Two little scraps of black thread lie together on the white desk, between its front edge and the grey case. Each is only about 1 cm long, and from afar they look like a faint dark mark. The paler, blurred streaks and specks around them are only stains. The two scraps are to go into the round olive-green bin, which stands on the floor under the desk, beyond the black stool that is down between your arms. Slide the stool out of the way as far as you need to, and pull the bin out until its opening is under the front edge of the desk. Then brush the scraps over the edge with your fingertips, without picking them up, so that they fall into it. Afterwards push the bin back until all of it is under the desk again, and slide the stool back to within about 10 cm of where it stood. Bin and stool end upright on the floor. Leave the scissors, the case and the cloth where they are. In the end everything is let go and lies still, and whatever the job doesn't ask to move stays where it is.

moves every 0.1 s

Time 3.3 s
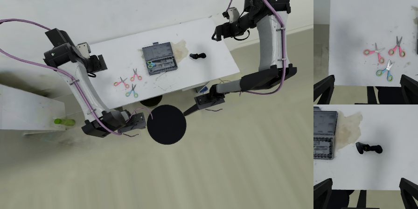C576 R589623381485588544596502529090 L419624331486589544595499532090

L512508495499499500500
L524515490
L534520485498498501500
L524511487500496502500
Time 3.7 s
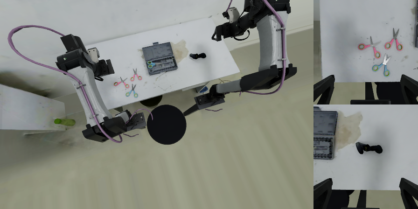C576 R589623381485588544596502529090 L426629329489591541596499529090

L521509488501494503500
L521513488500492502500
L527519485499492502500
L520513488500493502500
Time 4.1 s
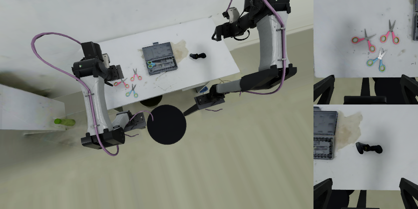C576 R589623381485588544596502529090 L438635324488591539596501528090

L518512488501491502500
L520514487500490502500
L526519484499491502500
L519514487500491502500
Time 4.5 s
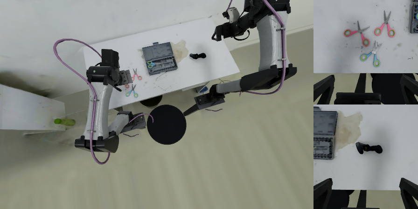C576 R589623381485588544596502529090 L448641320486592537596503528090

L516514486500489502500
L518516485499489503500
L524520482498490503500
L517516484499490503500
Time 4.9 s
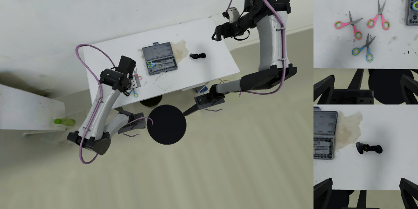C576 R589623381485588544596502529090 L458646316486592536596504529090

L514516484499488503500
L516518484498488504500
L522522482497489504500
L514517485498490504500
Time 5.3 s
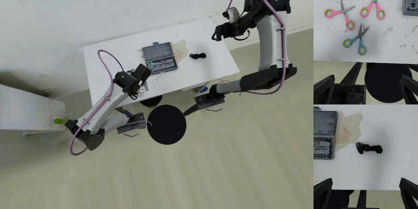C576 R589623381485588544596502529090 L468652312484593533595505532090

L513517486499489504500
L516517486500489504500
L523521484499491504500
L516517487499491504500
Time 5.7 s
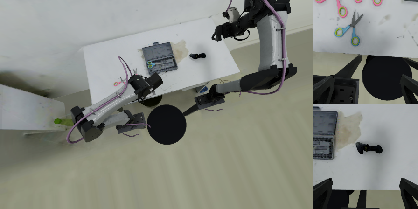C576 R589623381485588544596502529090 L477658307481594529593508535090

L516516489500490503500
L519517488501491502500
L524521486500492503500
L518517488500493503500
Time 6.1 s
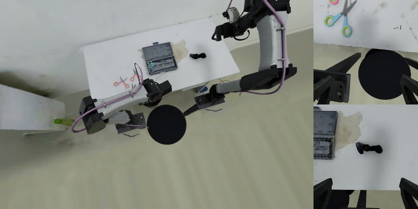C576 R589623381485588544596502529090 L485664303478594527592510538090

L517519489499492502500
L519522488499493502500
L523527486498493502500
L518522488498495502500
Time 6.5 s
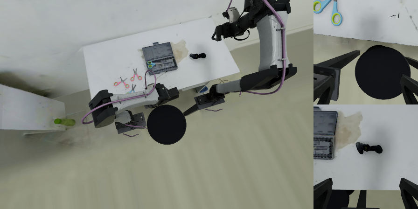C576 R589623381485588544596502529090 L493672300476594525590512541090

L516524490499494501500
L516527490499494501500
L517534488499494502500
L512529489499495502500
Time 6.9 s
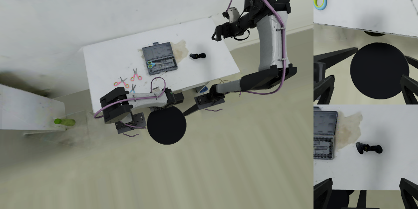C576 R589623381485588544596502529090 L499679298476594524589512543090

L508530491499495502500
L507533493500495502500
L507540492499496503500
L503533493499496503500
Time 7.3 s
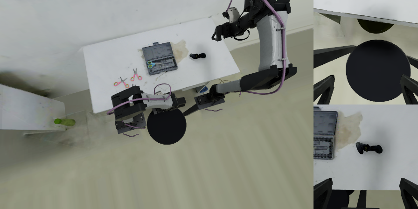C576 R589623381485588544596502529090 L504692295474594522588513546090

L502533494500496502500
L501535496500496501500
L499543495500497502500
L496535496500497503500
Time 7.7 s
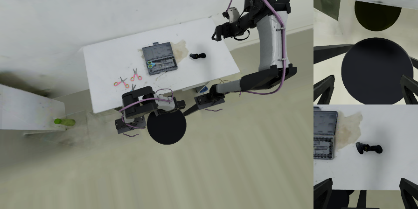C576 R589623381485588544596502529090 L506703294474594521587513548090

L497535497500497502500
L498537498501497501500
L495544497501497502500
L492536497500497502500
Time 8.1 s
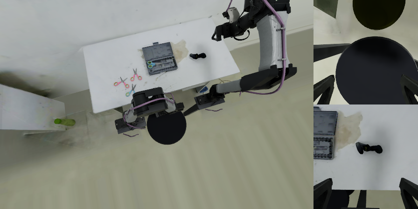C576 R589623381485588544596502529090 L506715294474594521586513549090

L494535497500497501500
L496536498
L495544498501497502500
L492535498500497503500
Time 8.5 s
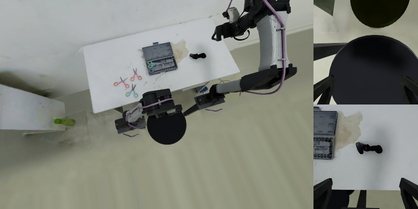C576 R589623381485588544596502529090 L506727293474594521585512551090

L492534499501497502500
L494535501502496500500
L490542502502495501500
L489533501502495502500
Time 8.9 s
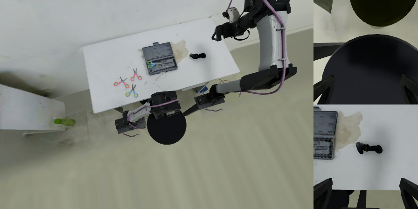C576 R589623381485588544596502529090 L504739293474594520584512553090

L484529505503493501500
L481528508504491500500
L474532510504489500500
L460532512505486502500
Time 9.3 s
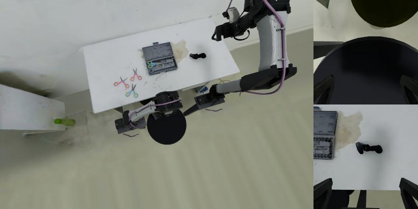C576 R589623381485588544596502529090 L501749294476595520580508559090

L457526513506486502500
L461521514507487501500
L473513512506491501500
L477511510506492501500
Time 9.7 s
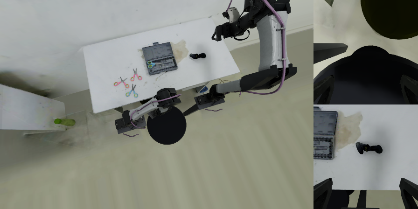C576 R589623381485588544596502529090 L492755298475595521573504568090

L479509509505493502500
L473509507504493504500
L470508505503493505500
L472506503502494505500
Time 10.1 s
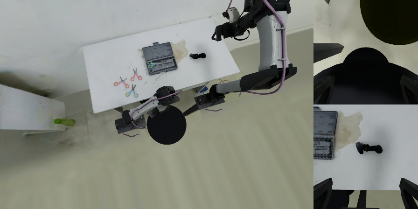C576 R589623381485588544596502529090 L490758301477595522568500573090

L475505502502495505500
L476504501502496506500
L475504501502496506500
L473504500502496506500
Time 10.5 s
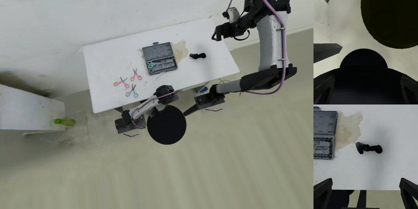C576 R589623381485588544596502529090 L488760302478595523566497575090

L474503499501496507500
L477502498501497507500
L481501498500498507500
L482500498500498507500
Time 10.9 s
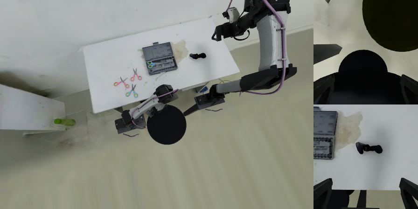C576 R589623381485588544596502529090 L486760302477594524565497576090

L481500497500498507500
L481500497500498507500
L482500497500499507500
L481500497500499507500
L481500497500499507500
L481500496500499507500
L480500496499498507500
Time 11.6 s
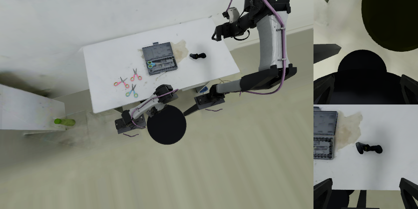C576 R589623381485588544596502529090 L487760303478595524565496576090

L480500496499498508500
L480500495499499508500
L480500495499499508500
L480500495499499508500
L480500495499499508500
L480500495499499508500
L480500495499499508500
L482499495499499507500
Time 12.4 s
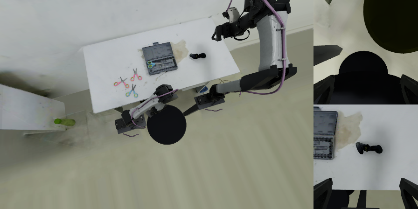C576 R589623381485588544596502529090 L485761302475594524564498576090

L486499496499499506500
L491499498500499504500
L493499498
L495499499
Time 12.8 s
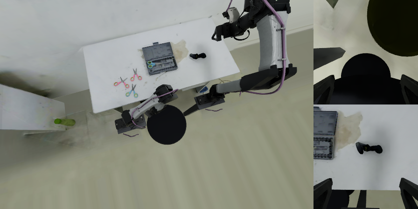C576 R589623381485588544596502529090 L483761302472593524564499577090

L496499499
L496499499
L496499499
L497500499
L491509495497496497500
L485518491494492494500
L482526488492490491500
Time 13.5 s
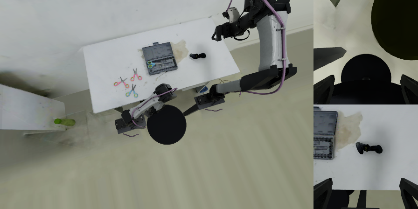C576 R589623381485588544596502529090 L480762302472593522561500579090

L486530486491491489500
L500532490494495488500
L512533496496499489500
L527524496496501486500
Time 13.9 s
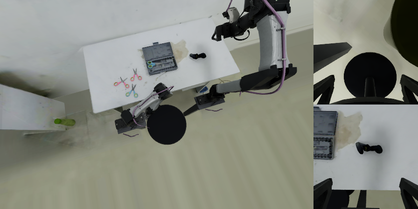C576 R589623381485588544596502529090 L473773297475596512553503585090

L536514494494502484500
L538505488492502483500
L538504485491502482500
L541502484490502481500
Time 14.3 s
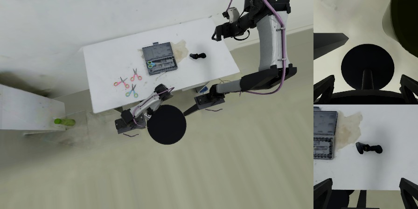C576 R589623381485588544596502529090 L478776295483598508552502585090

L546502481488503479500
L556502478486506476500
L567503474483507472500
L579503471480509469500
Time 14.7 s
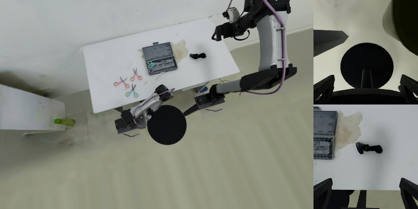C576 R589623381485588544596502529090 L479775294485599508551501586090

L575502472480510471500
L570501474481510472500
L577500473480511470500
L571498476481511472500
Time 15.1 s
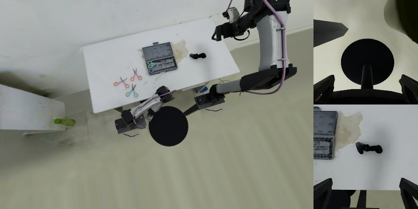C576 R589623381485588544596502529090 L484777292490599503552503585090

L581498473480513470500
L578497474481512471500
L574496476482512471500
L582495474481513469500
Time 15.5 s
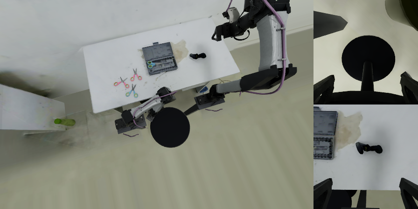C576 R589623381485588544596502529090 L489778290494600499555504584090

L575494476482512471500
L570493478484511473500
L578492477484514473500
L573491479486513475500
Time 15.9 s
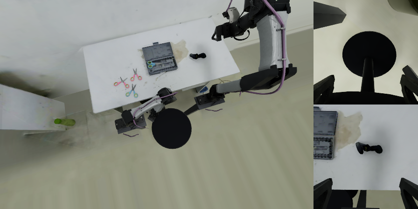C576 R589623381485588544596502529090 L494779288498600494557506582090

L581490478486515475500
L576489479486514476500
L569488480487512477500
L574487479488514478500
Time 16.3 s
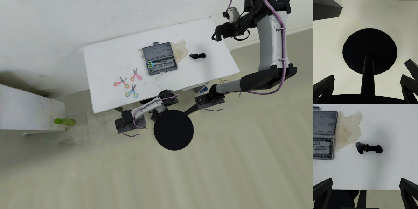C576 R589623381485588544596502529090 L500780287501600491561506579090

L568486481489512479500
L578486480489515480500
L574485480489514479500
L581485478489515479500
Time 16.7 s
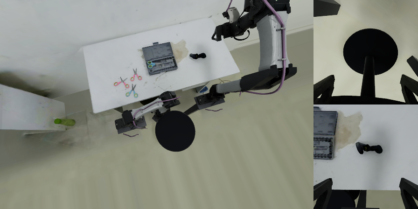C576 R589623381485588544596502529090 L505780286500599490565507576090

L574484478489514479500
L579484477489515480500
L573484478489513480500
L567484479489512480500
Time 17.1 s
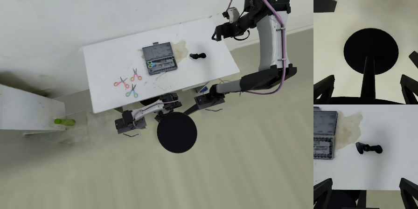C576 R589623381485588544596502529090 L511781285500599489568508573090

L573483475489513479500
L568483476489511480500
L566483477490511480500
L575483472489512479500
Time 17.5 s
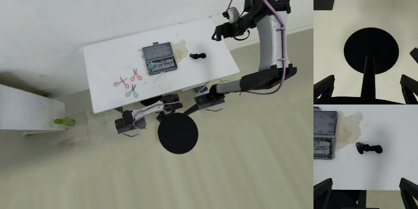C576 R589623381485588544596502529090 L515781284499599488571509570090

L570483473489511480500
L567483475489510480500
L575483471489512479500
L569483472489510480500
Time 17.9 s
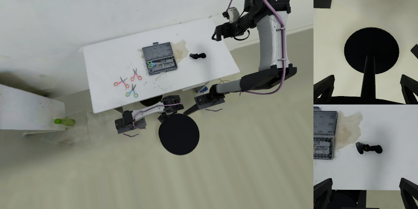C576 R589623381485588544596502529090 L519781283499599488573509568090

L566483474489510480500
L573484469489511480500
L569484471489510480500
L566484472489509480500
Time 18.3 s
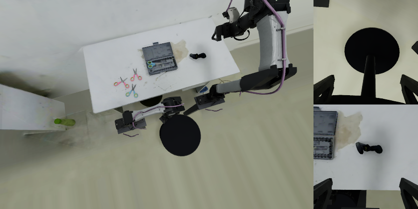C576 R589623381485588544596502529090 L524780282498599488575510565090

L573485468489511480500
L568485469489510480500
L565485471489509480500
L571487466489510480500
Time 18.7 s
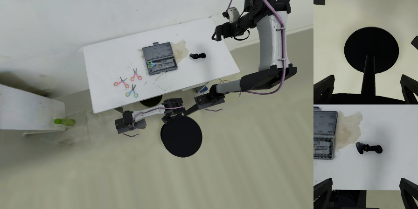C576 R589623381485588544596502529090 L529780281498599487578509562090

L565487468488509481500
L574487464488511481500
L570488465488510480500
L563488466488508481500
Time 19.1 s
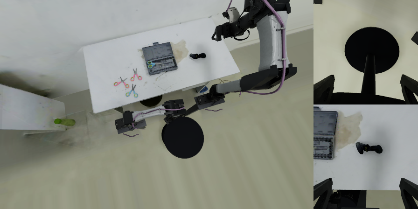C576 R589623381485588544596502529090 L534779280497599487580510559090

L567488463488509481500
L562489465488508482500
L559489466488507482500
L542488475492510483500
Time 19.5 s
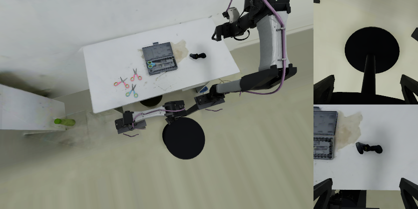C576 R589623381485588544596502529090 L538779279497599487582510556090

L526488485495513485500
L516487491498516487500
L504486498501518490500
L492484505503520495500
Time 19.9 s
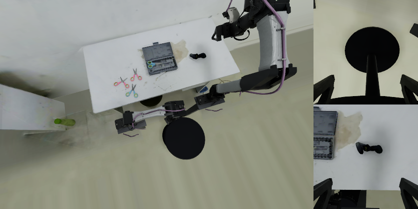C576 R589623381485588544596502529090 L534779279499599489588506548090

L490485512505518497500
L492487520508519497500
L493489528510519498500
L499489526509517497500
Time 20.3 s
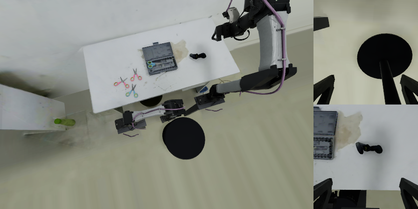C576 R589623381485588544596502529090 L523779282492600495594509533090

L501494525507519499500
L503499523505523501500
L501503524504526503500
L493507523503527506500
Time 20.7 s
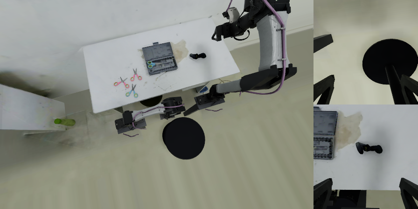C576 R589623381485588544596502529090 L523779289491600502598509515090

L481512519503528510500
L472515516502528514500
L471514515502528514500
L475513517502528514500
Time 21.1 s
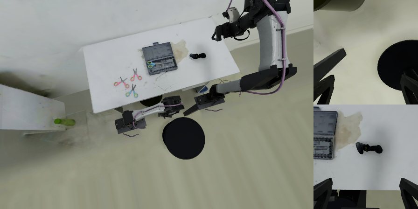C576 R589623381485588544596502529090 L516784294481598508598520491090

L478511518502528513500
L479511519502528513500
L478511518502528513500
L477511519502528513500
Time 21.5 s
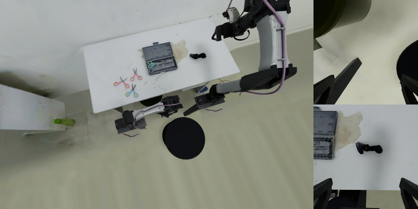C576 R589623381485588544596502529090 L510787299473595515591530471090

L478511519502528513500
L479511520502528513500
L482512520503528512500
L483512521503528512500
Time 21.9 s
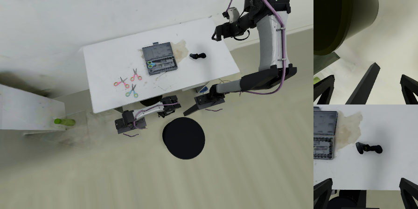C576 R589623381485588544596502529090 L501792304465590525574543448090

L484512522503527511500
L486512523503527511500
L487512525504527510500
L488513525504528510500
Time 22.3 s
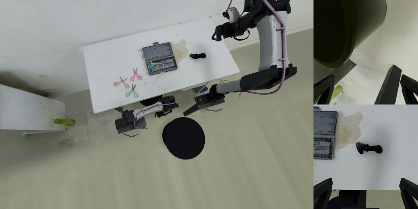C576 R589623381485588544596502529090 L493796309461585535553552433090

L488513526504528510500
L488513526504528509500
L493516526504523507500
L499518525504518504500
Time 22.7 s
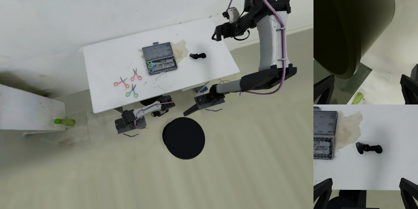C576 R589623381485588544596502529090 L486801314461581545530557424090

L505518523504514502500
L510516518502510499500
L511513514501506498500
L511511510500504497500
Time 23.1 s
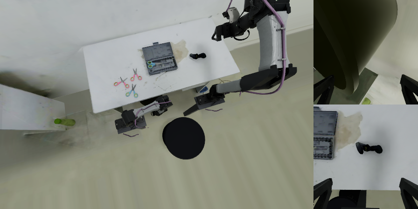C576 R589623381485588544596502529090 L485807318463580548523558422090

L509509507500503497500
L508508503498502496500
L508508500497501495500
L510509498495501494500
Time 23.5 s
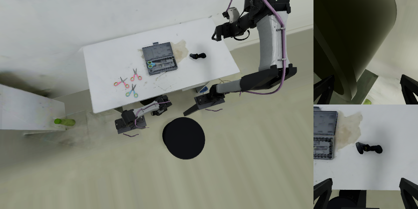C576 R589623381485588544596502529090 L485809318464580548522557421090

L512510497495501493500
L512508498496501494500
L511506500497500494500
L510504501498500495500
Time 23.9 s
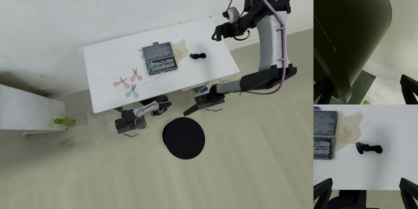C576 R589623381485588544596502529090 L486810317466582545523554419090

L509503501499500495500
L509503501499501496500
L509503501499501496500
L509503502499501496500
L509503502499501496500
L509503501499501496500
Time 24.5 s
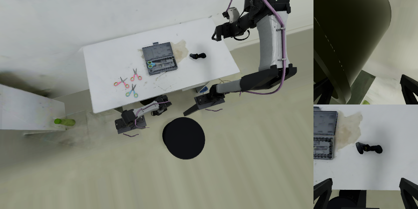C576 R589623381485588544596502529090 L486810317466583545523553419090

L509503501500500496500
L509503502500500496500
L509502502500500496500
L509502501499500496500
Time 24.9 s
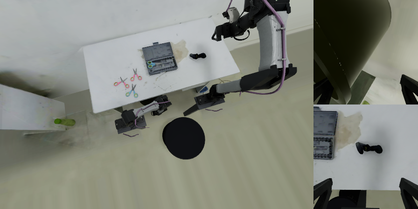C576 R589623381485588544596502529090 L486810318466583545523554419090

L508502501499500496500
L508502501499500496500
L508502501499500496500
L508502501499500496500
L508502501500500496500
L507502501500500496500
L506501501
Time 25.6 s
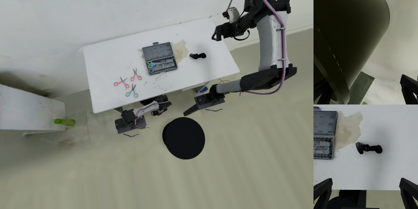C576 R589623381485588544596502529090 L487811317468584544524553418090

L505501501
L504500501
L504500501
L504500501
L504500501
R488506495499492497460 L503500501500500499460
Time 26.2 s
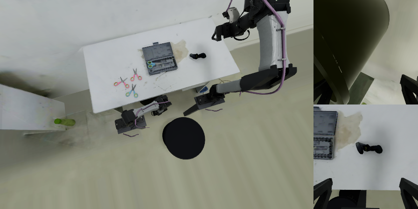C576 R589623381485588544596502529090 L488811317468584544524553418090

R477511490499485494460 L503500501500500499460
R468516486498478492460 L503501499499500499460
R467517485498476490460 L506506492494501497460
R470515486499476490467 L506508488492501496467
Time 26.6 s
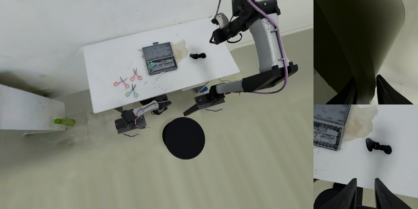C576 R578627377481591537587498550017 L486808323464577552523561425024

R470516487500476489486 L507511483489501495486
R472517487499476489500 L506512483490501495488
R472517488499476489500 L506512483490501495488
R472517489499476489500 L507512483490501495488
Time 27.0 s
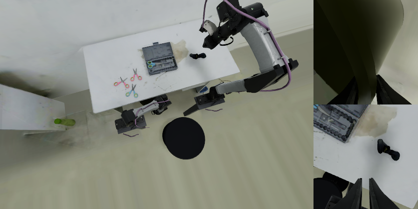C576 R568631372480593532570491570009 L486808322464578552523561424023

R472519489498476488500 L506512483490501495490
R472520488498476488500 L506509481491501495490
R472520488498476488500 L506507479492501495490
R473520488498476488500 L507505478493501495490
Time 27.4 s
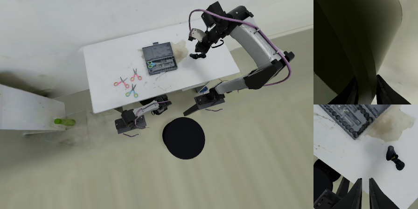C576 R558636368482595525549486586009 L487808321465579551523560423022

R473520488498475488500 L509502480495501495490
R472520488498475489500 L508499482497500496490
R472519488498475489500 L508496486499499497491
R471519487499474490500 L508494487500499498491
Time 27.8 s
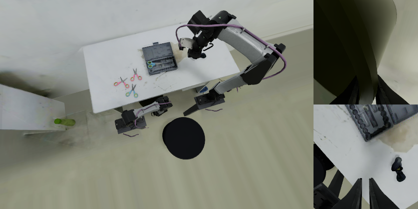C576 R548643363487597518523485596009 L487808317467580549524558422020

R471518488499474490500 L508492488500499499491
R470517489500474492500 L507488487501500499490
R470517489500474492500 L506485485503500500490
R469517489500473493500 L504486478503503500490
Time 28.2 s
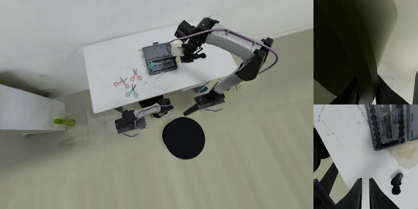C576 R539649359491599513496486599009 L487808311469582547523555419020

R469517489500473493500 L502486475504506500490
R469518490500473494500 L500487473504508500490
R470519490500472494500 L499487473505508499490
R471520489500472494500 L498488474507507498490
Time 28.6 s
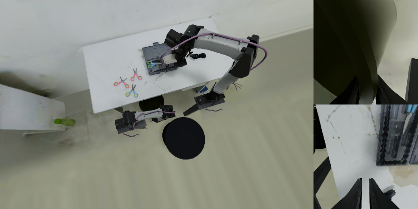C576 R529656355493599511469488594009 L486807298474585546513551415020

R471520489499471495500 L498488475507508498490
R471521488499471495500 L499490475507507498490
R472521489499471496500 L499492475507505498490
R473522488499471496500 L499494476507502498490
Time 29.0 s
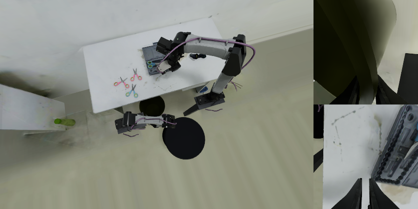C576 R520663352495600509444490582009 L485807287480585548505550414020

R473522488498471496500 L499496476507499498490
R474523487498470496500 L499495487507497499490
R474523487497470497500 L499493496506496499490
R475524485497470497500 L499493502505496500490
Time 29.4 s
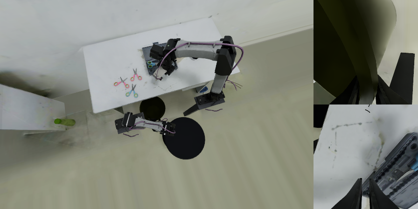C576 R512670349496600507423493564009 L485807282482585550503552414020

R474524485497470497500 L499493504505496500490
R474525485496470497500 L499493504505496500490
R474526484496470496500 L499493504505496500490
R477525484496471496500 L499493504505496500490
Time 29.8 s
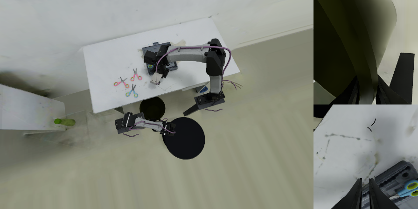C576 R504678346497600505409495541009 L485807282481584550504552414020

R480522485496474496500 L498493504505496500490
R485519486496477496500 L498493504505497500490
R491512489497484497500 L499493505504499500490
R494511490497487497500 L499493505504500501490
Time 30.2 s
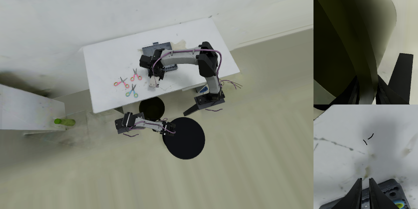C576 R498683344497600503403496522009 L485807282480584550507552415020

R496510490497489496500 L499493505504501501490
R495512490497489496500 L499493505504501501490
R496513489497490496500 L499493505504501501490
R498513489497490495500 L499493505504501501490
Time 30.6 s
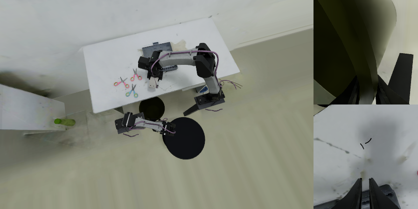C576 R496685343497600503401497514009 L485807282480584550507552415020

R497511490497491496500 L499493505504501501490
R497511490497491496500 L499493505504501501490
R500510490497493496500 L499493505504501501490
R501508491497495496500 L499493505504501501490
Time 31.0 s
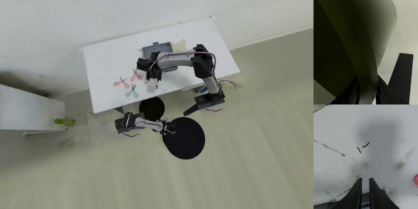C576 R494686342497600502400497508009 L485807282480584550507552415020

R502507492497496496500 L499493505504501501490
R503506493497497496500 L499493505504501501490
R504506493497498496500 L499494505504500501490
R505506492497498495500 L499494505504501501490
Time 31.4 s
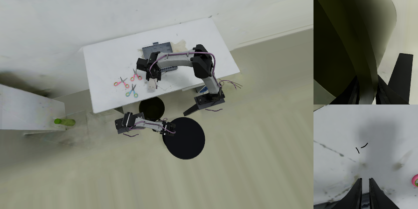C576 R493686342497600502400497506009 L485807282480584550508552415020

R505506492497498495500 L499494505503501501490
R505507492497498495500 L500494505503501501490
R507507492497498495500 L499494505503501501490
R507507492497498495500 L500494505504502501490
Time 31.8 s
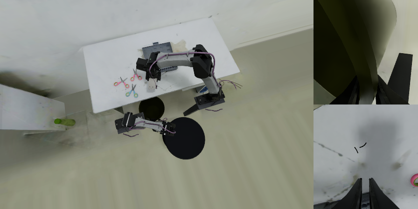C576 R493686342497600502400497506009 L484807281480584550508552415020

R507507492497498495500 L500494505504502501490
R507507492497498495500 L500494505504502501490
R507507492497498495500 L500494506504502501490
R507507492497498495500 L500494506504502501490
R507506492497499495500 L500494505504502501490
R505504494498499496500 L500494506504502501490
R503501497 L500494506504502501490
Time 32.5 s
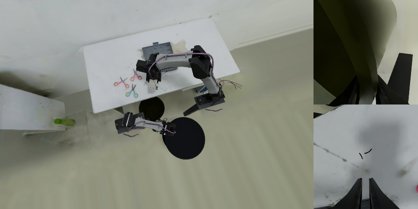C576 R494688340500600500400500505009 L484807281480584550508552415020

R502499499 L500494506504502501490
R501498500 L500494505504502501490
L500494505504502501490
L500494506504501501490
L500494506504501501490
L500494506504501501490
L500494505504502501490
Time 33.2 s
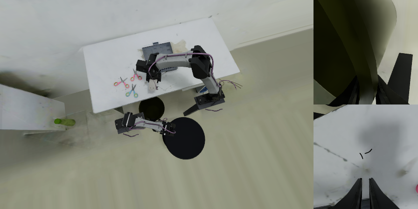C576 R494688340501600500400501504009 L484807281480584550508552415020

L500494505504502501490
L500494505504502501490
L500494506504501501490
R500504500 L500494506504501501490
R500507501 L500494506504502501490
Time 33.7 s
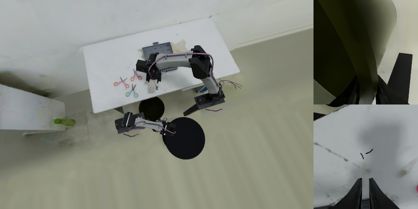C576 R495688340501600500400501504009 L484807281480584550508552415020

R500508501 L500494505504502501490
R500510502500499501500 L500494505504502501490
R500512502 L500495506504502501490
R501512502 L500494506504502501490
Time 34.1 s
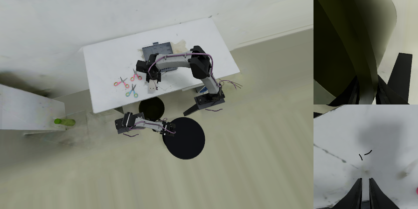C576 R494689340501600500400501503009 L484807281480584550508552415020

R502513502500499500500 L500495506504502501490
R502514503 L500495506504502501490
R503514503500499499500 L500495506504502501490
R503515503 L500494506504502501490
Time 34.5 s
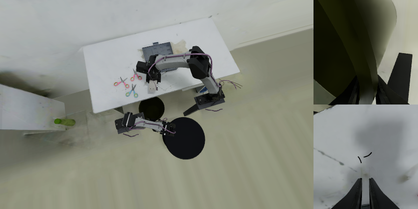C576 R494691340501600500400501502009 L484807281480584550508552415020

R503515503 L500495506504502501490
R503514503 L500495506504502501490
R504514503500500500500 L500495506504502501490
R504514503 L500495506504502501490
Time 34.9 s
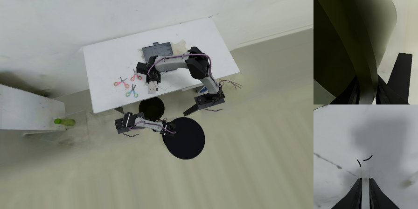C576 R494694340501600500400501501009 L484807281480584550508552415020

R504514503 L500495506504502501490
R502514503 L500495505504502501490
R502515502 L500495505504502501490
R503514502 L500495505504502501490
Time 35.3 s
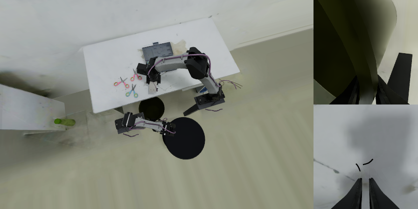C576 R494696340501600500400501501009 L484807281480584550508552415020

R504514502 L500495505503501501490
R500500500 L500495506503501501490
L500495505503501501490
R500499501 L500496505504502501490
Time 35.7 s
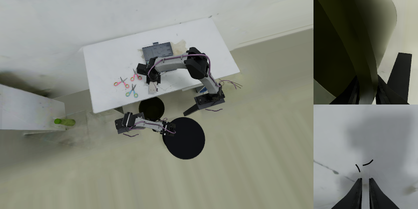C576 R494697340501600500400501501009 L484807281480585549508552415020

L500496505504502501490
L500496506504502501490
L500496506504501501490
L500496506504501501490
R504502497 L500496506504502501490
R506504494 L500496506504502501490
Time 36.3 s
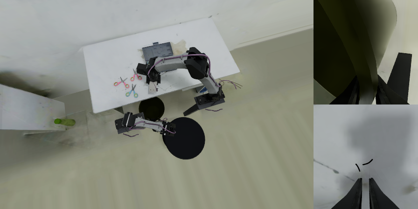C576 R494696340501600500400501501009 L484807281480585549508552415020

R507506490 L500496506504502501490
R506505486 L500496506504502501490
R506504482 L500496506504502501490
R506503479 L500496506504502501490
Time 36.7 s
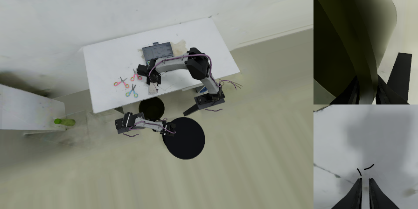C576 R494697338500600501400500501009 L484807281480585549508552415020

R505501479 L500496506504502501490
R506502479 L500496506504501501490
R506500479499504499500 L500496505504502501490
R506501478499507499500 L500496505504502501490
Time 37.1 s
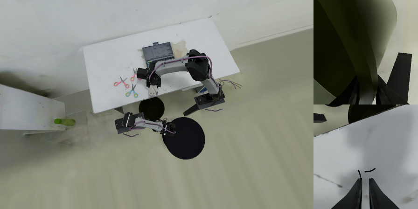C576 R494697334500600501400500502009 L484807281480585549508552415020

R505501477499507499500 L500496505504502501490
R505500477498505500500 L500496506504501501490
R505499477498503500500 L500496506504501501490
R504498477 L500496506504501501490
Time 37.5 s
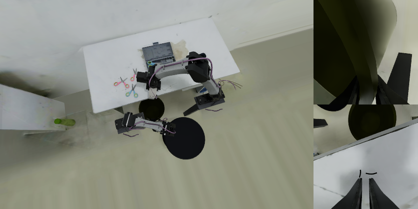C576 R494697329501600501400501505009 L484807281480585549508552415020

R503500477 L500496506504502501490
R503502477 L500496506504502501490
R504503479 L500496505504502501490
R504502480 L500496505504502501490
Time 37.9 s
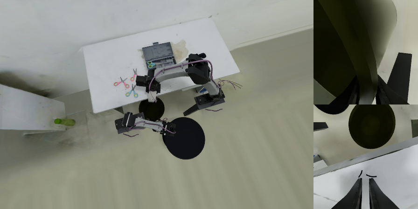C576 R493697323501600501400501506009 L484807281480585549508552415020

R504500482 L500496506504501501490
R504498483 L500496506504501501490
R504498485 L500496506504501501490
R504500487 L500496505504502501490
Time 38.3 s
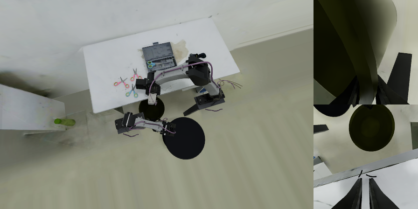C576 R493697319501600500400501505009 L484807281480585549508552415020

R504500489 L500496505504502501490
R504501489 L500496506504501501490
R504501488 L500496506504501501490
R504501488 L500496506504501501490
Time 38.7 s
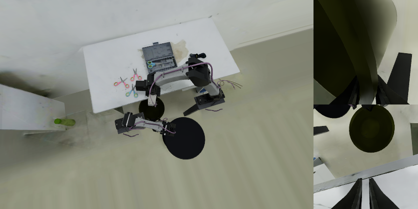C576 R493697317501600500400501506009 L484807281480585549508552415020

R504501488 L500496505504502501490
R504501488 L500496505504502501490
R504502488 L500496505504502501490
R504503487 L499496506504501501490
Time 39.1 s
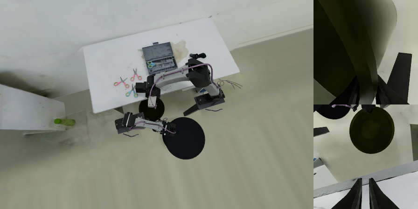C576 R493697314501600500400501506009 L485807281480585549508552415020

R503503487 L500496506504501501490
R503502487 L500496506504501501490
R502503489 L500496506504501501490
R502504490 L500496506504501501490
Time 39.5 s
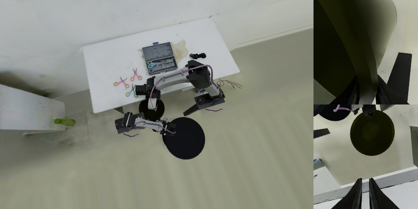C576 R493697310501600500400501505009 L485807281480585549508552415020

R501505488 L500496506504502501490
R501506486 L500496505504502501490
R503489488 L500496505504502501490
R505472493500503500500 L500496506504501501490
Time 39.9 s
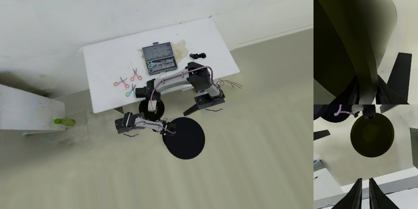C576 R493697307501600500400501505009 L485807281480585549508552415020

R508451500500503500500 L499496506504501501490
R507432504500504502500 L500496506504501501490
R506419507500503504500 L500496505504502501490
R509415509500503504500 L499496506504502501490
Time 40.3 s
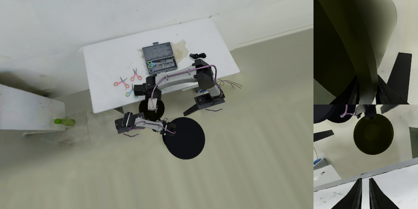C576 R494681307501600500400501507009 L485807281480585549508552415020

R513419510500503501500 L499496506504502501490
R518425511500504499500 L499496506504501501490
R518448509500503498500 L499496506504501501490
R518470506500502498500 L499496506504501501490
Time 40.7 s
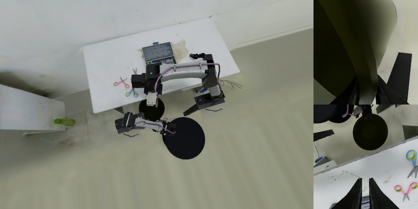C576 R495663309500600500400500509009 L485807281480585549508552415020

R515487504 L500496506504502501490
R509491503 L499496505504502501490
R500500500500500500500 L499496505504502501490
R500500500 L499496506504501501490
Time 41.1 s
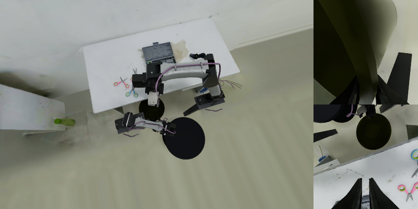C576 R497662309502600500400502509009 L485807281480585549508552415020

L499496506504501501490
L499496506504501500490
L500496506504502500490
R500499502 L499497506504501501490
L499496506504501501490
L499496506504502500490
L499497505504502500490
L499496506504502500490
L499496506504501500490
L499497506504501500490
R510499489500497500540 L499497506504501500516
R520498478500494500540 L499496506504501501516
R529496470500491501540 L499500503501501500512
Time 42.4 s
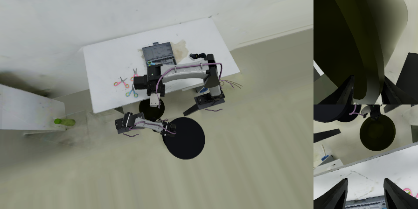C576 R501665307507600500400507506052 L484803285478578558504560420035

R520489473500492504540 L500510494494499497500
R518485472499492506534 L500515493491498496500
R518488473499493506515 L501517494490498496500
R526492469500492504500 L502518496489497495500
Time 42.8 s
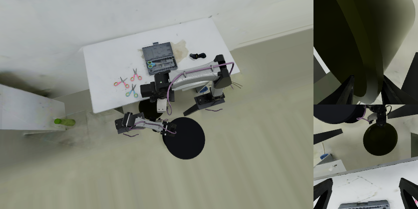C576 R509663298505600500400505497089 L484801287477576561502563423035

R520493474500493504500 L503519495489498495500
R519491474499493504500 L504520495488498494500
R520492474499494504500 L508522494487499493500
R527493469499492503500 L510523494487499492500
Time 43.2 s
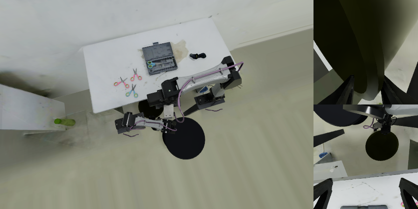C576 R517662289505600501401505487089 L481800290474574562501564423035

R521493474499494504500 L512524492487499491500
R521492474499494504500 L514524492487499490500
R522493474499494504500 L515525493487499490500
R527494470499493503500 L515525495487499489500
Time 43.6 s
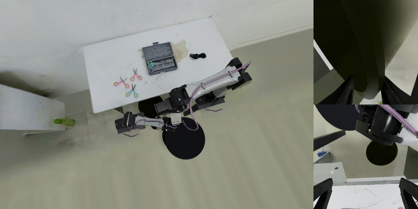C576 R525661281504600501402504478089 L480799292472574562500564423035

R522494475499494503500 L516525493487499488500
R521493476499495503500 L517525494488499488500
R523494475499495503500 L519525495488499488500
R528494470499493503500 L520525498488499488500
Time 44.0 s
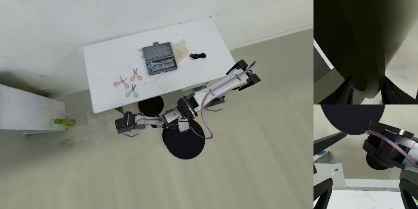C576 R533661272503600501405504470089 L479799294471573561499564423035

R523494475499494503500 L520525496488499487500
R522495476499495503500 L521525499490499487500
R524497476499495502500 L522525502492498487500
R529499471499494502500 L523525507493497487500
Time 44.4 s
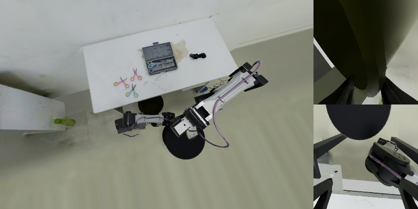C576 R541660263503600501408503461089 L478799297468572561499564423035

R523498477499495502500 L525525505493497486500
R522500478498496503500 L524525507494498486500
R523502477498496503500 L524525508495498487500
R529504472498494502500 L524525512496497487500
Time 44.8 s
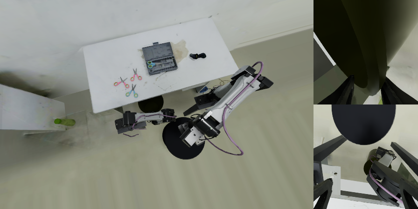C576 R549662256503600502411504454089 L478798302464570562500566425035

R522502476498495502500 L524526508496497486500
R521506477497497502500 L522526509497497486500
R523511477498497502500 L520526510497497487500
R528515473498496501500 L517525513497496488500
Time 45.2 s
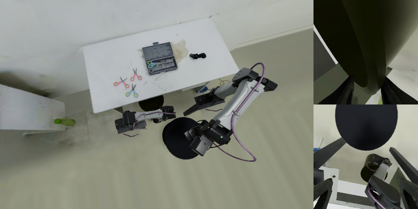C576 R557664248502600501415503448089 L480798307462567564502570428035

R522511477498496501500 L515525510497497487500
R520515478498497501500 L515526510497497487500
R521521478498498500500 L516526511497497487500
R527527475499496500500 L516527515498496487500
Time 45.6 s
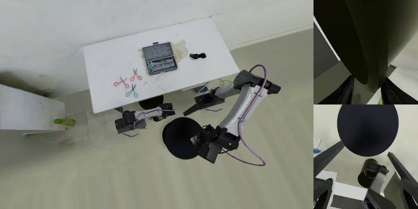C576 R565668242502600500418502443089 L478797311457563565501572431035

R521522479499497500500 L519527512498497486500
R520523479498498500500 L523527514499497485500
R520525479497499500500 L524527515500497484500
R525530476497498500500 L523527519500496484500
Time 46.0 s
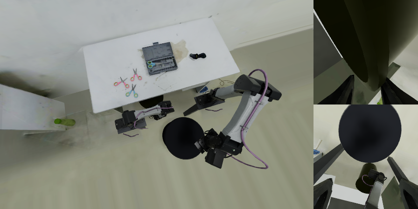C576 R571674237502600500420502439089 L478797315453559566500574433035

R521525480498498499500 L522527516500497483500
R519525479497498500500 L522526516500497483500
R520526478496498500500 L522525516501498483500
R526531477497497500500 L522525519501497483500
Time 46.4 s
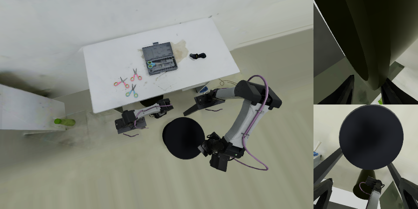C576 R579682231503600499424502435089 L477797320449555567499577436035

R521526482497498499500 L523526516501497482500
R520526481497499499500 L524524516502498482500
R520526479496499499500 L525523516502499482500
R526531476497497499500 L524522518503500482500
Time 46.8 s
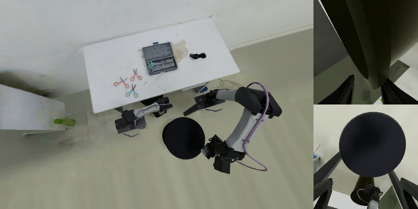C576 R586690226504600499426502433089 L476795324447550568496579439035

R523525481497497499500 L523523516502499481500
R522525480497498499500 L524523517503500480500
R521525477496498500500 L525523518503500480500
R526530475496497499500 L526521520504500480500
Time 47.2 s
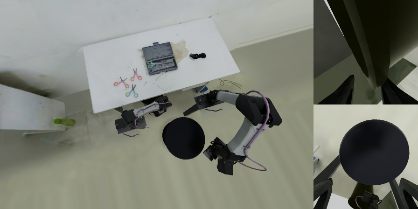C576 R592698223505600499429503430089 L475793326445546570493580441035

R521523478496498499500 L526523517503500479500
R521520474495498499500 L527525514502500477500
R521520470494498499500 L528528511501500476500
R527526467494497499500 L528529509500499476500
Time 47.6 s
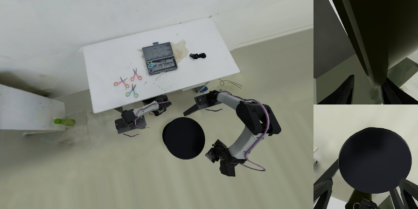C576 R599707217506600499432503427089 L474792328445542572490582444035

R523522476495498499500 L528529508500499476500
R523522477496498499500 L534527497498499474500
R523522474495498499500 L540524486496499473500
R526528469495497499500 L543522475493498472500
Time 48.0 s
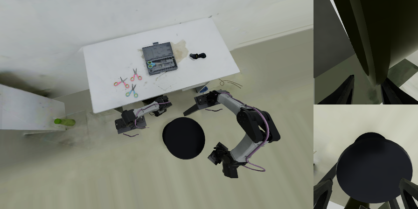C576 R606715212507600497435503424089 L476792327447543573492583445035

R522523477496497499500 L541521479492498474500
R521525479496498499500 L542516478489495474500
R520527478496498499500 L543513474487494474500
R523533474495498499500 L547514468484494472500
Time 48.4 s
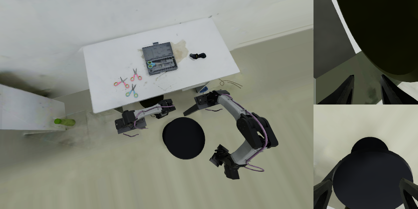C576 R611722208508600497437502422089 L481787322450545574493583445035

R519525480496498499500 L541523470483494473500
R517527483497499499500 L535524469477493474500
R515529481497499498500 L530521469472493474500
R516535478496499498500 L531516468469493474500
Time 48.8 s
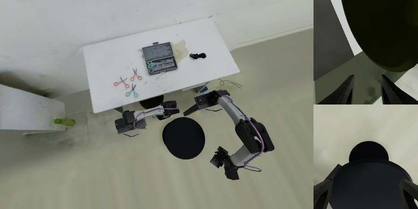C576 R616733202508600496439502421089 L486779316453552571497580440035

R516542483497499499500 L544515468468495470500
R515544487 L555516469467497467500
R513540486 L556518470467498467500
R509540485497500499500 L557515468466499468500
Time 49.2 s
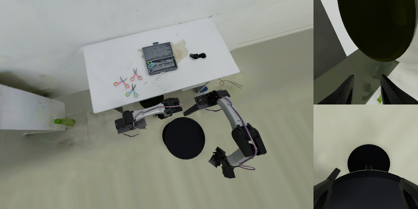C576 R620746200509600496440502420089 L490770313457566562505570429035

R507540485497500499500 L559513466465501468500
R506537486497500499500 L558513466466501469500
R505525491 L563508466465502468500
R505512495 L566504465464502467500
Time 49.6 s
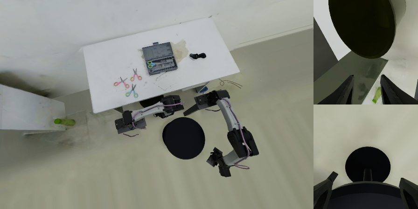C576 R620757198509600496440502420089 L495763308463579550510556418035

R505503494 L564505467466502468500
R505501492497500499500 L563499467468502468500
R505501493 L561494466469502469500
R505501494 L562486466469502469500
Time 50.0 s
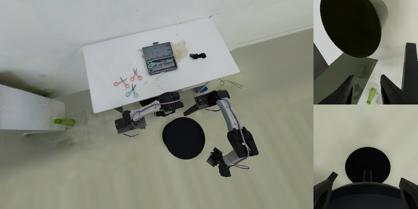C576 R620757198509599496440502420089 L499755304471588537515542411035

R504502495 L561493470472501471500
R504502495 L556490471474501473500
R505502495 L551486471475500474500
R504502495 L546479470475500475500
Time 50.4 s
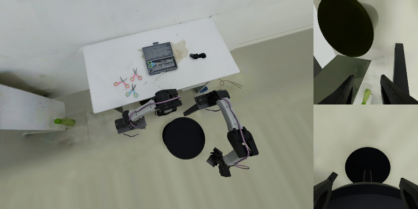C576 R620757198509599495440502420089 L502747301476592529519534408035

R504502495 L548483473477500476500
R504502495 L551487476479500476500
R504502495 L547491475480500477500
R504502495 L543492475480500478500
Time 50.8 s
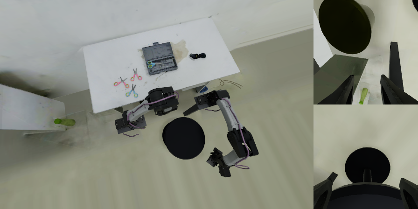C576 R620757197509599495440501420089 L502736299478594524522529407035

R504502496 L544494476481499478500
R504502498 L547497478482499478500
R503503501 L547500479482499478500
R501502502 L546502479482500478500
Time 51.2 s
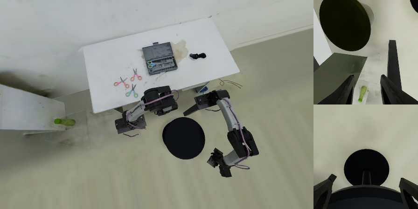C576 R621757196510599493441501420089 L502731298478595523523528407035

L546503479482500477500
L547503479483500477500
L549502480483499477500
R499501502 L550504481483499477500
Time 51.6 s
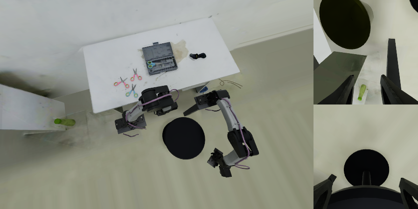C576 R621757196510599493441500420089 L501728298477595522524527407035

L550507481483500477500
L550510481483500477500
R499501502 L550511481483500477500
L551511482484500476500
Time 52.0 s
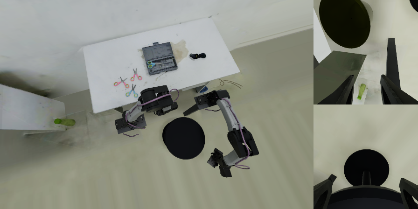C576 R621757196510599493441500420089 L500728297476595521524527407035

L552511482484500476500
R499501502 L552511482484501476500
L552511482484501476500
L552511482484501476500
L552511482484501476500
L552511482484501476500
L552511482484501476500
L552511483484501476500
L549510485486501477500
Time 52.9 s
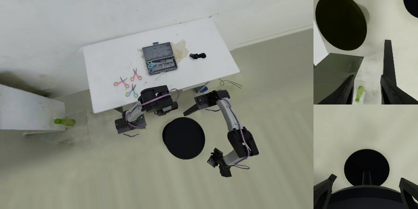C576 R621757196510599493440501420089 L503728296481596518525523406035

L544509486487500480500
L538508486488500482500
L536508486488500483500
L535508486488500483500
L535508486488500483500
L535508486488500483500
L535508486488500484500
L535507486489500484500
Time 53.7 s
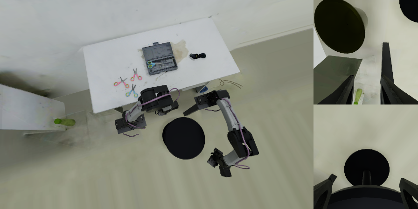C576 R621757196510599494440501420089 L505729296483597517526522406035

L535507486489500484500
L533508486488501484500
L533508486488501484500
L533508486489501484500
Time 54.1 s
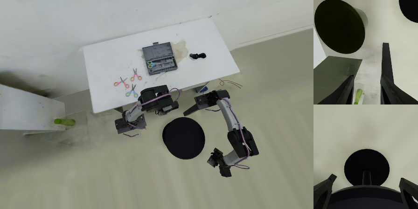C576 R621757196510599494440501420089 L505729296483597517526521406035

L529522489492500485531
L525536491495500486531
L521548493497500487517
L517554495499499487500
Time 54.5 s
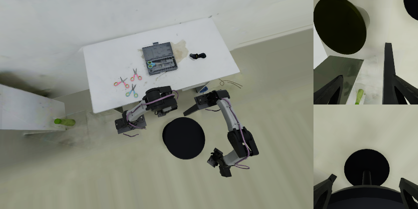C576 R621757196510599494440501420089 L503735297481596520525524406066

L520553497500499486500
L524552499501498484500
L526552500502498484500
L526553501503498484500
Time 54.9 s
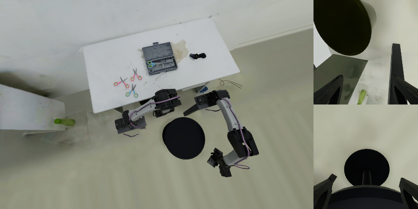C576 R621757196510599494440501420089 L498748299477594527524532409066

L525553501504499485500
L522554501504499487500
L519554501505498488500
L518552500504498489500
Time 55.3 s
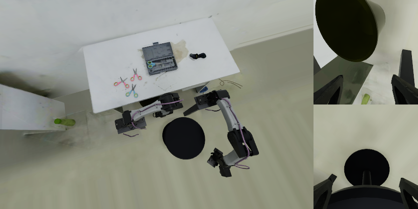C576 R621757196510599494440501420089 L497763303475588540523545414066

L515552500505498491500
L512553500505497493500
L510551500505497494500
L504552499505496497500
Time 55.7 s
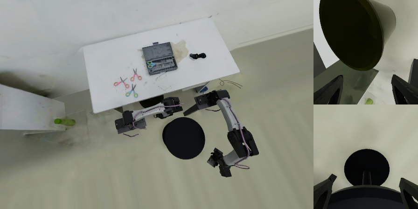C576 R621757196510599494440501420089 L498775307473582550522556420066

L498553499505496499500
L494551497504496500500
L491552496504496501500
L490550496504496501500
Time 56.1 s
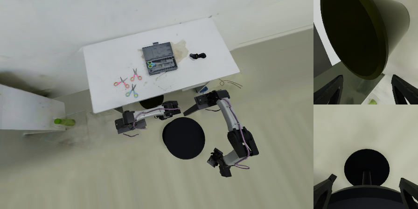C576 R621757196510599494440501420089 L497788312466571562518569430066

L489549496503496501500
L489538493500496499500
L488533494497496498500
L490531495495496496500
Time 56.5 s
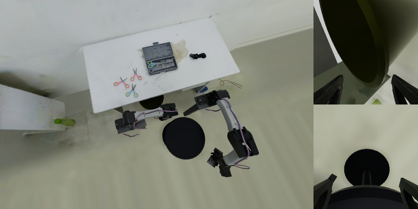C576 R621757196510599494440501420089 L494795314462563568513576437066

L492534496494496494500
L491533495493496494500
L490531494492497494500
L492530493491497493500
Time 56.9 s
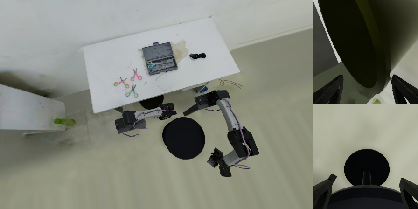C576 R621757196510599494440501420089 L492798316460560569512578439066

L494529493490498493500
L496530494491498491500
L497531494491498491500
L498530493491498490500
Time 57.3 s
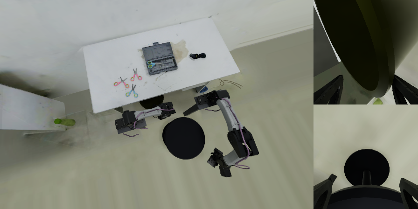C576 R621757196510599494440501420089 L490799318458560568511578438066

L500528491491498490500
L503526490492498489500
L504525489492498489500
L503525489492498489500
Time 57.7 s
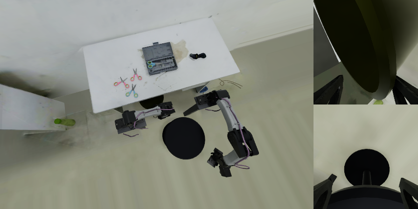C576 R621757196510599494440501420089 L490800318458560568510578438066

L502525488492498489500
L502525488491498489500
L502525488491498489500
L502525488491498489500
L502525488492498489500
L501525488492498489500
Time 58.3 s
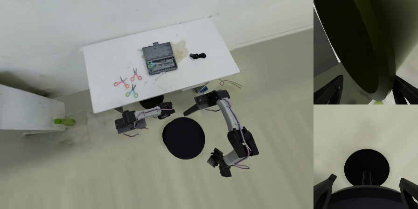C576 R621757196510599494440501420089 L490800318459560569511578438066

L502524488491498490500
L505522489491498490500
L507521490492498489500
L507521490492497489500
L507521490492497489500
L506521490492497489500
L506521490492497489500
L506521490492497489500
L506521490492497489500
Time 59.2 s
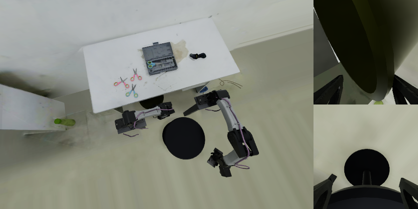C576 R621757196510599494440501420089 L489801318459560569510578438066

L506521490492497489500
L506520490492497490500
L506516491492498491500
L507512493494498493500
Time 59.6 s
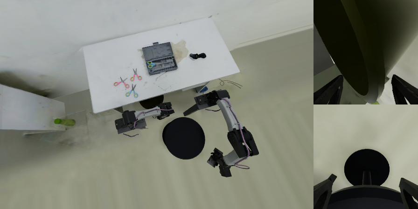C576 R621757196510599494440501420089 L489804317461563567514576436066

L506510494495499494500
L506509495495499495500
L505509495495499495500
L505509494495499495500
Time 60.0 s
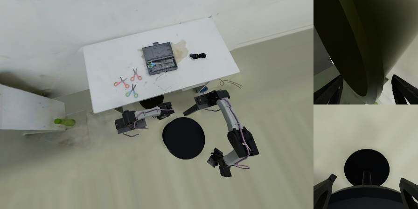C576 R621757196510599494440501420089 L490804317461564566515576436066

L505509494495499495500
L504509494495499496500
L504508494495499496500
L504508494495499496460
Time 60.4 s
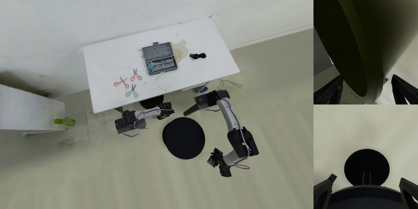C576 R621757196510599494440501420089 L490804317461564566515575436057

L504508494495499496460
L504508494495499496463
L504505497497499497484
L504502500499500498489
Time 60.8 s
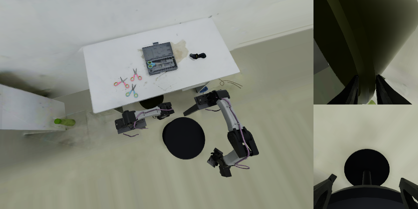C576 R621757196510599494440501420089 L490805315462567563517573433023

L504502500499500498489
L504502500499500498489
L503502500
L504502500
L504502500
L504502500
L504502500
L504502500
L502502504
L501502509
L499502513
L499502517
L500500500500500500490
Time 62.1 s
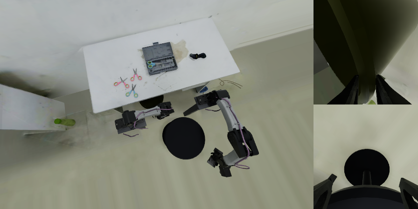C576 R621757196510599494440501420089 L489805316461568563517572433022

L500500500
L502500497
L501500499
L501499500
L500499502
L500499504
L501499505
L502499509
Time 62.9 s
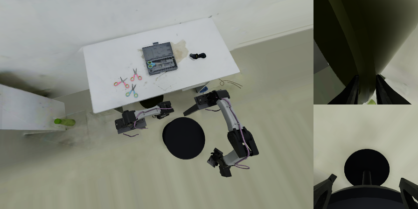C576 R621757196510599494440501420089 L488805317461568563517572433022

L502499512
L501499514
L500499515
L501499517502500499490
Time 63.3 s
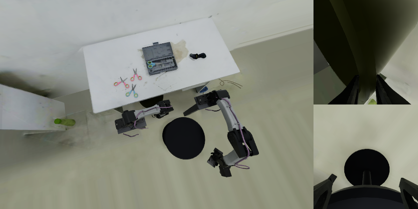C576 R621757196510599494440501420089 L487805318460568562517572432022

L500500500500500500490
L500500500
L501499499
hold
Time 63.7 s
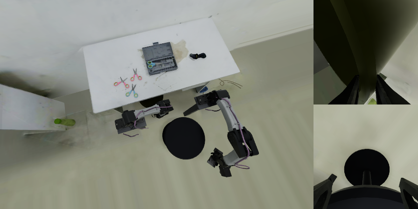C576 R621757196510599494440501420089 L486805318460568562517572432021

L501499499500500500514
L501499499500500500506
L501499499
hold
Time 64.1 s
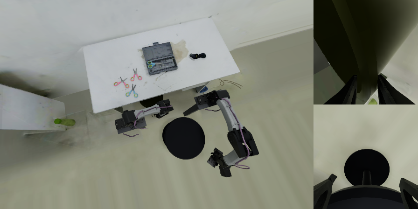C576 R621757196510599494440501420089 L486805319460567562516572433027

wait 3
L501500503
L501501508500500499500
L501501511
L502501515501501498500
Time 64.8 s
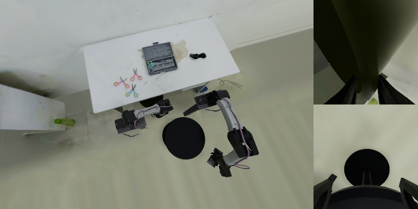C576 R621757196510599494440501420089 L486805319459568561516571431027

L502500518502501497500
L503499521503500497500
L505499523504500496500
L508498525506501496500
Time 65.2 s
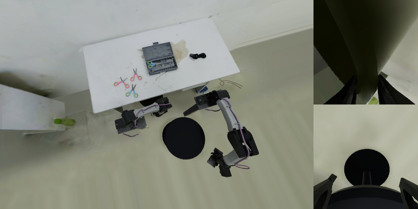C576 R621757196510599494440501420089 L483806321458569559515569429027

L510497526506501495500
L510497528507501495500
L511497525507501495500
L512496521508501495500
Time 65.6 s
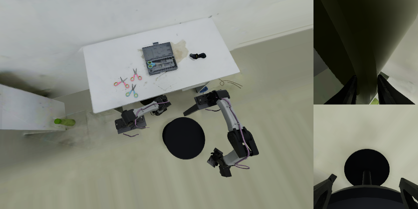C576 R621757196510599494440501420089 L483806324459570558515568429027

L513496518508500495500
L513496517508500495500
L518488506508500495500
L523481495508500495500
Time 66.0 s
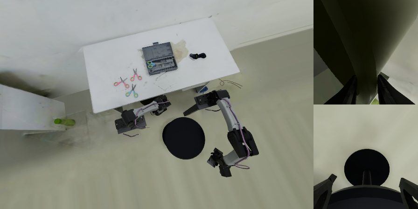C576 R621757196510599494440501420089 L483806324459569559516569430027

L527473486508500495500
L533469480506500495500
L528476489504498494500
L519486498503496495500
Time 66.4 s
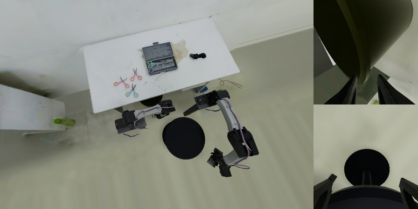C576 R621757196510599494440501420089 L489799317463567564514572432027

L511493503502496496500
L506496504501497498500
L507496504501498498500
L508497505
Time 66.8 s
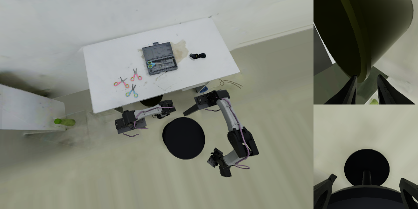C576 R621757196510599494440501420089 L489799317462567564516573433027

L509497505
L509497505
L509497505
L509497505
L509497505
L509497505
L509497505
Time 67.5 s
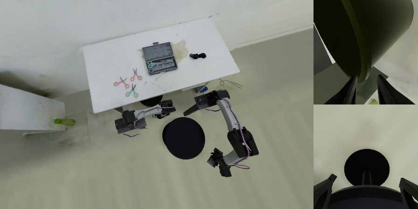C576 R621757196510599494440501420089 L489799317461567563517573433027

L508497504
L507497503
L505498502
L503499501
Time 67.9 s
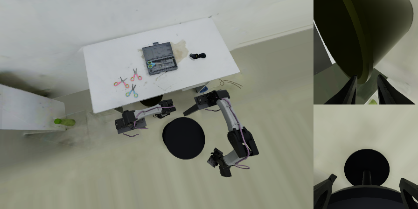C576 R621757196510599494440501420089 L491798318462567564518573434027

L502499501
L502499501
hold
hold
L502499501
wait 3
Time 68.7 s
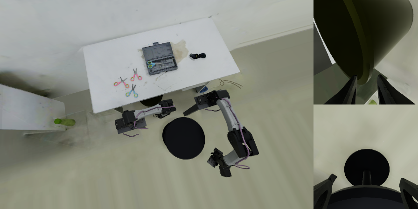C576 R621757196510599494440501420089 L491798318462567564518573434027

hold
hold
hold
R500514499 L504488493495501497533
R500529499 L510476486490501493533
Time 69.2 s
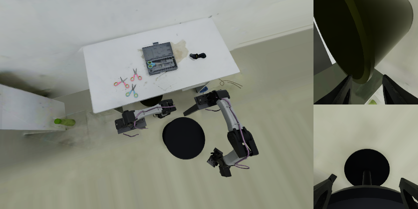C576 R621759196510599494440501420089 L490795317462568563518572433050

R499537498 L515471483487502491519
R499540498 L527472481486502487500
R500537495 L530475479484503485500
R501530489497500500500 L527478478484503486500
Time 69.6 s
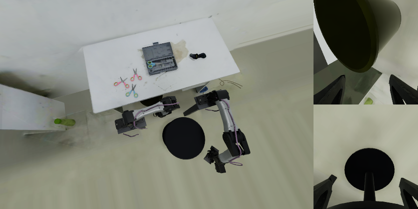C576 R621773199509600497440503420089 L494783314468578554524562426060

R502526488496501500500 L523476475483504487500
R501524490497501500500 L523476474482504487500
R500521491 L522476473482504487500
R500521492 L524473474482504487500
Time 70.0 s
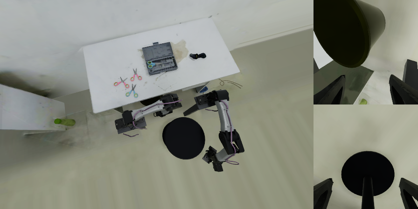C576 R621781197510599495440502420089 L498772308477587543529548417060

R500520495 L526472476483504488500
R500521497 L525469475483505489500
R500514498 L520480480487504491500
R498513500 L516479479487504493500
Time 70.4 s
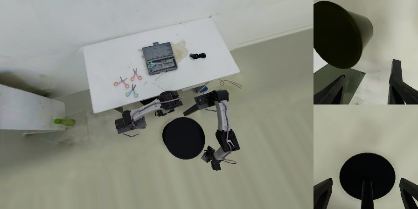C576 R621788197510599495440501420089 L505762304487593533533536412060

R496513500500500501500 L511476478486505495500
R495515498499500502500 L512467476485505495500
R496511499 L513474481488504496500
R491507505501500503500 L512474482488504497500
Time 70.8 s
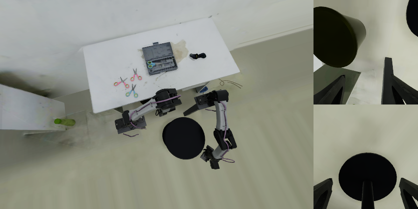C576 R621792198509599495440501420089 L508751301493596525533526409060

R486503506502500504500 L509473481488504498500
R483501506502500504500 L506465478487505499500
R485500504501500504500 L506474482489504499500
R485500506502500504500 L506474483489505500500
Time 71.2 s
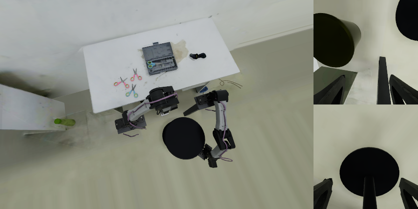C576 R617794202506600498440502420089 L512740299497598519533519407060

R485497503501499504500 L503473481488505501500
R482497506502500505500 L503465479487505501500
R482496506502500505500 L504472483490504500500
R475498512504500507500 L501486485492504501500
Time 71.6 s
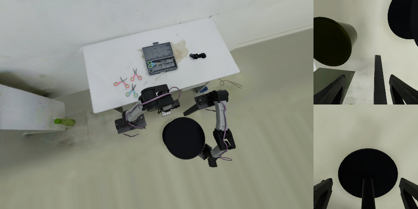C576 R617794201507600496441501419089 L514731297499599514531513406060

R468499518506501508500 L495500486493503503500
R464499522507501509500 L494505487494503503500
R459500526509502510500 L498505489495503501500
R455501529510503511500 L500505490495503500500
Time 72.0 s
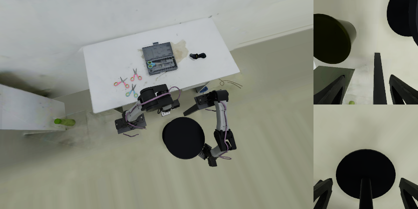C576 R617794202507600494443499418089 L513729296497599512531512406060

R452502532511504512500 L500505491495503500500
R450503534512504512500 L500505491495503500500
R449504537512504513500 L500504491496503501500
R448505539513504513500 L500504490496503500500
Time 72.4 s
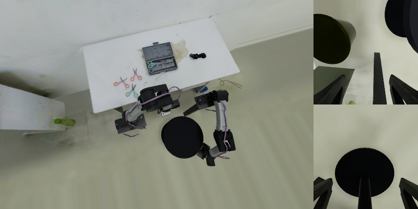C576 R612793203505600494443498418089 L513730296497599511531512406060

R448506542514504513500 L500504491496503500500
R447506544514504513500 L501504491496503500500
R447506546515504514500 L501504491496503500500
R447506548515504514500 L501504491496503500500
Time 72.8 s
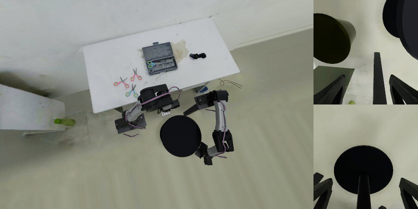C576 R606793206501600496443497418089 L513730295497599511531512406060

R447507550516504515500 L501504491496502500500
R447506551516503514500 L501504491496502500500
R448505551516503514500 L501504492496502500500
R447504552516503514500 L500504493497502500500
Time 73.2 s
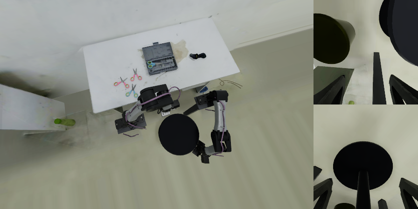C576 R599795210496600499443497418089 L513730295497599510531511405060

R448503550516503514500 L500504494497502500500
R447502550515503514500 L500504494497502500500
R447502551515503513500 L500504494497502500500
R445500551514503512500 L500504494497502500500
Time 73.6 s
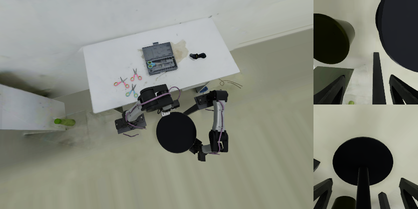C576 R592796216491600502442497418089 L513730295497599510530511405060

R443499551513503511500 L500504494497502500500
R442498550512503510500 L500504494498502501500
R443497548510502509500 L500504495
R444495544510502508500 L499504496
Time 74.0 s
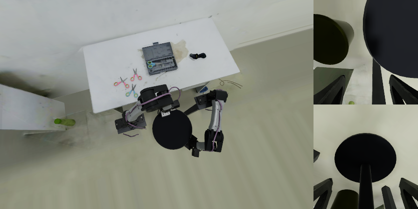C576 R581797226489599507440500420089 L513730294497600509529510405060

R446493537508501508500 L499504497
R448492532507500508500 L499504497
R448491527505499508500 L499504497
R458490519504499507500 L499504497
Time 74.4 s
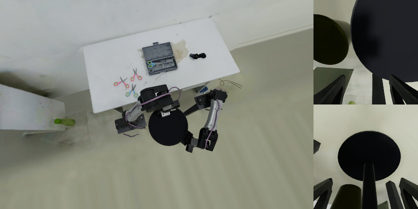C576 R572798236489599511439502421089 L513730294497600509529510405060

R467488511504498508500 L499504498
R486485494499498503500 L499504497
R502482480495499497500 L499503498
R504482478494499496500 L501502499
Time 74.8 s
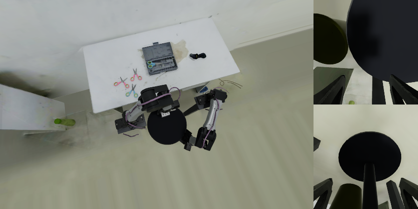C576 R570798238491599510440503420089 L513730294497600509529509405060

R512475472492500494500 L500502499
R518469466490500491500 L500502499
R517470466490500492500 L501502499
R511462466491500495500 L500502499
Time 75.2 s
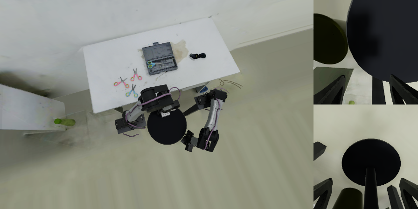C576 R575792235498600507440504420089 L513730294497600509529509405060

R505455471492500497500 L501502499
R503451478494501498500 L501502499
R500448477494501499500 L500502499
R500447477495501500500 L500502499
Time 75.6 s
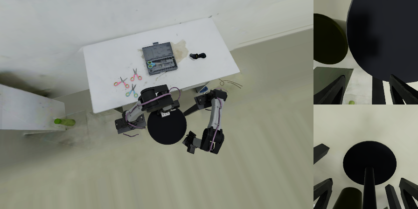C576 R576779233500600504440503420089 L513730294497600509529509405060

R500449481496500500500 L500502499
R501448484497500500500 L500502499
R502449487 L500502499
R503452490
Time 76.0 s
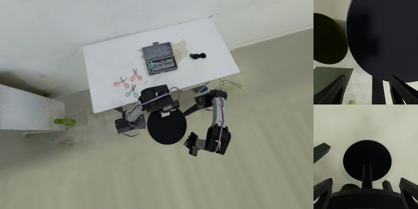C576 R575766230500600502440502420089 L513730294496600509529509405060

R503464490
R503469491 L502500500
R504472493 L502500500
R504472495 L502499500
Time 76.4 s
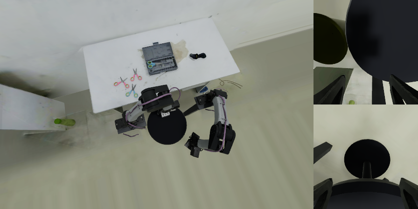C576 R576758230500600503440502420089 L513731293496600508529509405060

R503472492
R502474490
R502477491
R503479492
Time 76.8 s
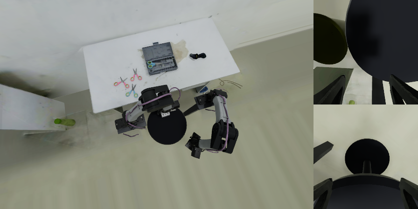C576 R576754230500600503440502420089 L513731293496600508529509405060

R503480492
R503480492
R502481491
R502483491
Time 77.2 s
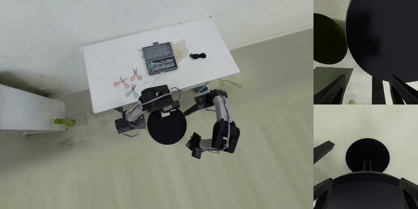C576 R576751230500600503440502420089 L513731293496600508529509405060

R502486491
R502487492
R502488492
R502488491
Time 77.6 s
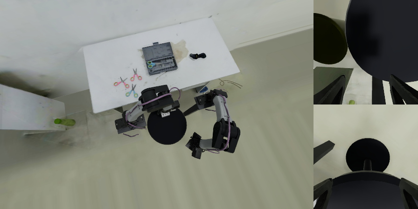C576 R576751230500600503440503420089 L513731293496600508529509405060

R502488491
R502488490
R502488490
R502488490
R502488490497500500500
R502488490497500500500
R502489491
R502492494
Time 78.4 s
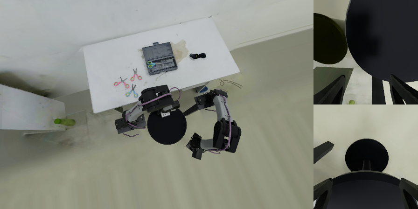C576 R576750229500600502440502420089 L513731293496600508529509405060

R502493495
R502493495
R501493494
R501493494
R501493494
R501493494
R501493494
R501494494
R501495496
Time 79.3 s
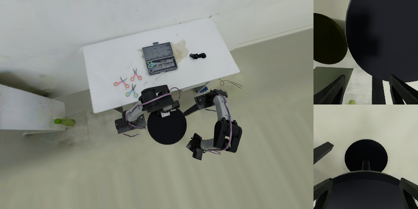C576 R576748228500600501440501420089 L513731293496600508529509405060

R501498499
hold
hold
hold
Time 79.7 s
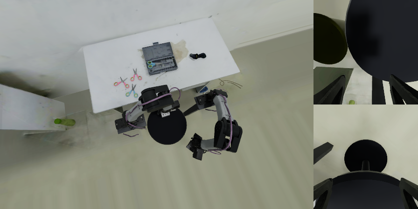C576 R576748228500600501440501420089 L513731293496600508529509405060

hold
hold
hold
hold
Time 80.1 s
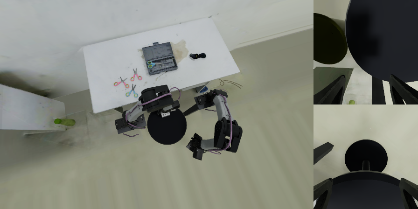C576 R576748228500600501440501420089 L513731293496600508529509405060

hold
hold
hold
hold
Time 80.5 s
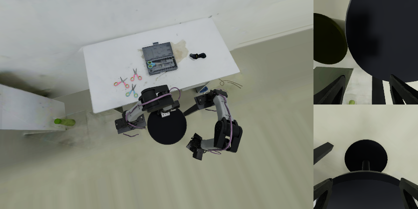C576 R576748228500600501440501420089 L513731293496600508529509405060

done
